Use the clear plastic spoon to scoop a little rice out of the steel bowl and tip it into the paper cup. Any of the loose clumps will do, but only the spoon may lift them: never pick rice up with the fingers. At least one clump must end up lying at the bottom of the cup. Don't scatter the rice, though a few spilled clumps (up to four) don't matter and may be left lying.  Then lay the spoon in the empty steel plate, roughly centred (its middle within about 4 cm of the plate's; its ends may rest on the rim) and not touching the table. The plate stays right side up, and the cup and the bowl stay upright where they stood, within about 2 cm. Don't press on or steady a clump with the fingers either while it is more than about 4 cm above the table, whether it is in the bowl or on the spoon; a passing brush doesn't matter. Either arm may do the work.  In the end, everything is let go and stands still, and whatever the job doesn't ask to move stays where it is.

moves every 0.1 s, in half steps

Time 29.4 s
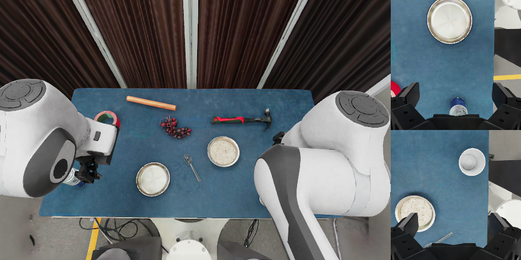C566 R552641285498600499495498400085e548556168 L430644290497600496492496400085e423556175

R480516506501484498492
R459530512504466495492
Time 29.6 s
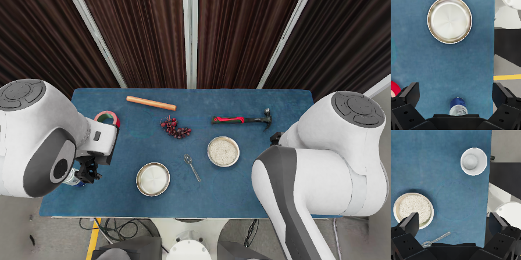C566 R549643285499600499504499400080e549556168 L430644290497600496492496400085e423556175

R433552520503450493486
R426560523503440493493
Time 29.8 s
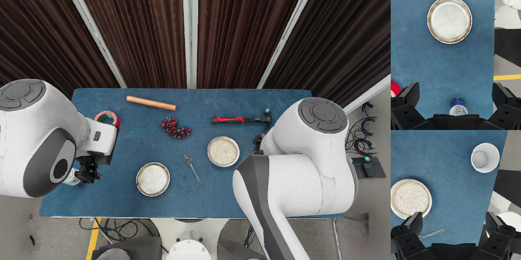C566 R542649287502600500525500403072e550554171 L430644290497600496492496400085e423556175

R422564526503436493487
R426564527503436493493
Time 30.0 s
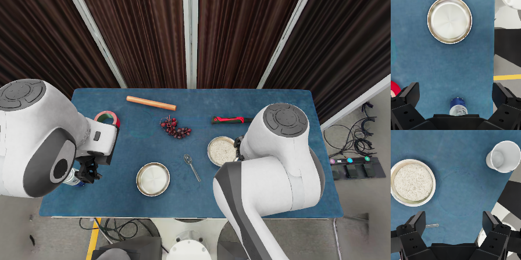C566 R533655289504600502548500412065e551552177 L430644290497600496492496400085e423556175

R427564524503436493487
R426566527505434494493
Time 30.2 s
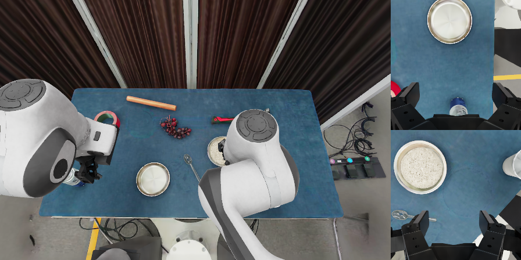C566 R525662292506600505568500427058e551550184 L430644290497600496492496400085e423556175

R426568525507432494488
R427570524509432495493
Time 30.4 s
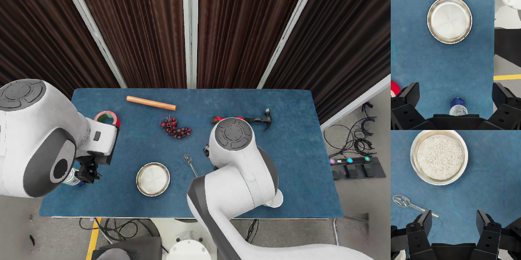C566 R517669294506599509585500447051e550549192 L430644290497600496492496400085e423556175

R430572523508430497487
R432574524508428497493
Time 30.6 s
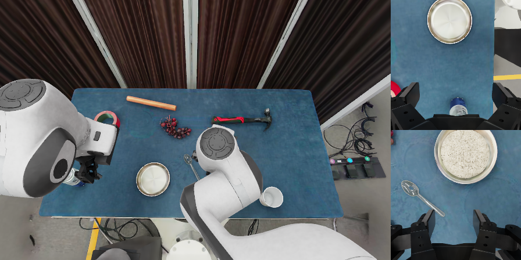C566 R510677296504599513596500472044e547548201 L430644290497600496492496400085e423556175

R436576523509428500488
R438578524511428501493
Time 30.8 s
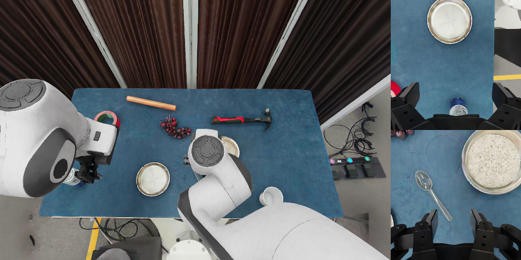C566 R503685298500598517600500500037e544549211 L430644290497600496492496400085e423556175

R445580519510428502494
R451580519510428502500
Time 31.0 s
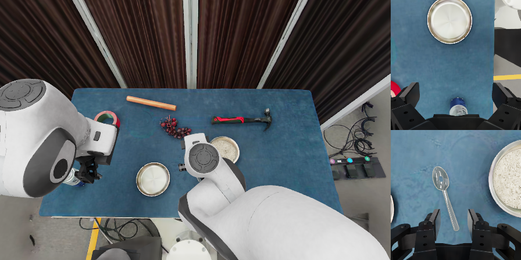C566 R497693300495598520596500527034e540551221 L430644290497600496492496400085e423556175

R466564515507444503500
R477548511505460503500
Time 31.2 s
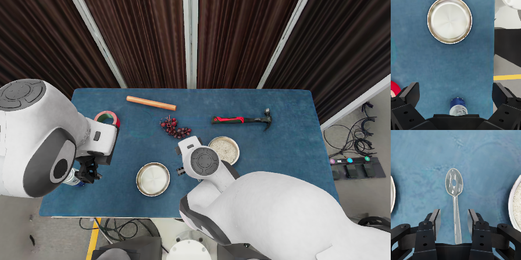C566 R494700301490597521589500545034e537554229 L430644290497600496492496400085e423556175

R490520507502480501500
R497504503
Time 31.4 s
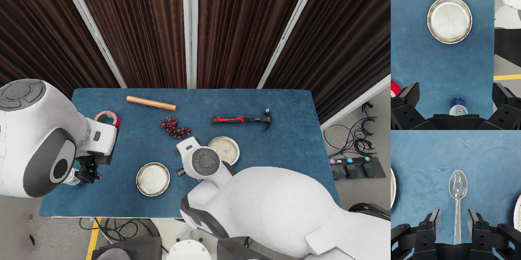C566 R493701302488597521587500550034e536555232 L430644290497600496492496400085e423556175

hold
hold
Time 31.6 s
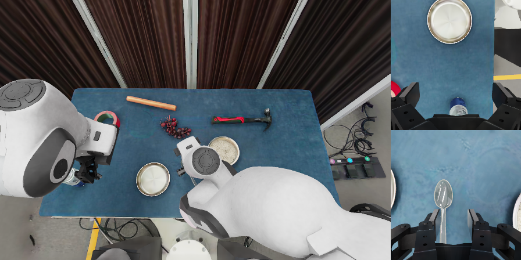C566 R493701302488597521587500550034e537555232 L430644290497600496492496400085e423556175

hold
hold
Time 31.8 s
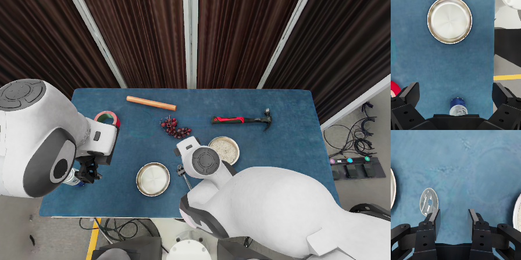C566 R493701302488597521587500550034e537555232 L430644290497600496492496400085e423556175

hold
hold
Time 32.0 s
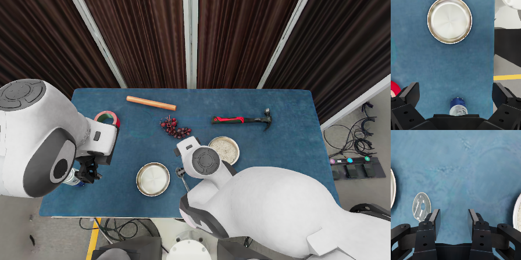C566 R493701302488597521587500550034e537555232 L430644290497600496492496400085e423556175

hold
R492500483
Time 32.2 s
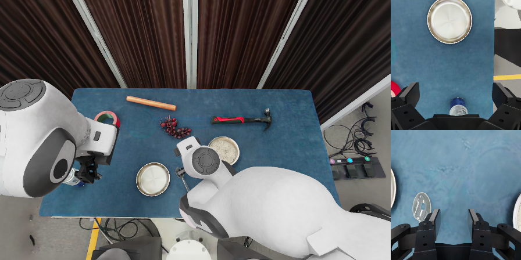C566 R493701301488597521587500550034e536555231 L430644290497600496492496400085e423556175

R485500466
R479500455500502500500
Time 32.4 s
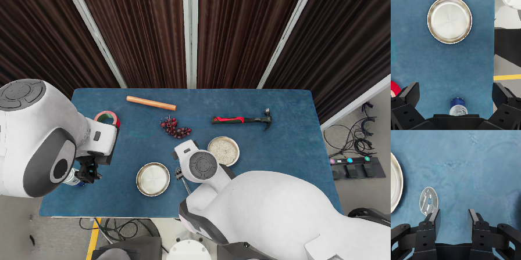C566 R491701297488597520587500550034e536554230 L430644290497600496492496400085e423556175

R483498461
R487500472
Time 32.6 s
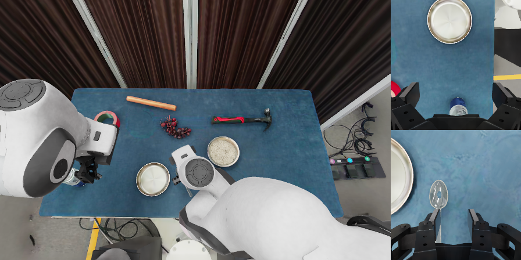C566 R489701293489597520587500549034e535554228 L430644290497600496492496400085e423556175

R489500477502502501500
R493500486
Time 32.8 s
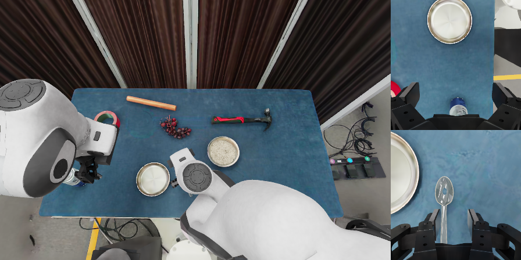C566 R488701291489597521587500549034e535553227 L430644290497600496492496400085e423556175

R495500487
R496498489
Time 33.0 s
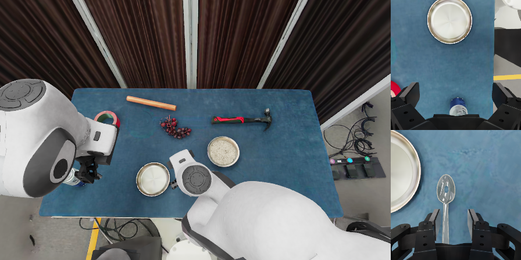C566 R488701290489597521588500548034e535553226 L430644290497600496492496400085e423556175

R492500485
R493500486
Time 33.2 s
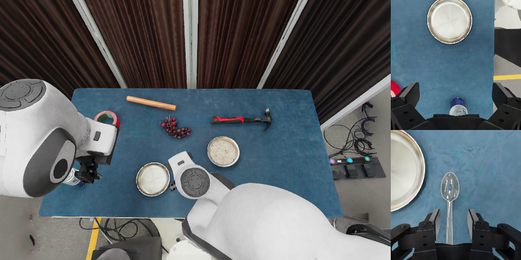C566 R487701289489597521588500548034e535553226 L430644290497600496492496400085e423556175

R495500487
R494498489
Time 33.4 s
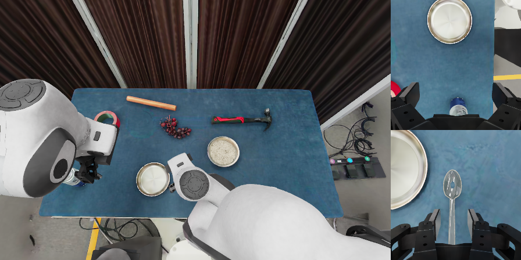C566 R487701287489597521588500548034e534553225 L430644290497600496492496400085e423556175

R496498494
hold
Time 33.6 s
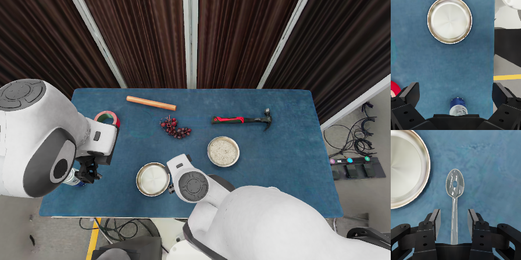C566 R486701287488597521588500548034e535553225 L430644290497600496492496400085e423556175

hold
hold
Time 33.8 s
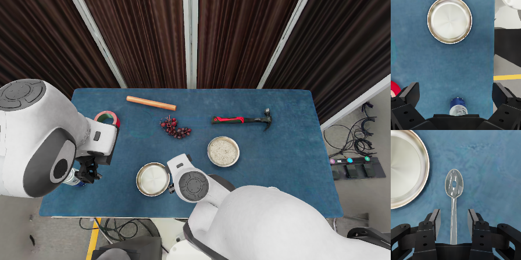C566 R486701287489597521588500548034e535553225 L430644290497600496492496400085e423556175

hold
R498520499
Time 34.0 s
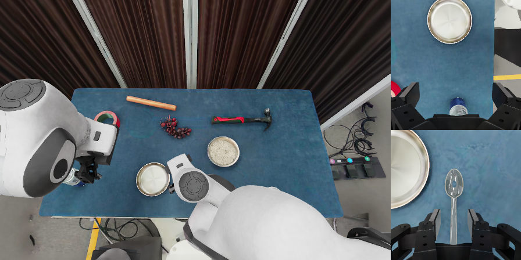C566 R486701287489597521588500548034e534553226 L430644290497600496492496400085e423556175

R498534499
R499540502500502500500
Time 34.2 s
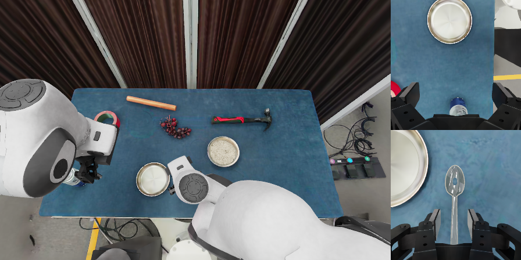C566 R486705286489597521588500548034e531555228 L430644290497600496492496400085e423556175

R497528505
R497518503
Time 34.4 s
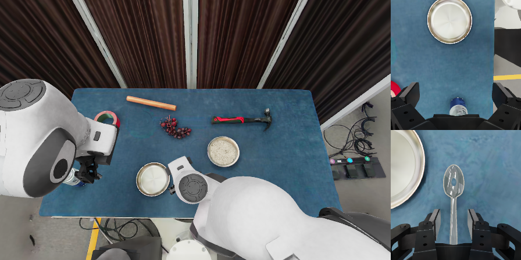C566 R486708287489597521588500547034e527557230 L430644290497600496492496400085e423556175

R498516499
R501516503
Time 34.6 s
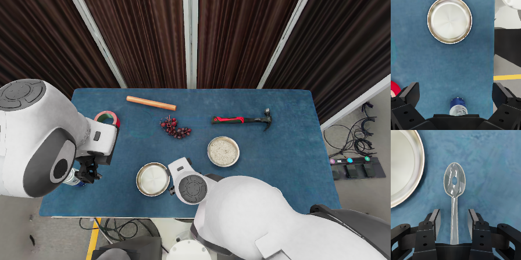C566 R486709286489597521588500547034e525558231 L430644290497600496492496400085e423556175

R501514503
R499514502500500500493
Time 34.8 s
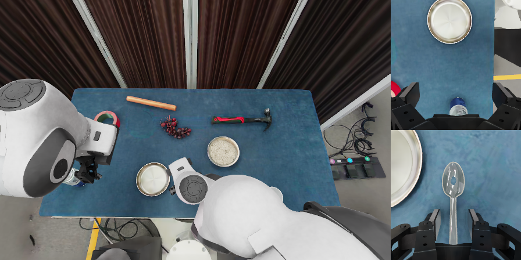C566 R487711287489597521588500547033e524558232 L430644290497600496492496400085e423556175

R497514501500500500493
R497508503500500500489
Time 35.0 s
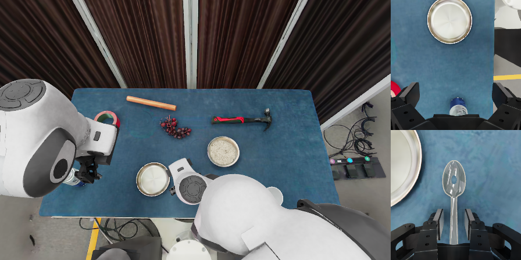C566 R486712287489597521588500548026e522559233 L430644290497600496492496400085e423556175

R499504502500500500494
R499502502500500500475
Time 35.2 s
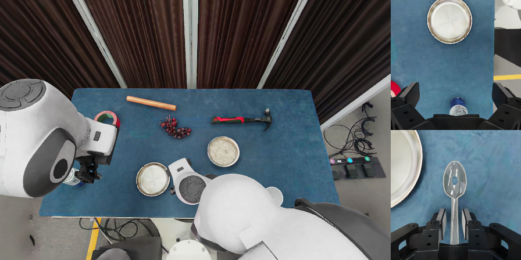C566 R486712287489597521588500548020e522559233 L430644290497600496492496400085e423556175

R502502501500500500479
R502502501500500500482
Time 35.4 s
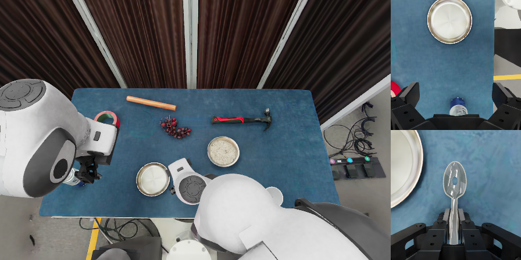C566 R486712287489597521588500548008e522559233 L430644290497600496492496400085e423556175

R502502501500500500491
R502504501500500500493
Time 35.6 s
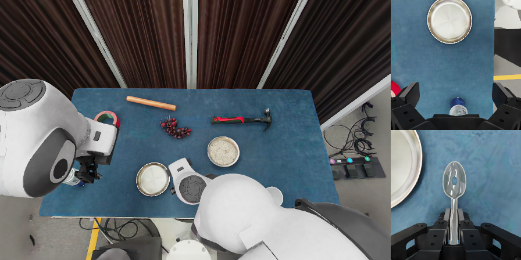C566 R486712287489597521588500548007e522559233 L430644290497600496492496400085e423556175

R502504501500500500493
R502504501500500500493
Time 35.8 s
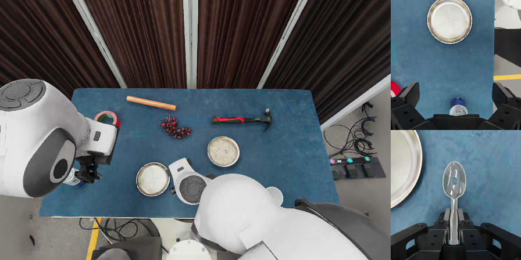C566 R486712287489597521588500548007e522559233 L430644290497600496492496400085e423556175

hold
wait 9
R505476503496506498493
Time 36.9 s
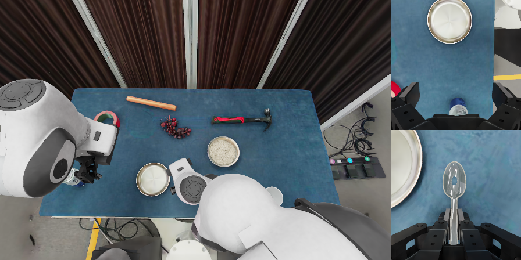C566 R486712287489597521588500547007e524559233 L430644290497600496492496400085e423556175

R508450506495510497493
R520424518487530494493
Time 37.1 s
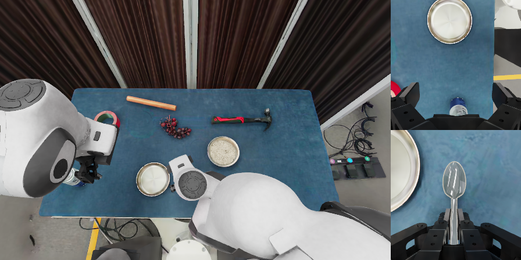C566 R488706288491598519591500541007e531556230 L430644290497600496492496400085e423556175

R528422520480546491493
R527442517471554491493e526478444
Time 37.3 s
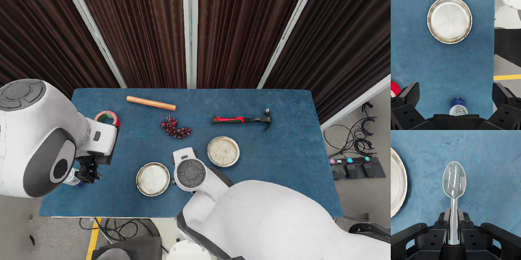C566 R491700290497599513597500524007e536553225 L430644290497600496492496400085e423556175

R526442525471554495493
R529458527472552498493
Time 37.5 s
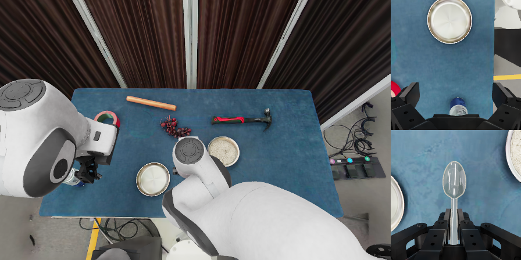C566 R494694293500600503600500503007e538551221 L430644290497600496492496400085e423556175

R531474523473550501493
R526476525474550503493
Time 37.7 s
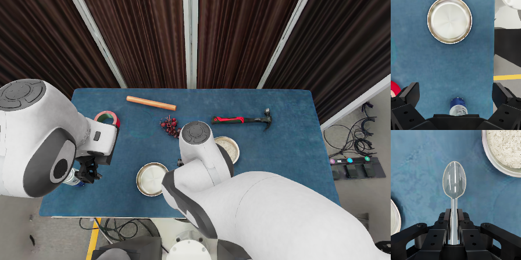C566 R497692296499600493599500483007e539552222 L430644290497600496492496400085e423556175

R523474526475550506493
R526478525476550509493
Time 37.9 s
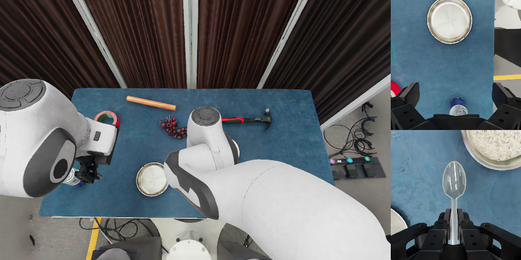C566 R500690298495599485593500464007e540552224 L430644290497600496492496400085e423556175

R526480525477552511493
R523480526478552514493
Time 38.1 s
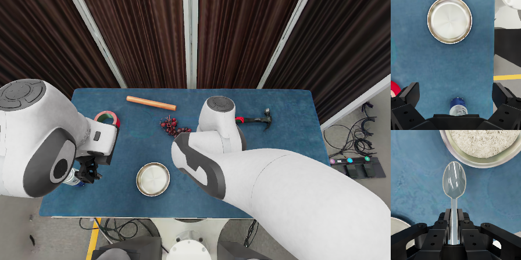C566 R504688301487597479584500446007e541552226 L430644290497600496492496400085e423556175

R524482524477550516493
R523484526480548519493
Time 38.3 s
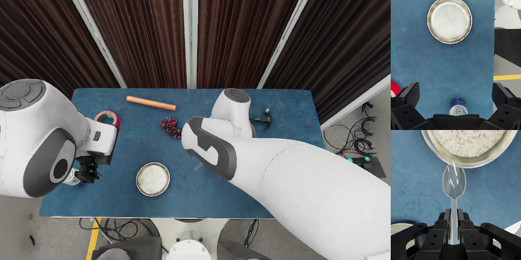C566 R507686304477594475572499431007e542553229 L430644290497600496492496400085e423556175

R525484527482548520493
R523484526485548524493
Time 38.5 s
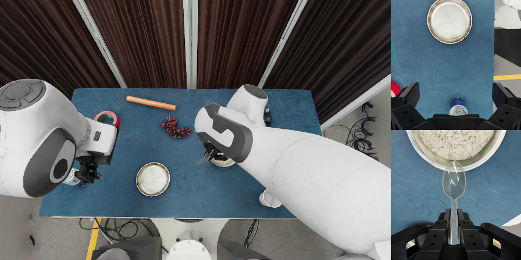C566 R510685307465590474558499419007e544554231 L430644290497600496492496400085e423556175

R523486526486548526493
R527490528487546527493
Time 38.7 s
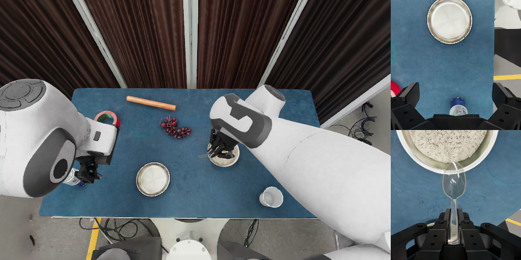C566 R513684309452585477542499409007e546554232 L430644290497600496492496400085e423556175

R529492529489544528493
R527494528491542533493
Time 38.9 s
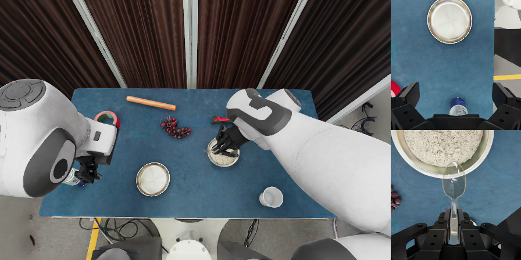C566 R516684312441579483526499403007e548555234 L430644290497600496492496400085e423556175

R527498528495538535493
R532508526498534539493
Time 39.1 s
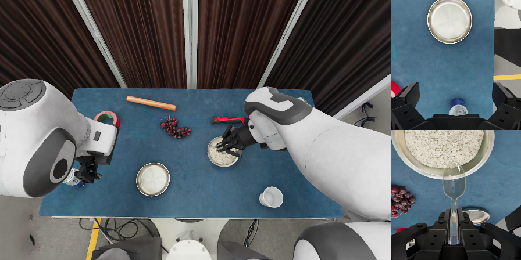C566 R520684315429570491512499401007e551556237 L430644290497600496492496400085e423556175

R533514529499530539493
R527516522500518533493
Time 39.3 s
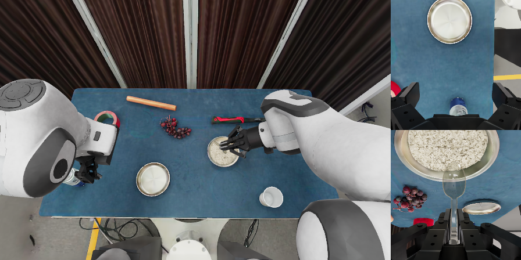C566 R524687317420560498502499400007e553559242 L430644290497600496492496400085e423556175

R519516516502506525493
R500504509500500513493
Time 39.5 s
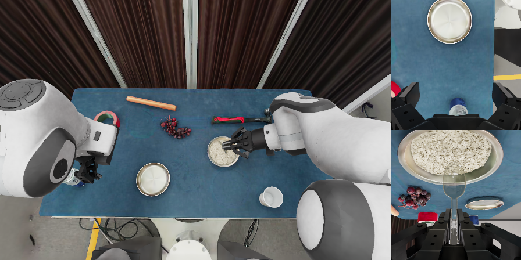C566 R526689318416554499501499400007e555562246 L430644290497600496492496400085e423556175

R497496507
R497490503
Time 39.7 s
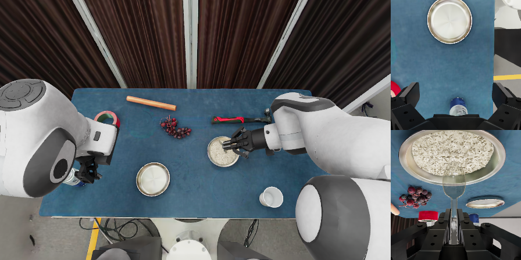C566 R526689319415553499501499400007e556562247 L430644290497600496492496400085e423556175

R495490502
R496494500
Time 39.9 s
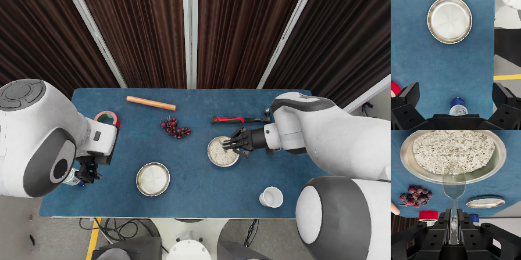C566 R525689319415553499501499400007e556562247 L430644290497600496492496400085e423556175

R496496498
R497494501
R497494501
R497494501
R497494501
R497494501
R497494501
R497494501
R497496501
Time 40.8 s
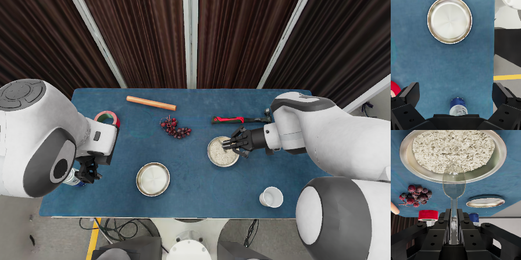C566 R525688319415553499501500400007e556562247 L430644290497600496492496400085e423556175

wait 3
R505508503
R510518502
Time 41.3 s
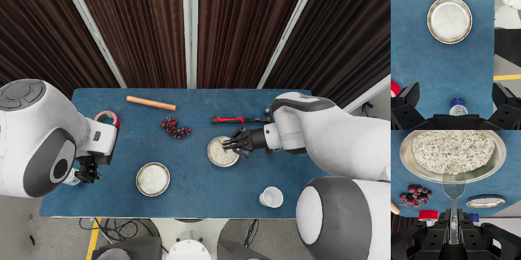C566 R526689319415553499501499400007e556562248 L430644290497600496492496400085e423556175

R510526502
R504526502
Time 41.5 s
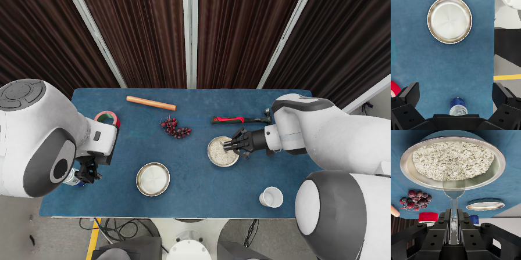C566 R527692319415553499501499400007e556564250 L430644290497600496492496400085e423556175

R503518503
R507512503
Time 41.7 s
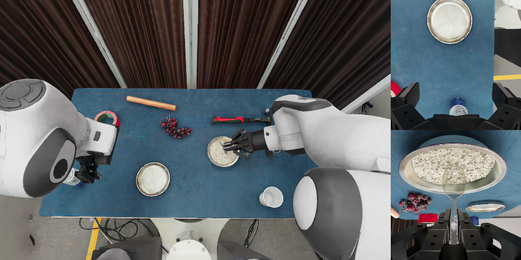C566 R527693319415553499501499400007e557565251 L430644290497600496492496400085e423556175

R516506503
R520504500
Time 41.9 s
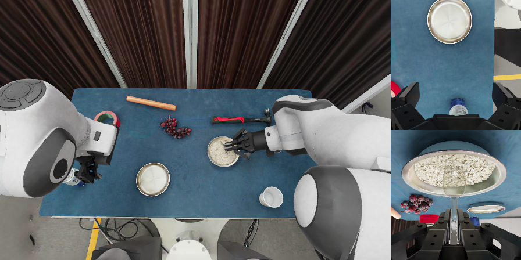C566 R529694319415553500500500400007e557565251 L430644290497600496492496400085e423556175

R521500498
R520500500
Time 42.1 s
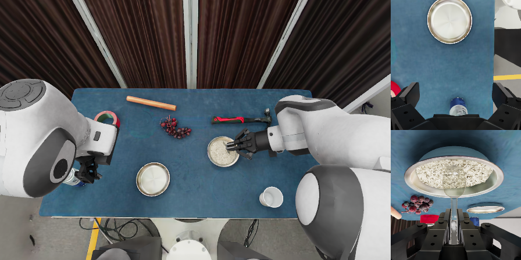C566 R530694319415553500500500400007e558565251 L430644290497600496492496400085e423556175

R515502500501498498493
R513504500500498496493
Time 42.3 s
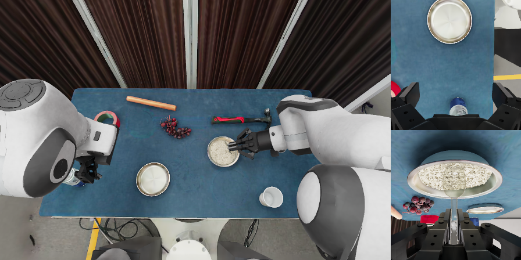C566 R532694319415553499501500400007e558565251 L430644290497600496492496400085e423556175

R509504500501500494493
R509504500501500494493
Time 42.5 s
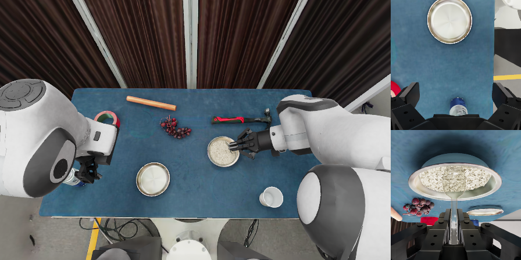C566 R533694319416555500500500400007e558565251 L430644290497600496492496400085e423556175

R507504499499500493493
R505504498499500493493
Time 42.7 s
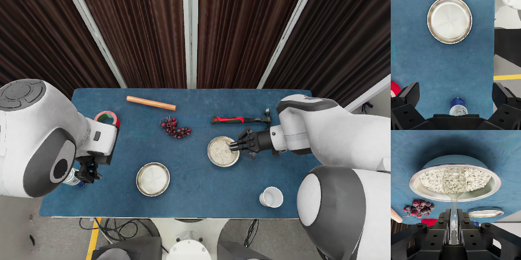C566 R533694319417556500500500400007e558565250 L430644290497600496492496400085e423556175

R501506498500500487493
R497506497499500482493
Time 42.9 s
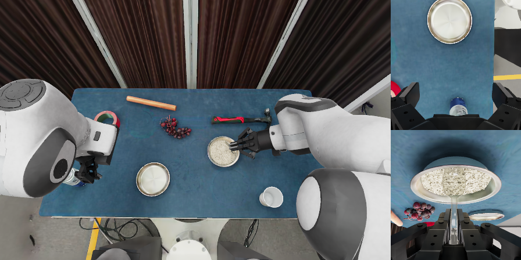C566 R533694320420560500500500400007e557564249 L430644290497600496492496400085e423556175

R491510496499498473493
R486512496500498467493
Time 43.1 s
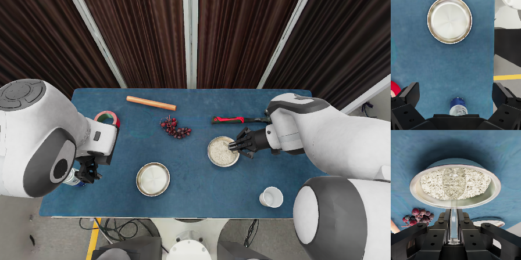C566 R532695319426567500501500400007e554562247 L430644290497600496492496400085e423556175

R482512496501500465493
R481512498501500465493
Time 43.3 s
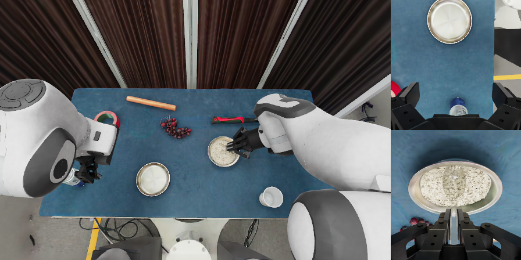C566 R530696319435576500501500400007e551560244 L430644290497600496492496400085e423556175

R486512498500500467493
R487514499498500466493
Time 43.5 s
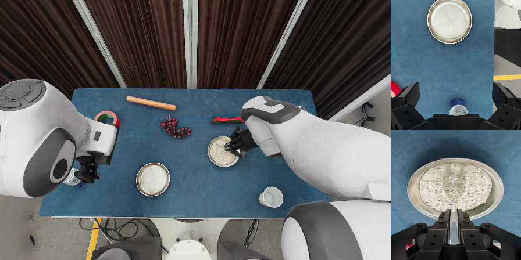C566 R528698319445584500501500400007e548558241 L430644290497600496492496400085e423556175

R490514498498500466493
R490514498501500465493
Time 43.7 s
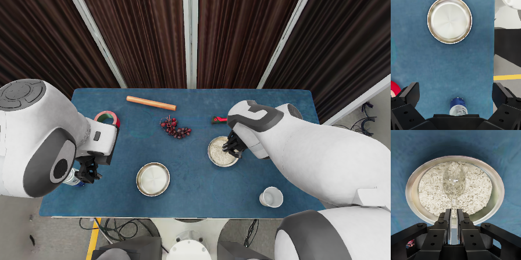C566 R527699319456590500501500400007e545558240 L430644290497600496492496400085e423556175

R495512497501500465493
R495512497500500467493
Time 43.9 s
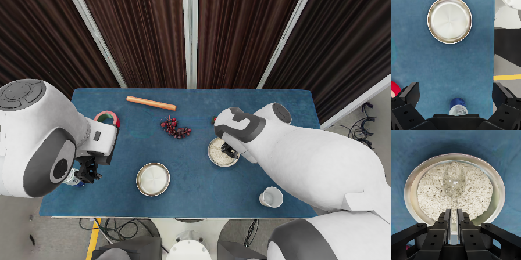C566 R526701319467594500501500400007e543558239 L430644290497600496492496400085e423556175

R496510498499500464493
R497512501500500462493
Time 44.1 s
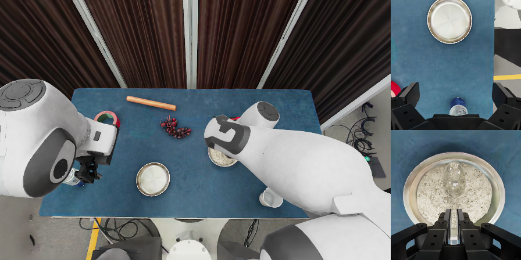C566 R525702319479598500501500400007e540558239 L430644290497600496492496400085e423556175

R496512500500500462493
R496510500500500462493
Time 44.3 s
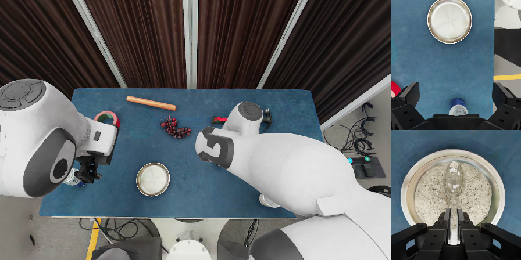C566 R524703319492600499501499400007e537558239 L430644290497600496492496400085e423556175

R498498504501500465493
R497490505501500470493
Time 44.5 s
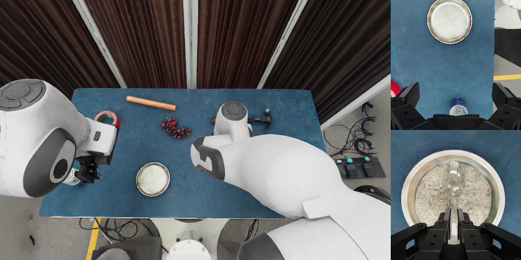C566 R524703319504600500501500400007e534558238 L430644290497600496492496400085e423556175

R510472502500500480493
R525458503500500485493
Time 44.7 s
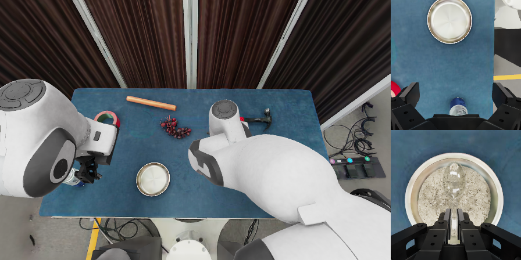C566 R525700319510599500501500400007e534557236 L430644290497600496492496400085e423556175

R544446500500500491493
R555444499499500493493
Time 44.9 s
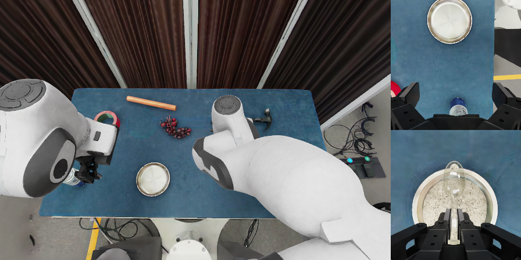C566 R530694319513599500501500400007e537555233 L430644290497600496492496400085e423556175

R538470498
R512492499
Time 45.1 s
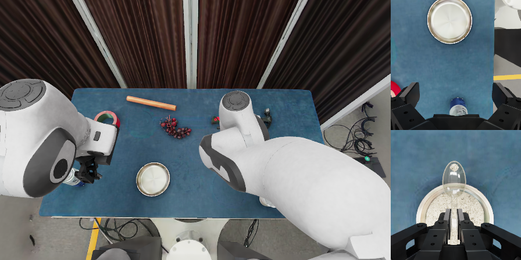C566 R533691319514599499501499400007e539554231 L430644290497600496492496400085e423556175

R492506498
R495502502
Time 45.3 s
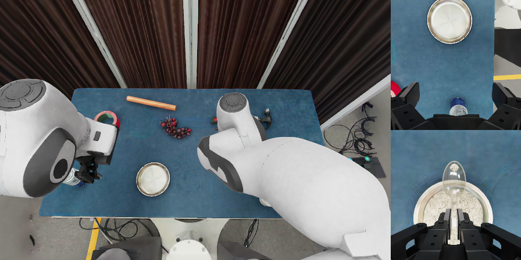C566 R532692319514599499501499400007e539554231 L430644290497600496492496400085e423556175

R503498503
hold
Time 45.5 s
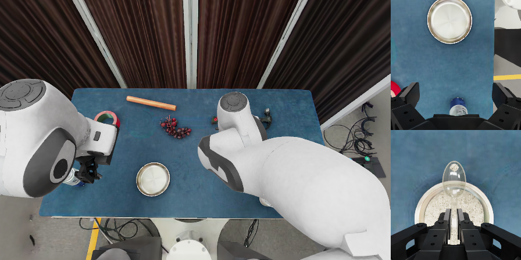C566 R533692319514599500501499400007e539554231 L430644290497600496492496400085e423556175

hold
hold
R508486484
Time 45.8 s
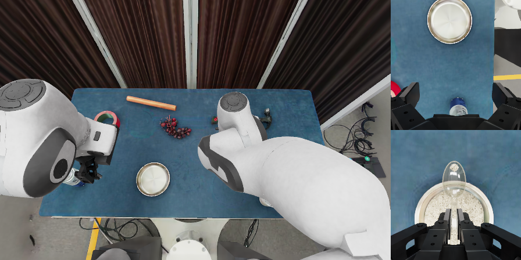C566 R533691319514599500501499400007e540554230 L430644290497600496492496400085e423556175

R514472465501500503493
R528464436
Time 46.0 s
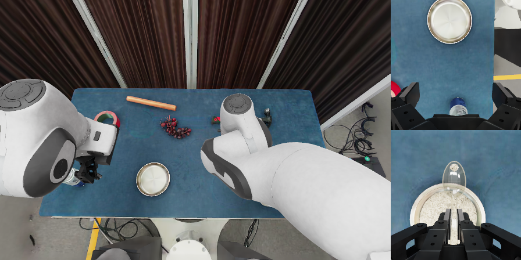C566 R534688314513599500501500400007e544552225 L430644290497600496492496400085e423556175

R534468421501500503493
R538480414501500503493
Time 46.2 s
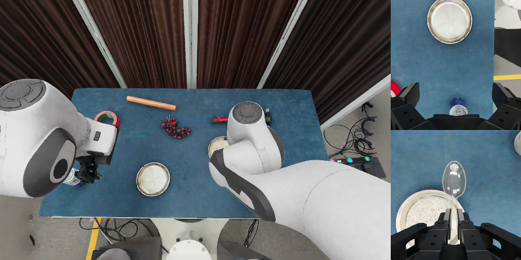C566 R538685306512599500501500400007e550550217 L430644290497600496492496400085e423556175

R536486413
R537492411500500504493
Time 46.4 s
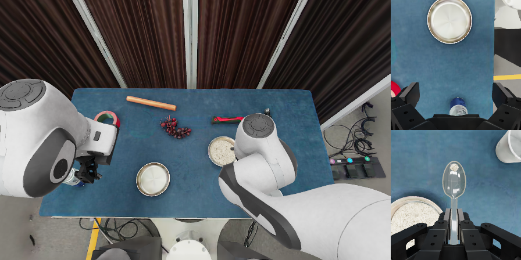C566 R542684297510599500501500400007e557549208 L430644290497600496492496400085e423556175

R536494413
R539496417500500509493
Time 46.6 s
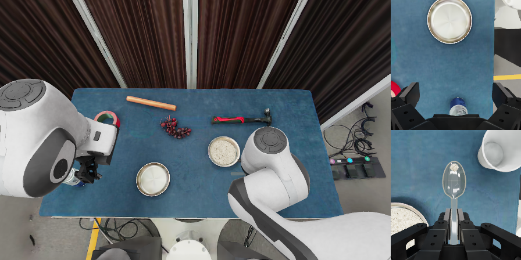C566 R545684288508600500501499400007e563550198 L430644290497600496492496400085e423556175

R539496417501500512493
R539496421501500522493
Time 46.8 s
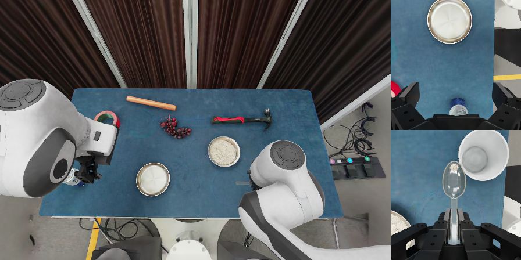C566 R549683279503600500500500400007e568552186 L430644290497600496492496400085e423556175

R536494426500500529493
R527492455499498535493
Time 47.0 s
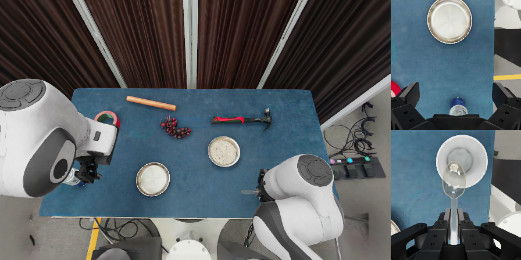C566 R553683272491600500500500400007e573556175 L430644290497600496492496400085e423556175

R518494475500498538493
R511496494499500539493
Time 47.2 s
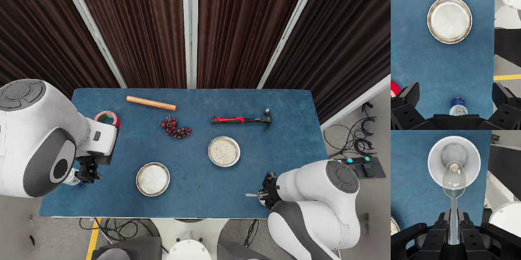C566 R555682271478597500500500400007e576560170 L430644290497600496492496400085e423556175

R510498498499500539493
R510496502499498539493e554526498
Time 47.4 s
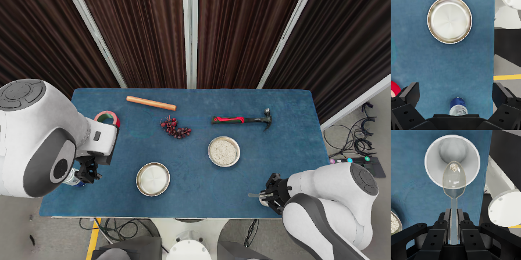C566 R556682270464593500500500400007e580562169 L430644290497600496492496400085e423556175

R512496503499498539493e558528503
R512496503500500542493
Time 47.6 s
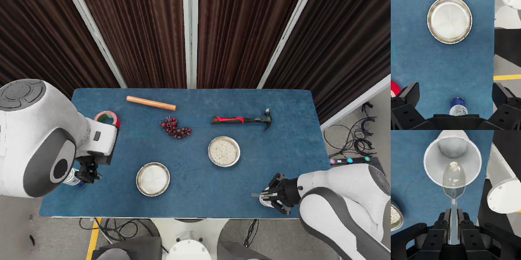C566 R557682271451587500500500400007e586565169 L430644290497600496492496400085e423556175

R514494502500500542493
R515496500499498539493
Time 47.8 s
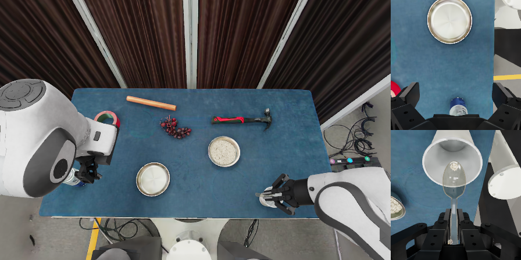C566 R558681270438579500500500400007e591567170 L430644290497600496492496400085e423556175

R516494503499498539493
R518494504499500539493
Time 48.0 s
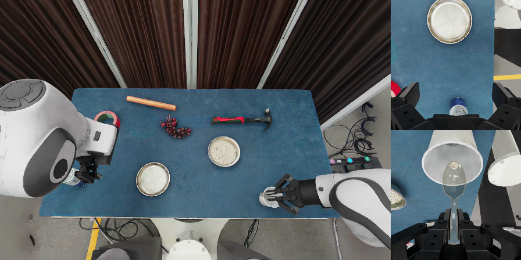C566 R560681270428569500500500400007e596570171 L430644290497600496492496400085e423556175

R519496502499500539493
R513498501500498524493
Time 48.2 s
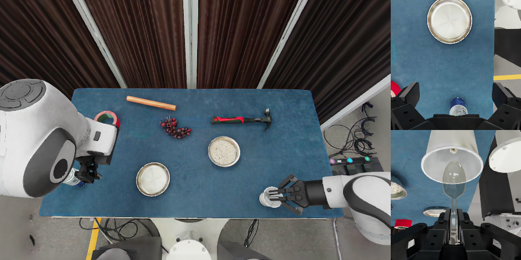C566 R562680270419559500500500400007e601574173 L430644290497600496492496400085e423556175

R505500504501498507493
R489490504499500482493
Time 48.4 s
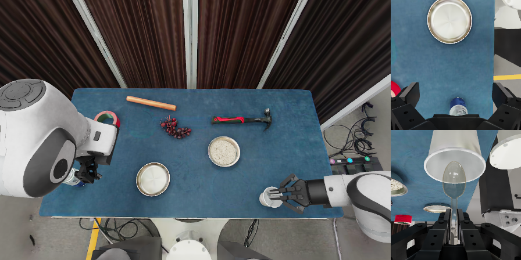C566 R562680271419559500501501400007e601574173 L430644290497600496492496400085e423556175

R482482501499502469493
R475480502499500455493
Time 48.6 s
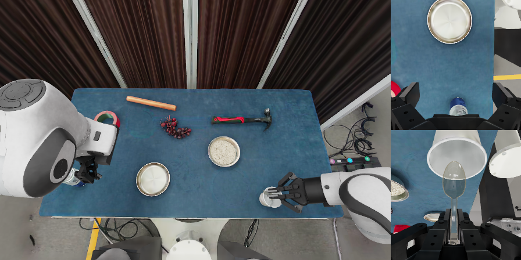C566 R560678272428569500501500400007e596570171 L430644290497600496492496400085e423556175

R472484507499500451493
R475492517500500447493
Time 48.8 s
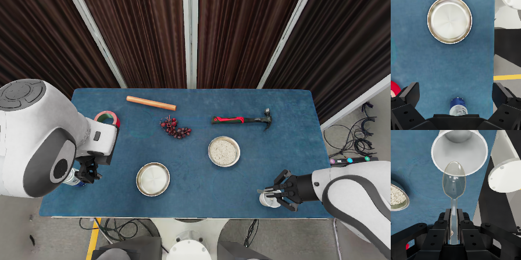C566 R557676273441581499501500400007e589567169 L430644290497600496492496400085e423556175

R474500519500502447493
R476510524500502447493
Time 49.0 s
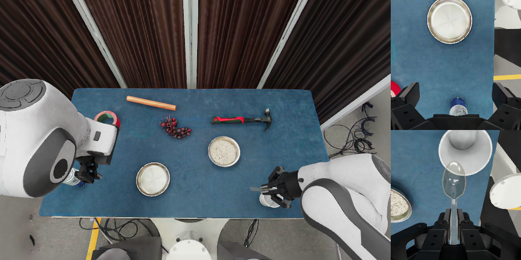C566 R554676275458591500501500400007e584563171 L430644290497600496492496400085e423556175

R476516528500500447493
R480518528499500455493
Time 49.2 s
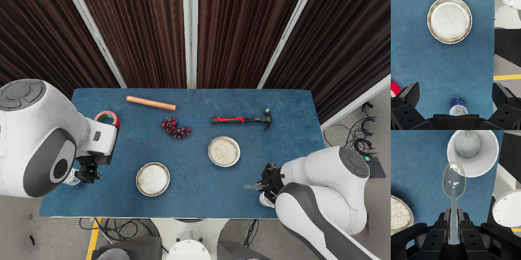C566 R551678278475597499502500400007e579558176 L430644290497600496492496400085e423556175

R486518526501502461493
R495508515500502480493
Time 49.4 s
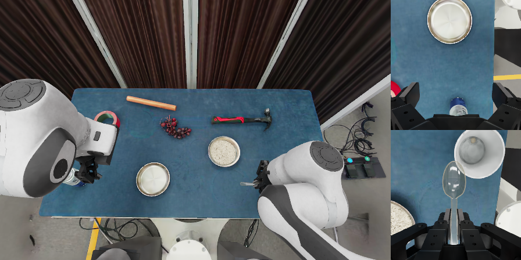C566 R550680280487599499501500400007e574555182 L430644290497600496492496400085e423556175

R499502506501502494493
R506498501
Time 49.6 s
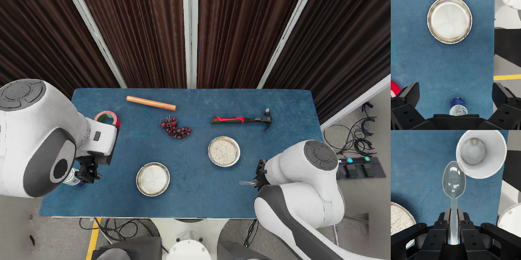C566 R550680281488599500500500400007e574554183 L430644290497600496492496400085e423556175

hold
hold
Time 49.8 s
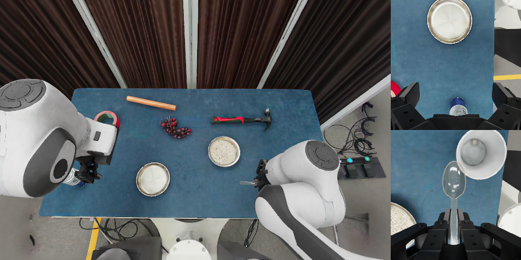C566 R550680281488599500500500400007e574554183 L430644290497600496492496400085e423556175

hold
R473500501501496498493 L471500500
R446500503500492496493 L445500501
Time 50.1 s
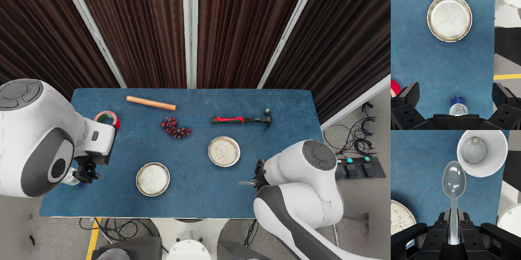C566 R547680281488599500503500400007e573554184 L427644291497600496492496400085e423556175

R409502506501490494493 L408500499
R396506509501488494493 L393500499
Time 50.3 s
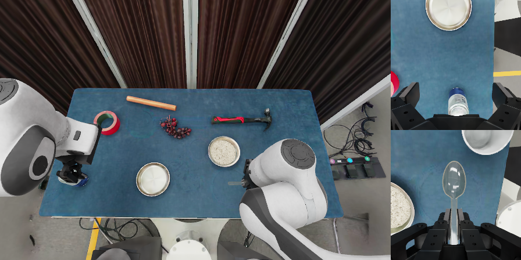C566 R537680281491600499507500400007e572553188 L417644290497600496492496400085e423556175

R391508511501488494493 L385500500
R393508512500490491493 L389500502
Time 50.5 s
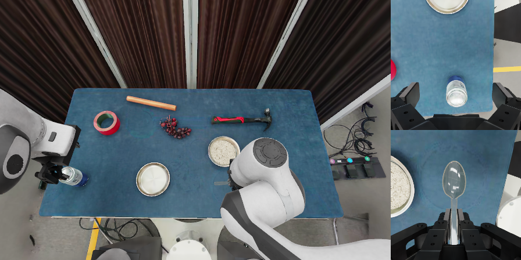C566 R526681282494600499512500401007e569551194 L405644290497600497492496400085e423556176

R395510513502490492493 L410500504
R393512512501488494493 L428502504
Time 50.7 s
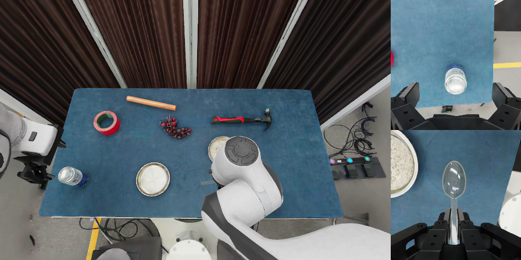C566 R514682283497600499517500401007e563549201 L396644290497600496492496400085e423555177

R396516511501488494493 L463500503
R396514511502490492493 L488500501
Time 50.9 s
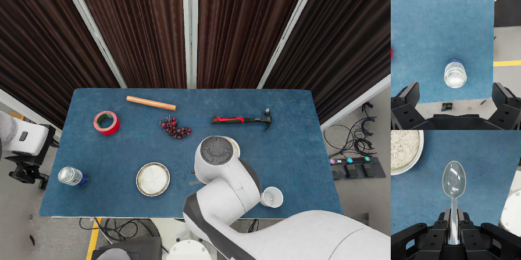C566 R504683284499600500522500402007e556549207 L392644290497600496492496400085e423554178

R393516512502490492493
R394520510501488494493
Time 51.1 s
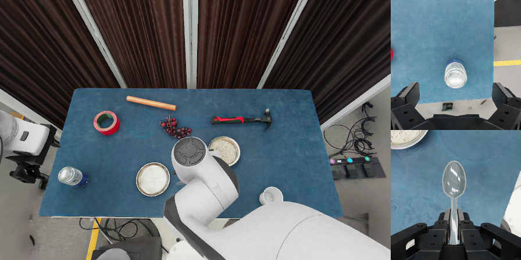C566 R492685284502600500526500404007e547549212 L393644290497600496492496400085e423554178

R397524514501488494493
R397524512503488495493
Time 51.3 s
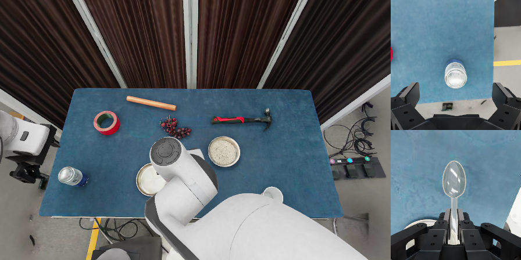C566 R481687286505600501531500405007e538550217 L393644290497600496492496400085e423554178

R396528511503490495493
R397532512503490495493
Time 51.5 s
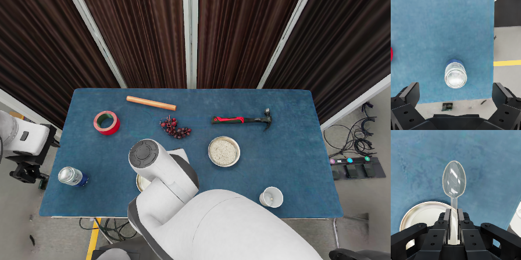C566 R470690286506600503535500406007e529553220 L393644290497600496492496400085e423554178

R400542511502490492493
R403546510502490492493
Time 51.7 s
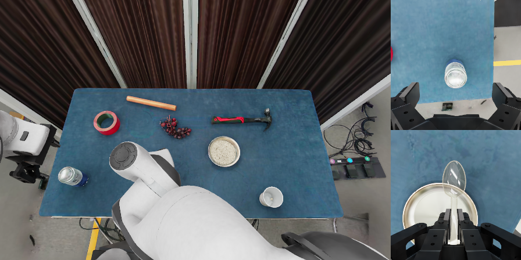C566 R460695287509600504540500408007e520557223 L393644290497600496492496400085e423554179

R423544509503492495493
R443540509502494496493e453534531
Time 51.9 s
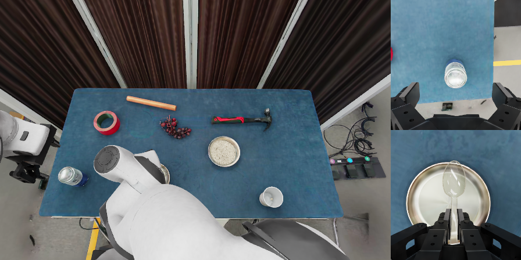C566 R452699287511599505542500409007e513561226 L393644290497600496492496400085e423554179

R477520507e484516521
R493506506
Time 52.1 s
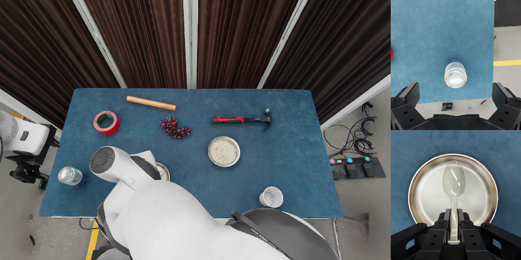C566 R450701288511599505543500410007e511563228 L393644290497600496492496400085e423554179

R504498502
hold
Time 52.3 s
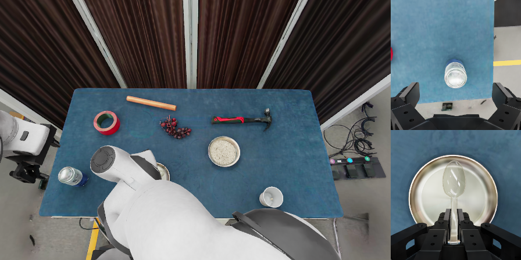C566 R450701288511599505543500410007e511562228 L393644290497600496492496400085e423554179

hold
hold
R500514500
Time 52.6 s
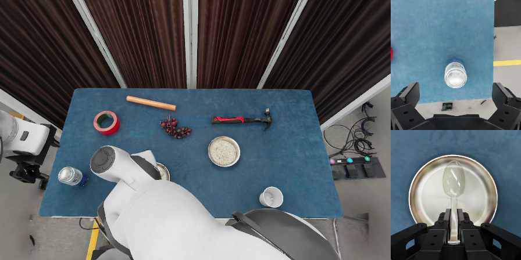C566 R450701288511599505543500410007e511563228 L393644290497600496492496400085e423554179

R499526502
R497530503
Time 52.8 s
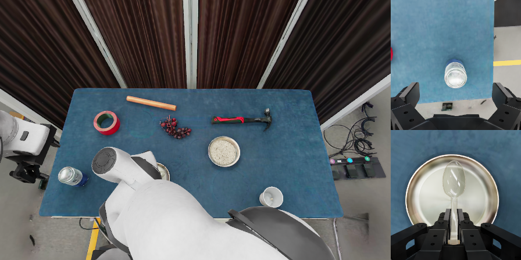C566 R450704288512599505543499410007e510564229 L393644290497600496492496400085e423554179

R497522503
R497514501
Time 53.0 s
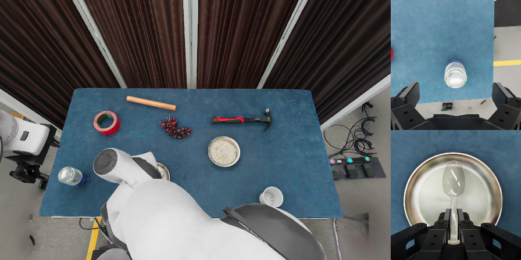C566 R450706288512599505543499410007e509565230 L393644290497600496492496400085e423554179

R497514501
R497518501
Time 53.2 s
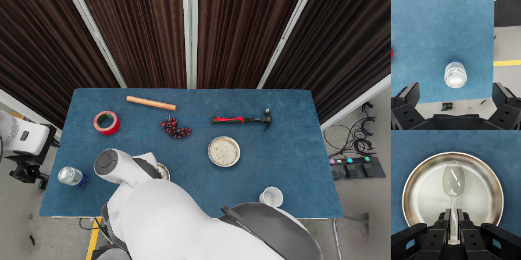C566 R450707288512599505543499410007e508565230 L393644290497600496492496400085e423554179

R497512501
R497508501
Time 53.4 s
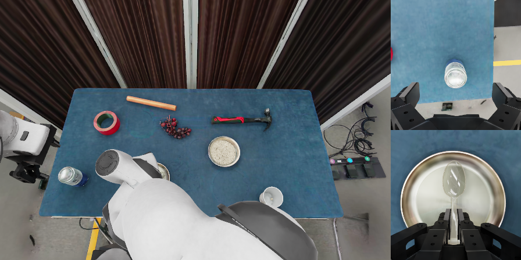C566 R450708288512599505543500410007e507566230 L393644290497600496492496400085e423554179

R496510500
R496508498499500502527
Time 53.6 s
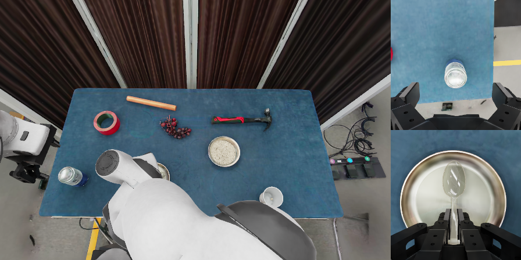C566 R450709288512599505543499410007e507566231 L393644290497600496492496400085e423554179

R497506501499500502527
R499500502499500502526
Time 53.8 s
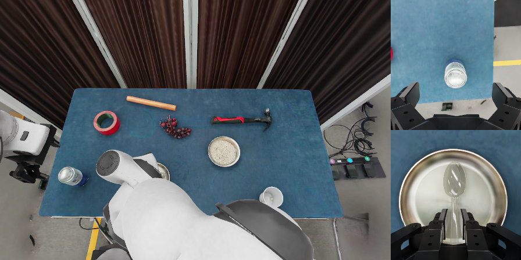C566 R450710289511599505543500410021e507567231 L393644290497600496492496400085e423554179

R500500500500500500518
R496500498500500500509
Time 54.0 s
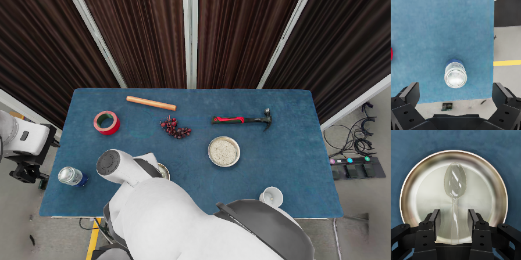C566 R450710289511599505543499410034e507567231 L393644290497600496492496400085e423554179

hold
hold
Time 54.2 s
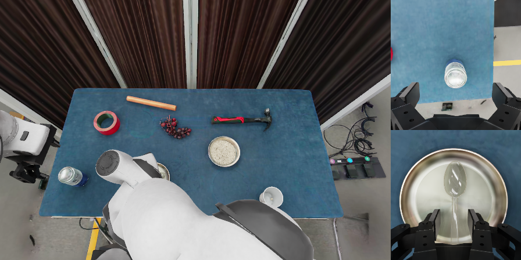C566 R450710288511599505543500410034e507567231 L393644290497600496492496400085e423554179

hold
hold
R500480500500500500516 L475500502
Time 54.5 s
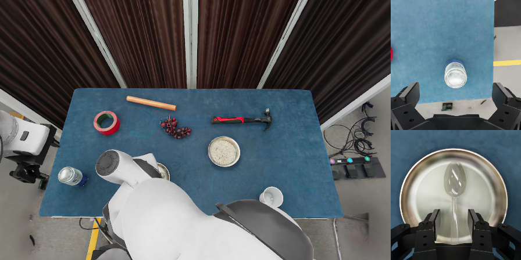C566 R450709288511599505543500410035e507566231 L392644290497600496492496400085e423554179

R500462500500500500516 L451500501
R503436499500500500540 L440502501
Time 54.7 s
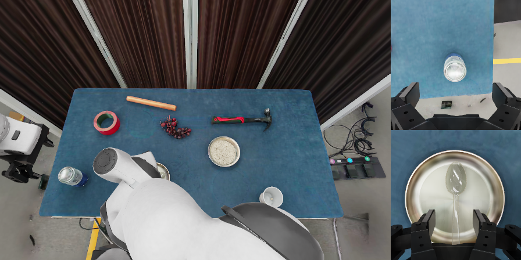C566 R449704289511599505543500410048e509564229 L386644290497600496492496400085e423554181

R503432497500500500539 L453502500
R503442497500500500535 L469500501
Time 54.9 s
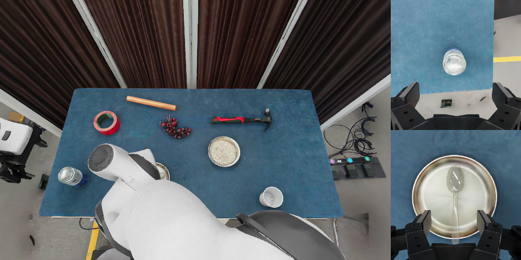C566 R450697289511599505543500410060e513561227 L382644291497600496492496400085e422553182

R503464499500500500530 L478500501
R503474499500500500521 L489500499
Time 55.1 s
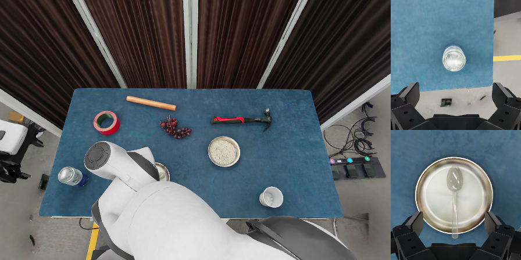C566 R450694288511599505542500409078e515560226 L380644290497600496492496400085e422553183

R502474501500498500512
R501470498
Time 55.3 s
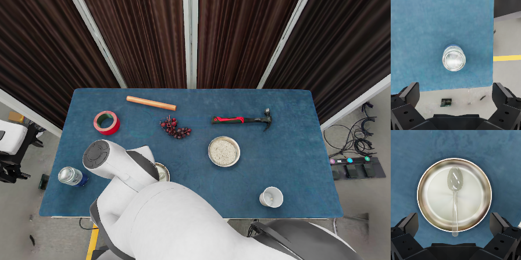C566 R450691289511599505543500410085e516559225 L380644290497600496492496400085e422553183

R503474499
R503484499
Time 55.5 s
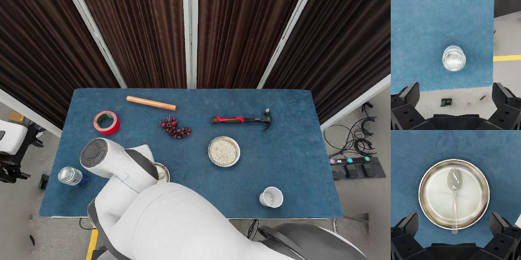C566 R450688288511599505543500410085e518558224 L380644291497600496492496400085e422553183

R502486501
R500484500
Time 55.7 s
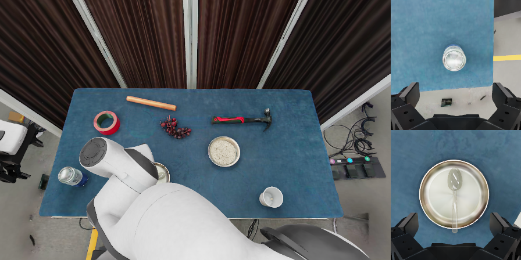C566 R450687289511599505543500410085e518558224 L380644291497600496492496400085e422553183

R500484500
R501484498
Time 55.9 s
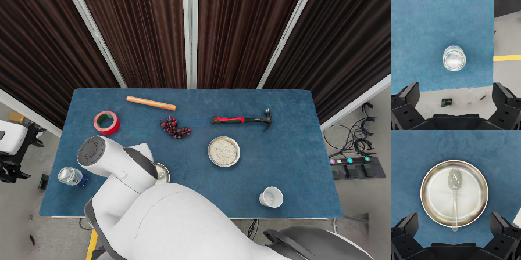C566 R450686288511599505543500410085e519557223 L380644291497600496492496400085e422553183

R503490499
R502496501
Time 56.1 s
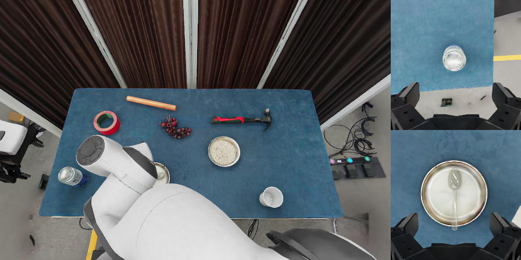C566 R450685288511599505543500410085e520557223 L380644291497600496492496400085e422553183

hold
hold
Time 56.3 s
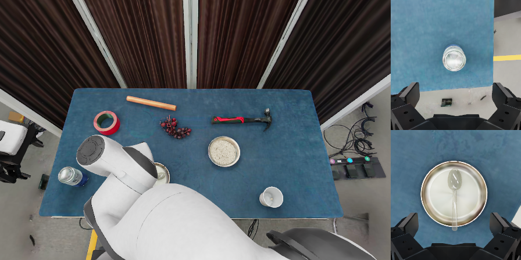C566 R450685288511599505543499410085e520557223 L380644290497600496492496400085e422553183

hold
hold
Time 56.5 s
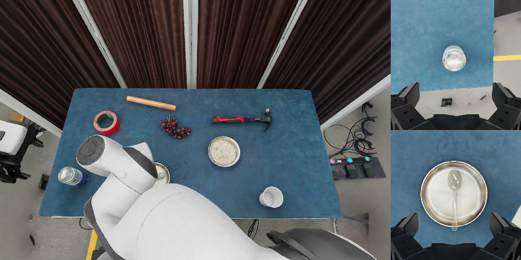C566 R450685288511599505543499410085e520557223 L380644290497600496492496400085e422553183

hold
hold
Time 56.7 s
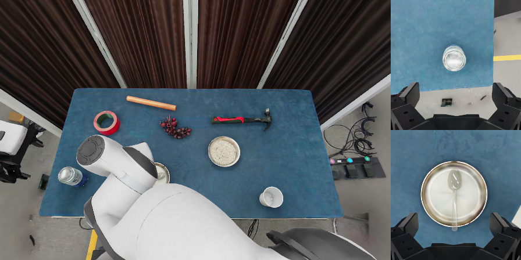C566 R450685289511599505543500410085e520557223 L380644290497600496492496400085e422553183

hold
hold
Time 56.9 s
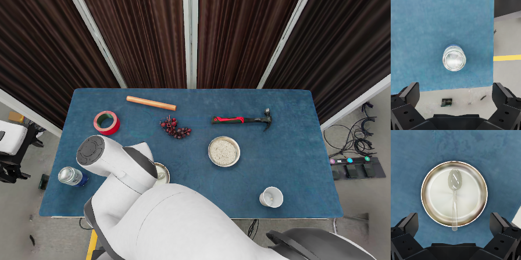C566 R450685289511599505543500410085e520557223 L380644290497600496492496400085e422553183

hold
hold
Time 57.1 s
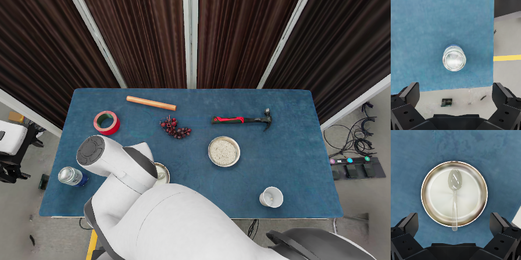C566 R450685289511599505543500410085e520557223 L380644290497600496492496400085e422553183

hold
hold
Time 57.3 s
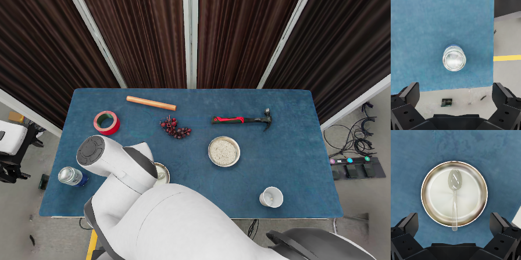C566 R450685289511599505543500410085e520557223 L380644290497600496492496400085e422553183

done
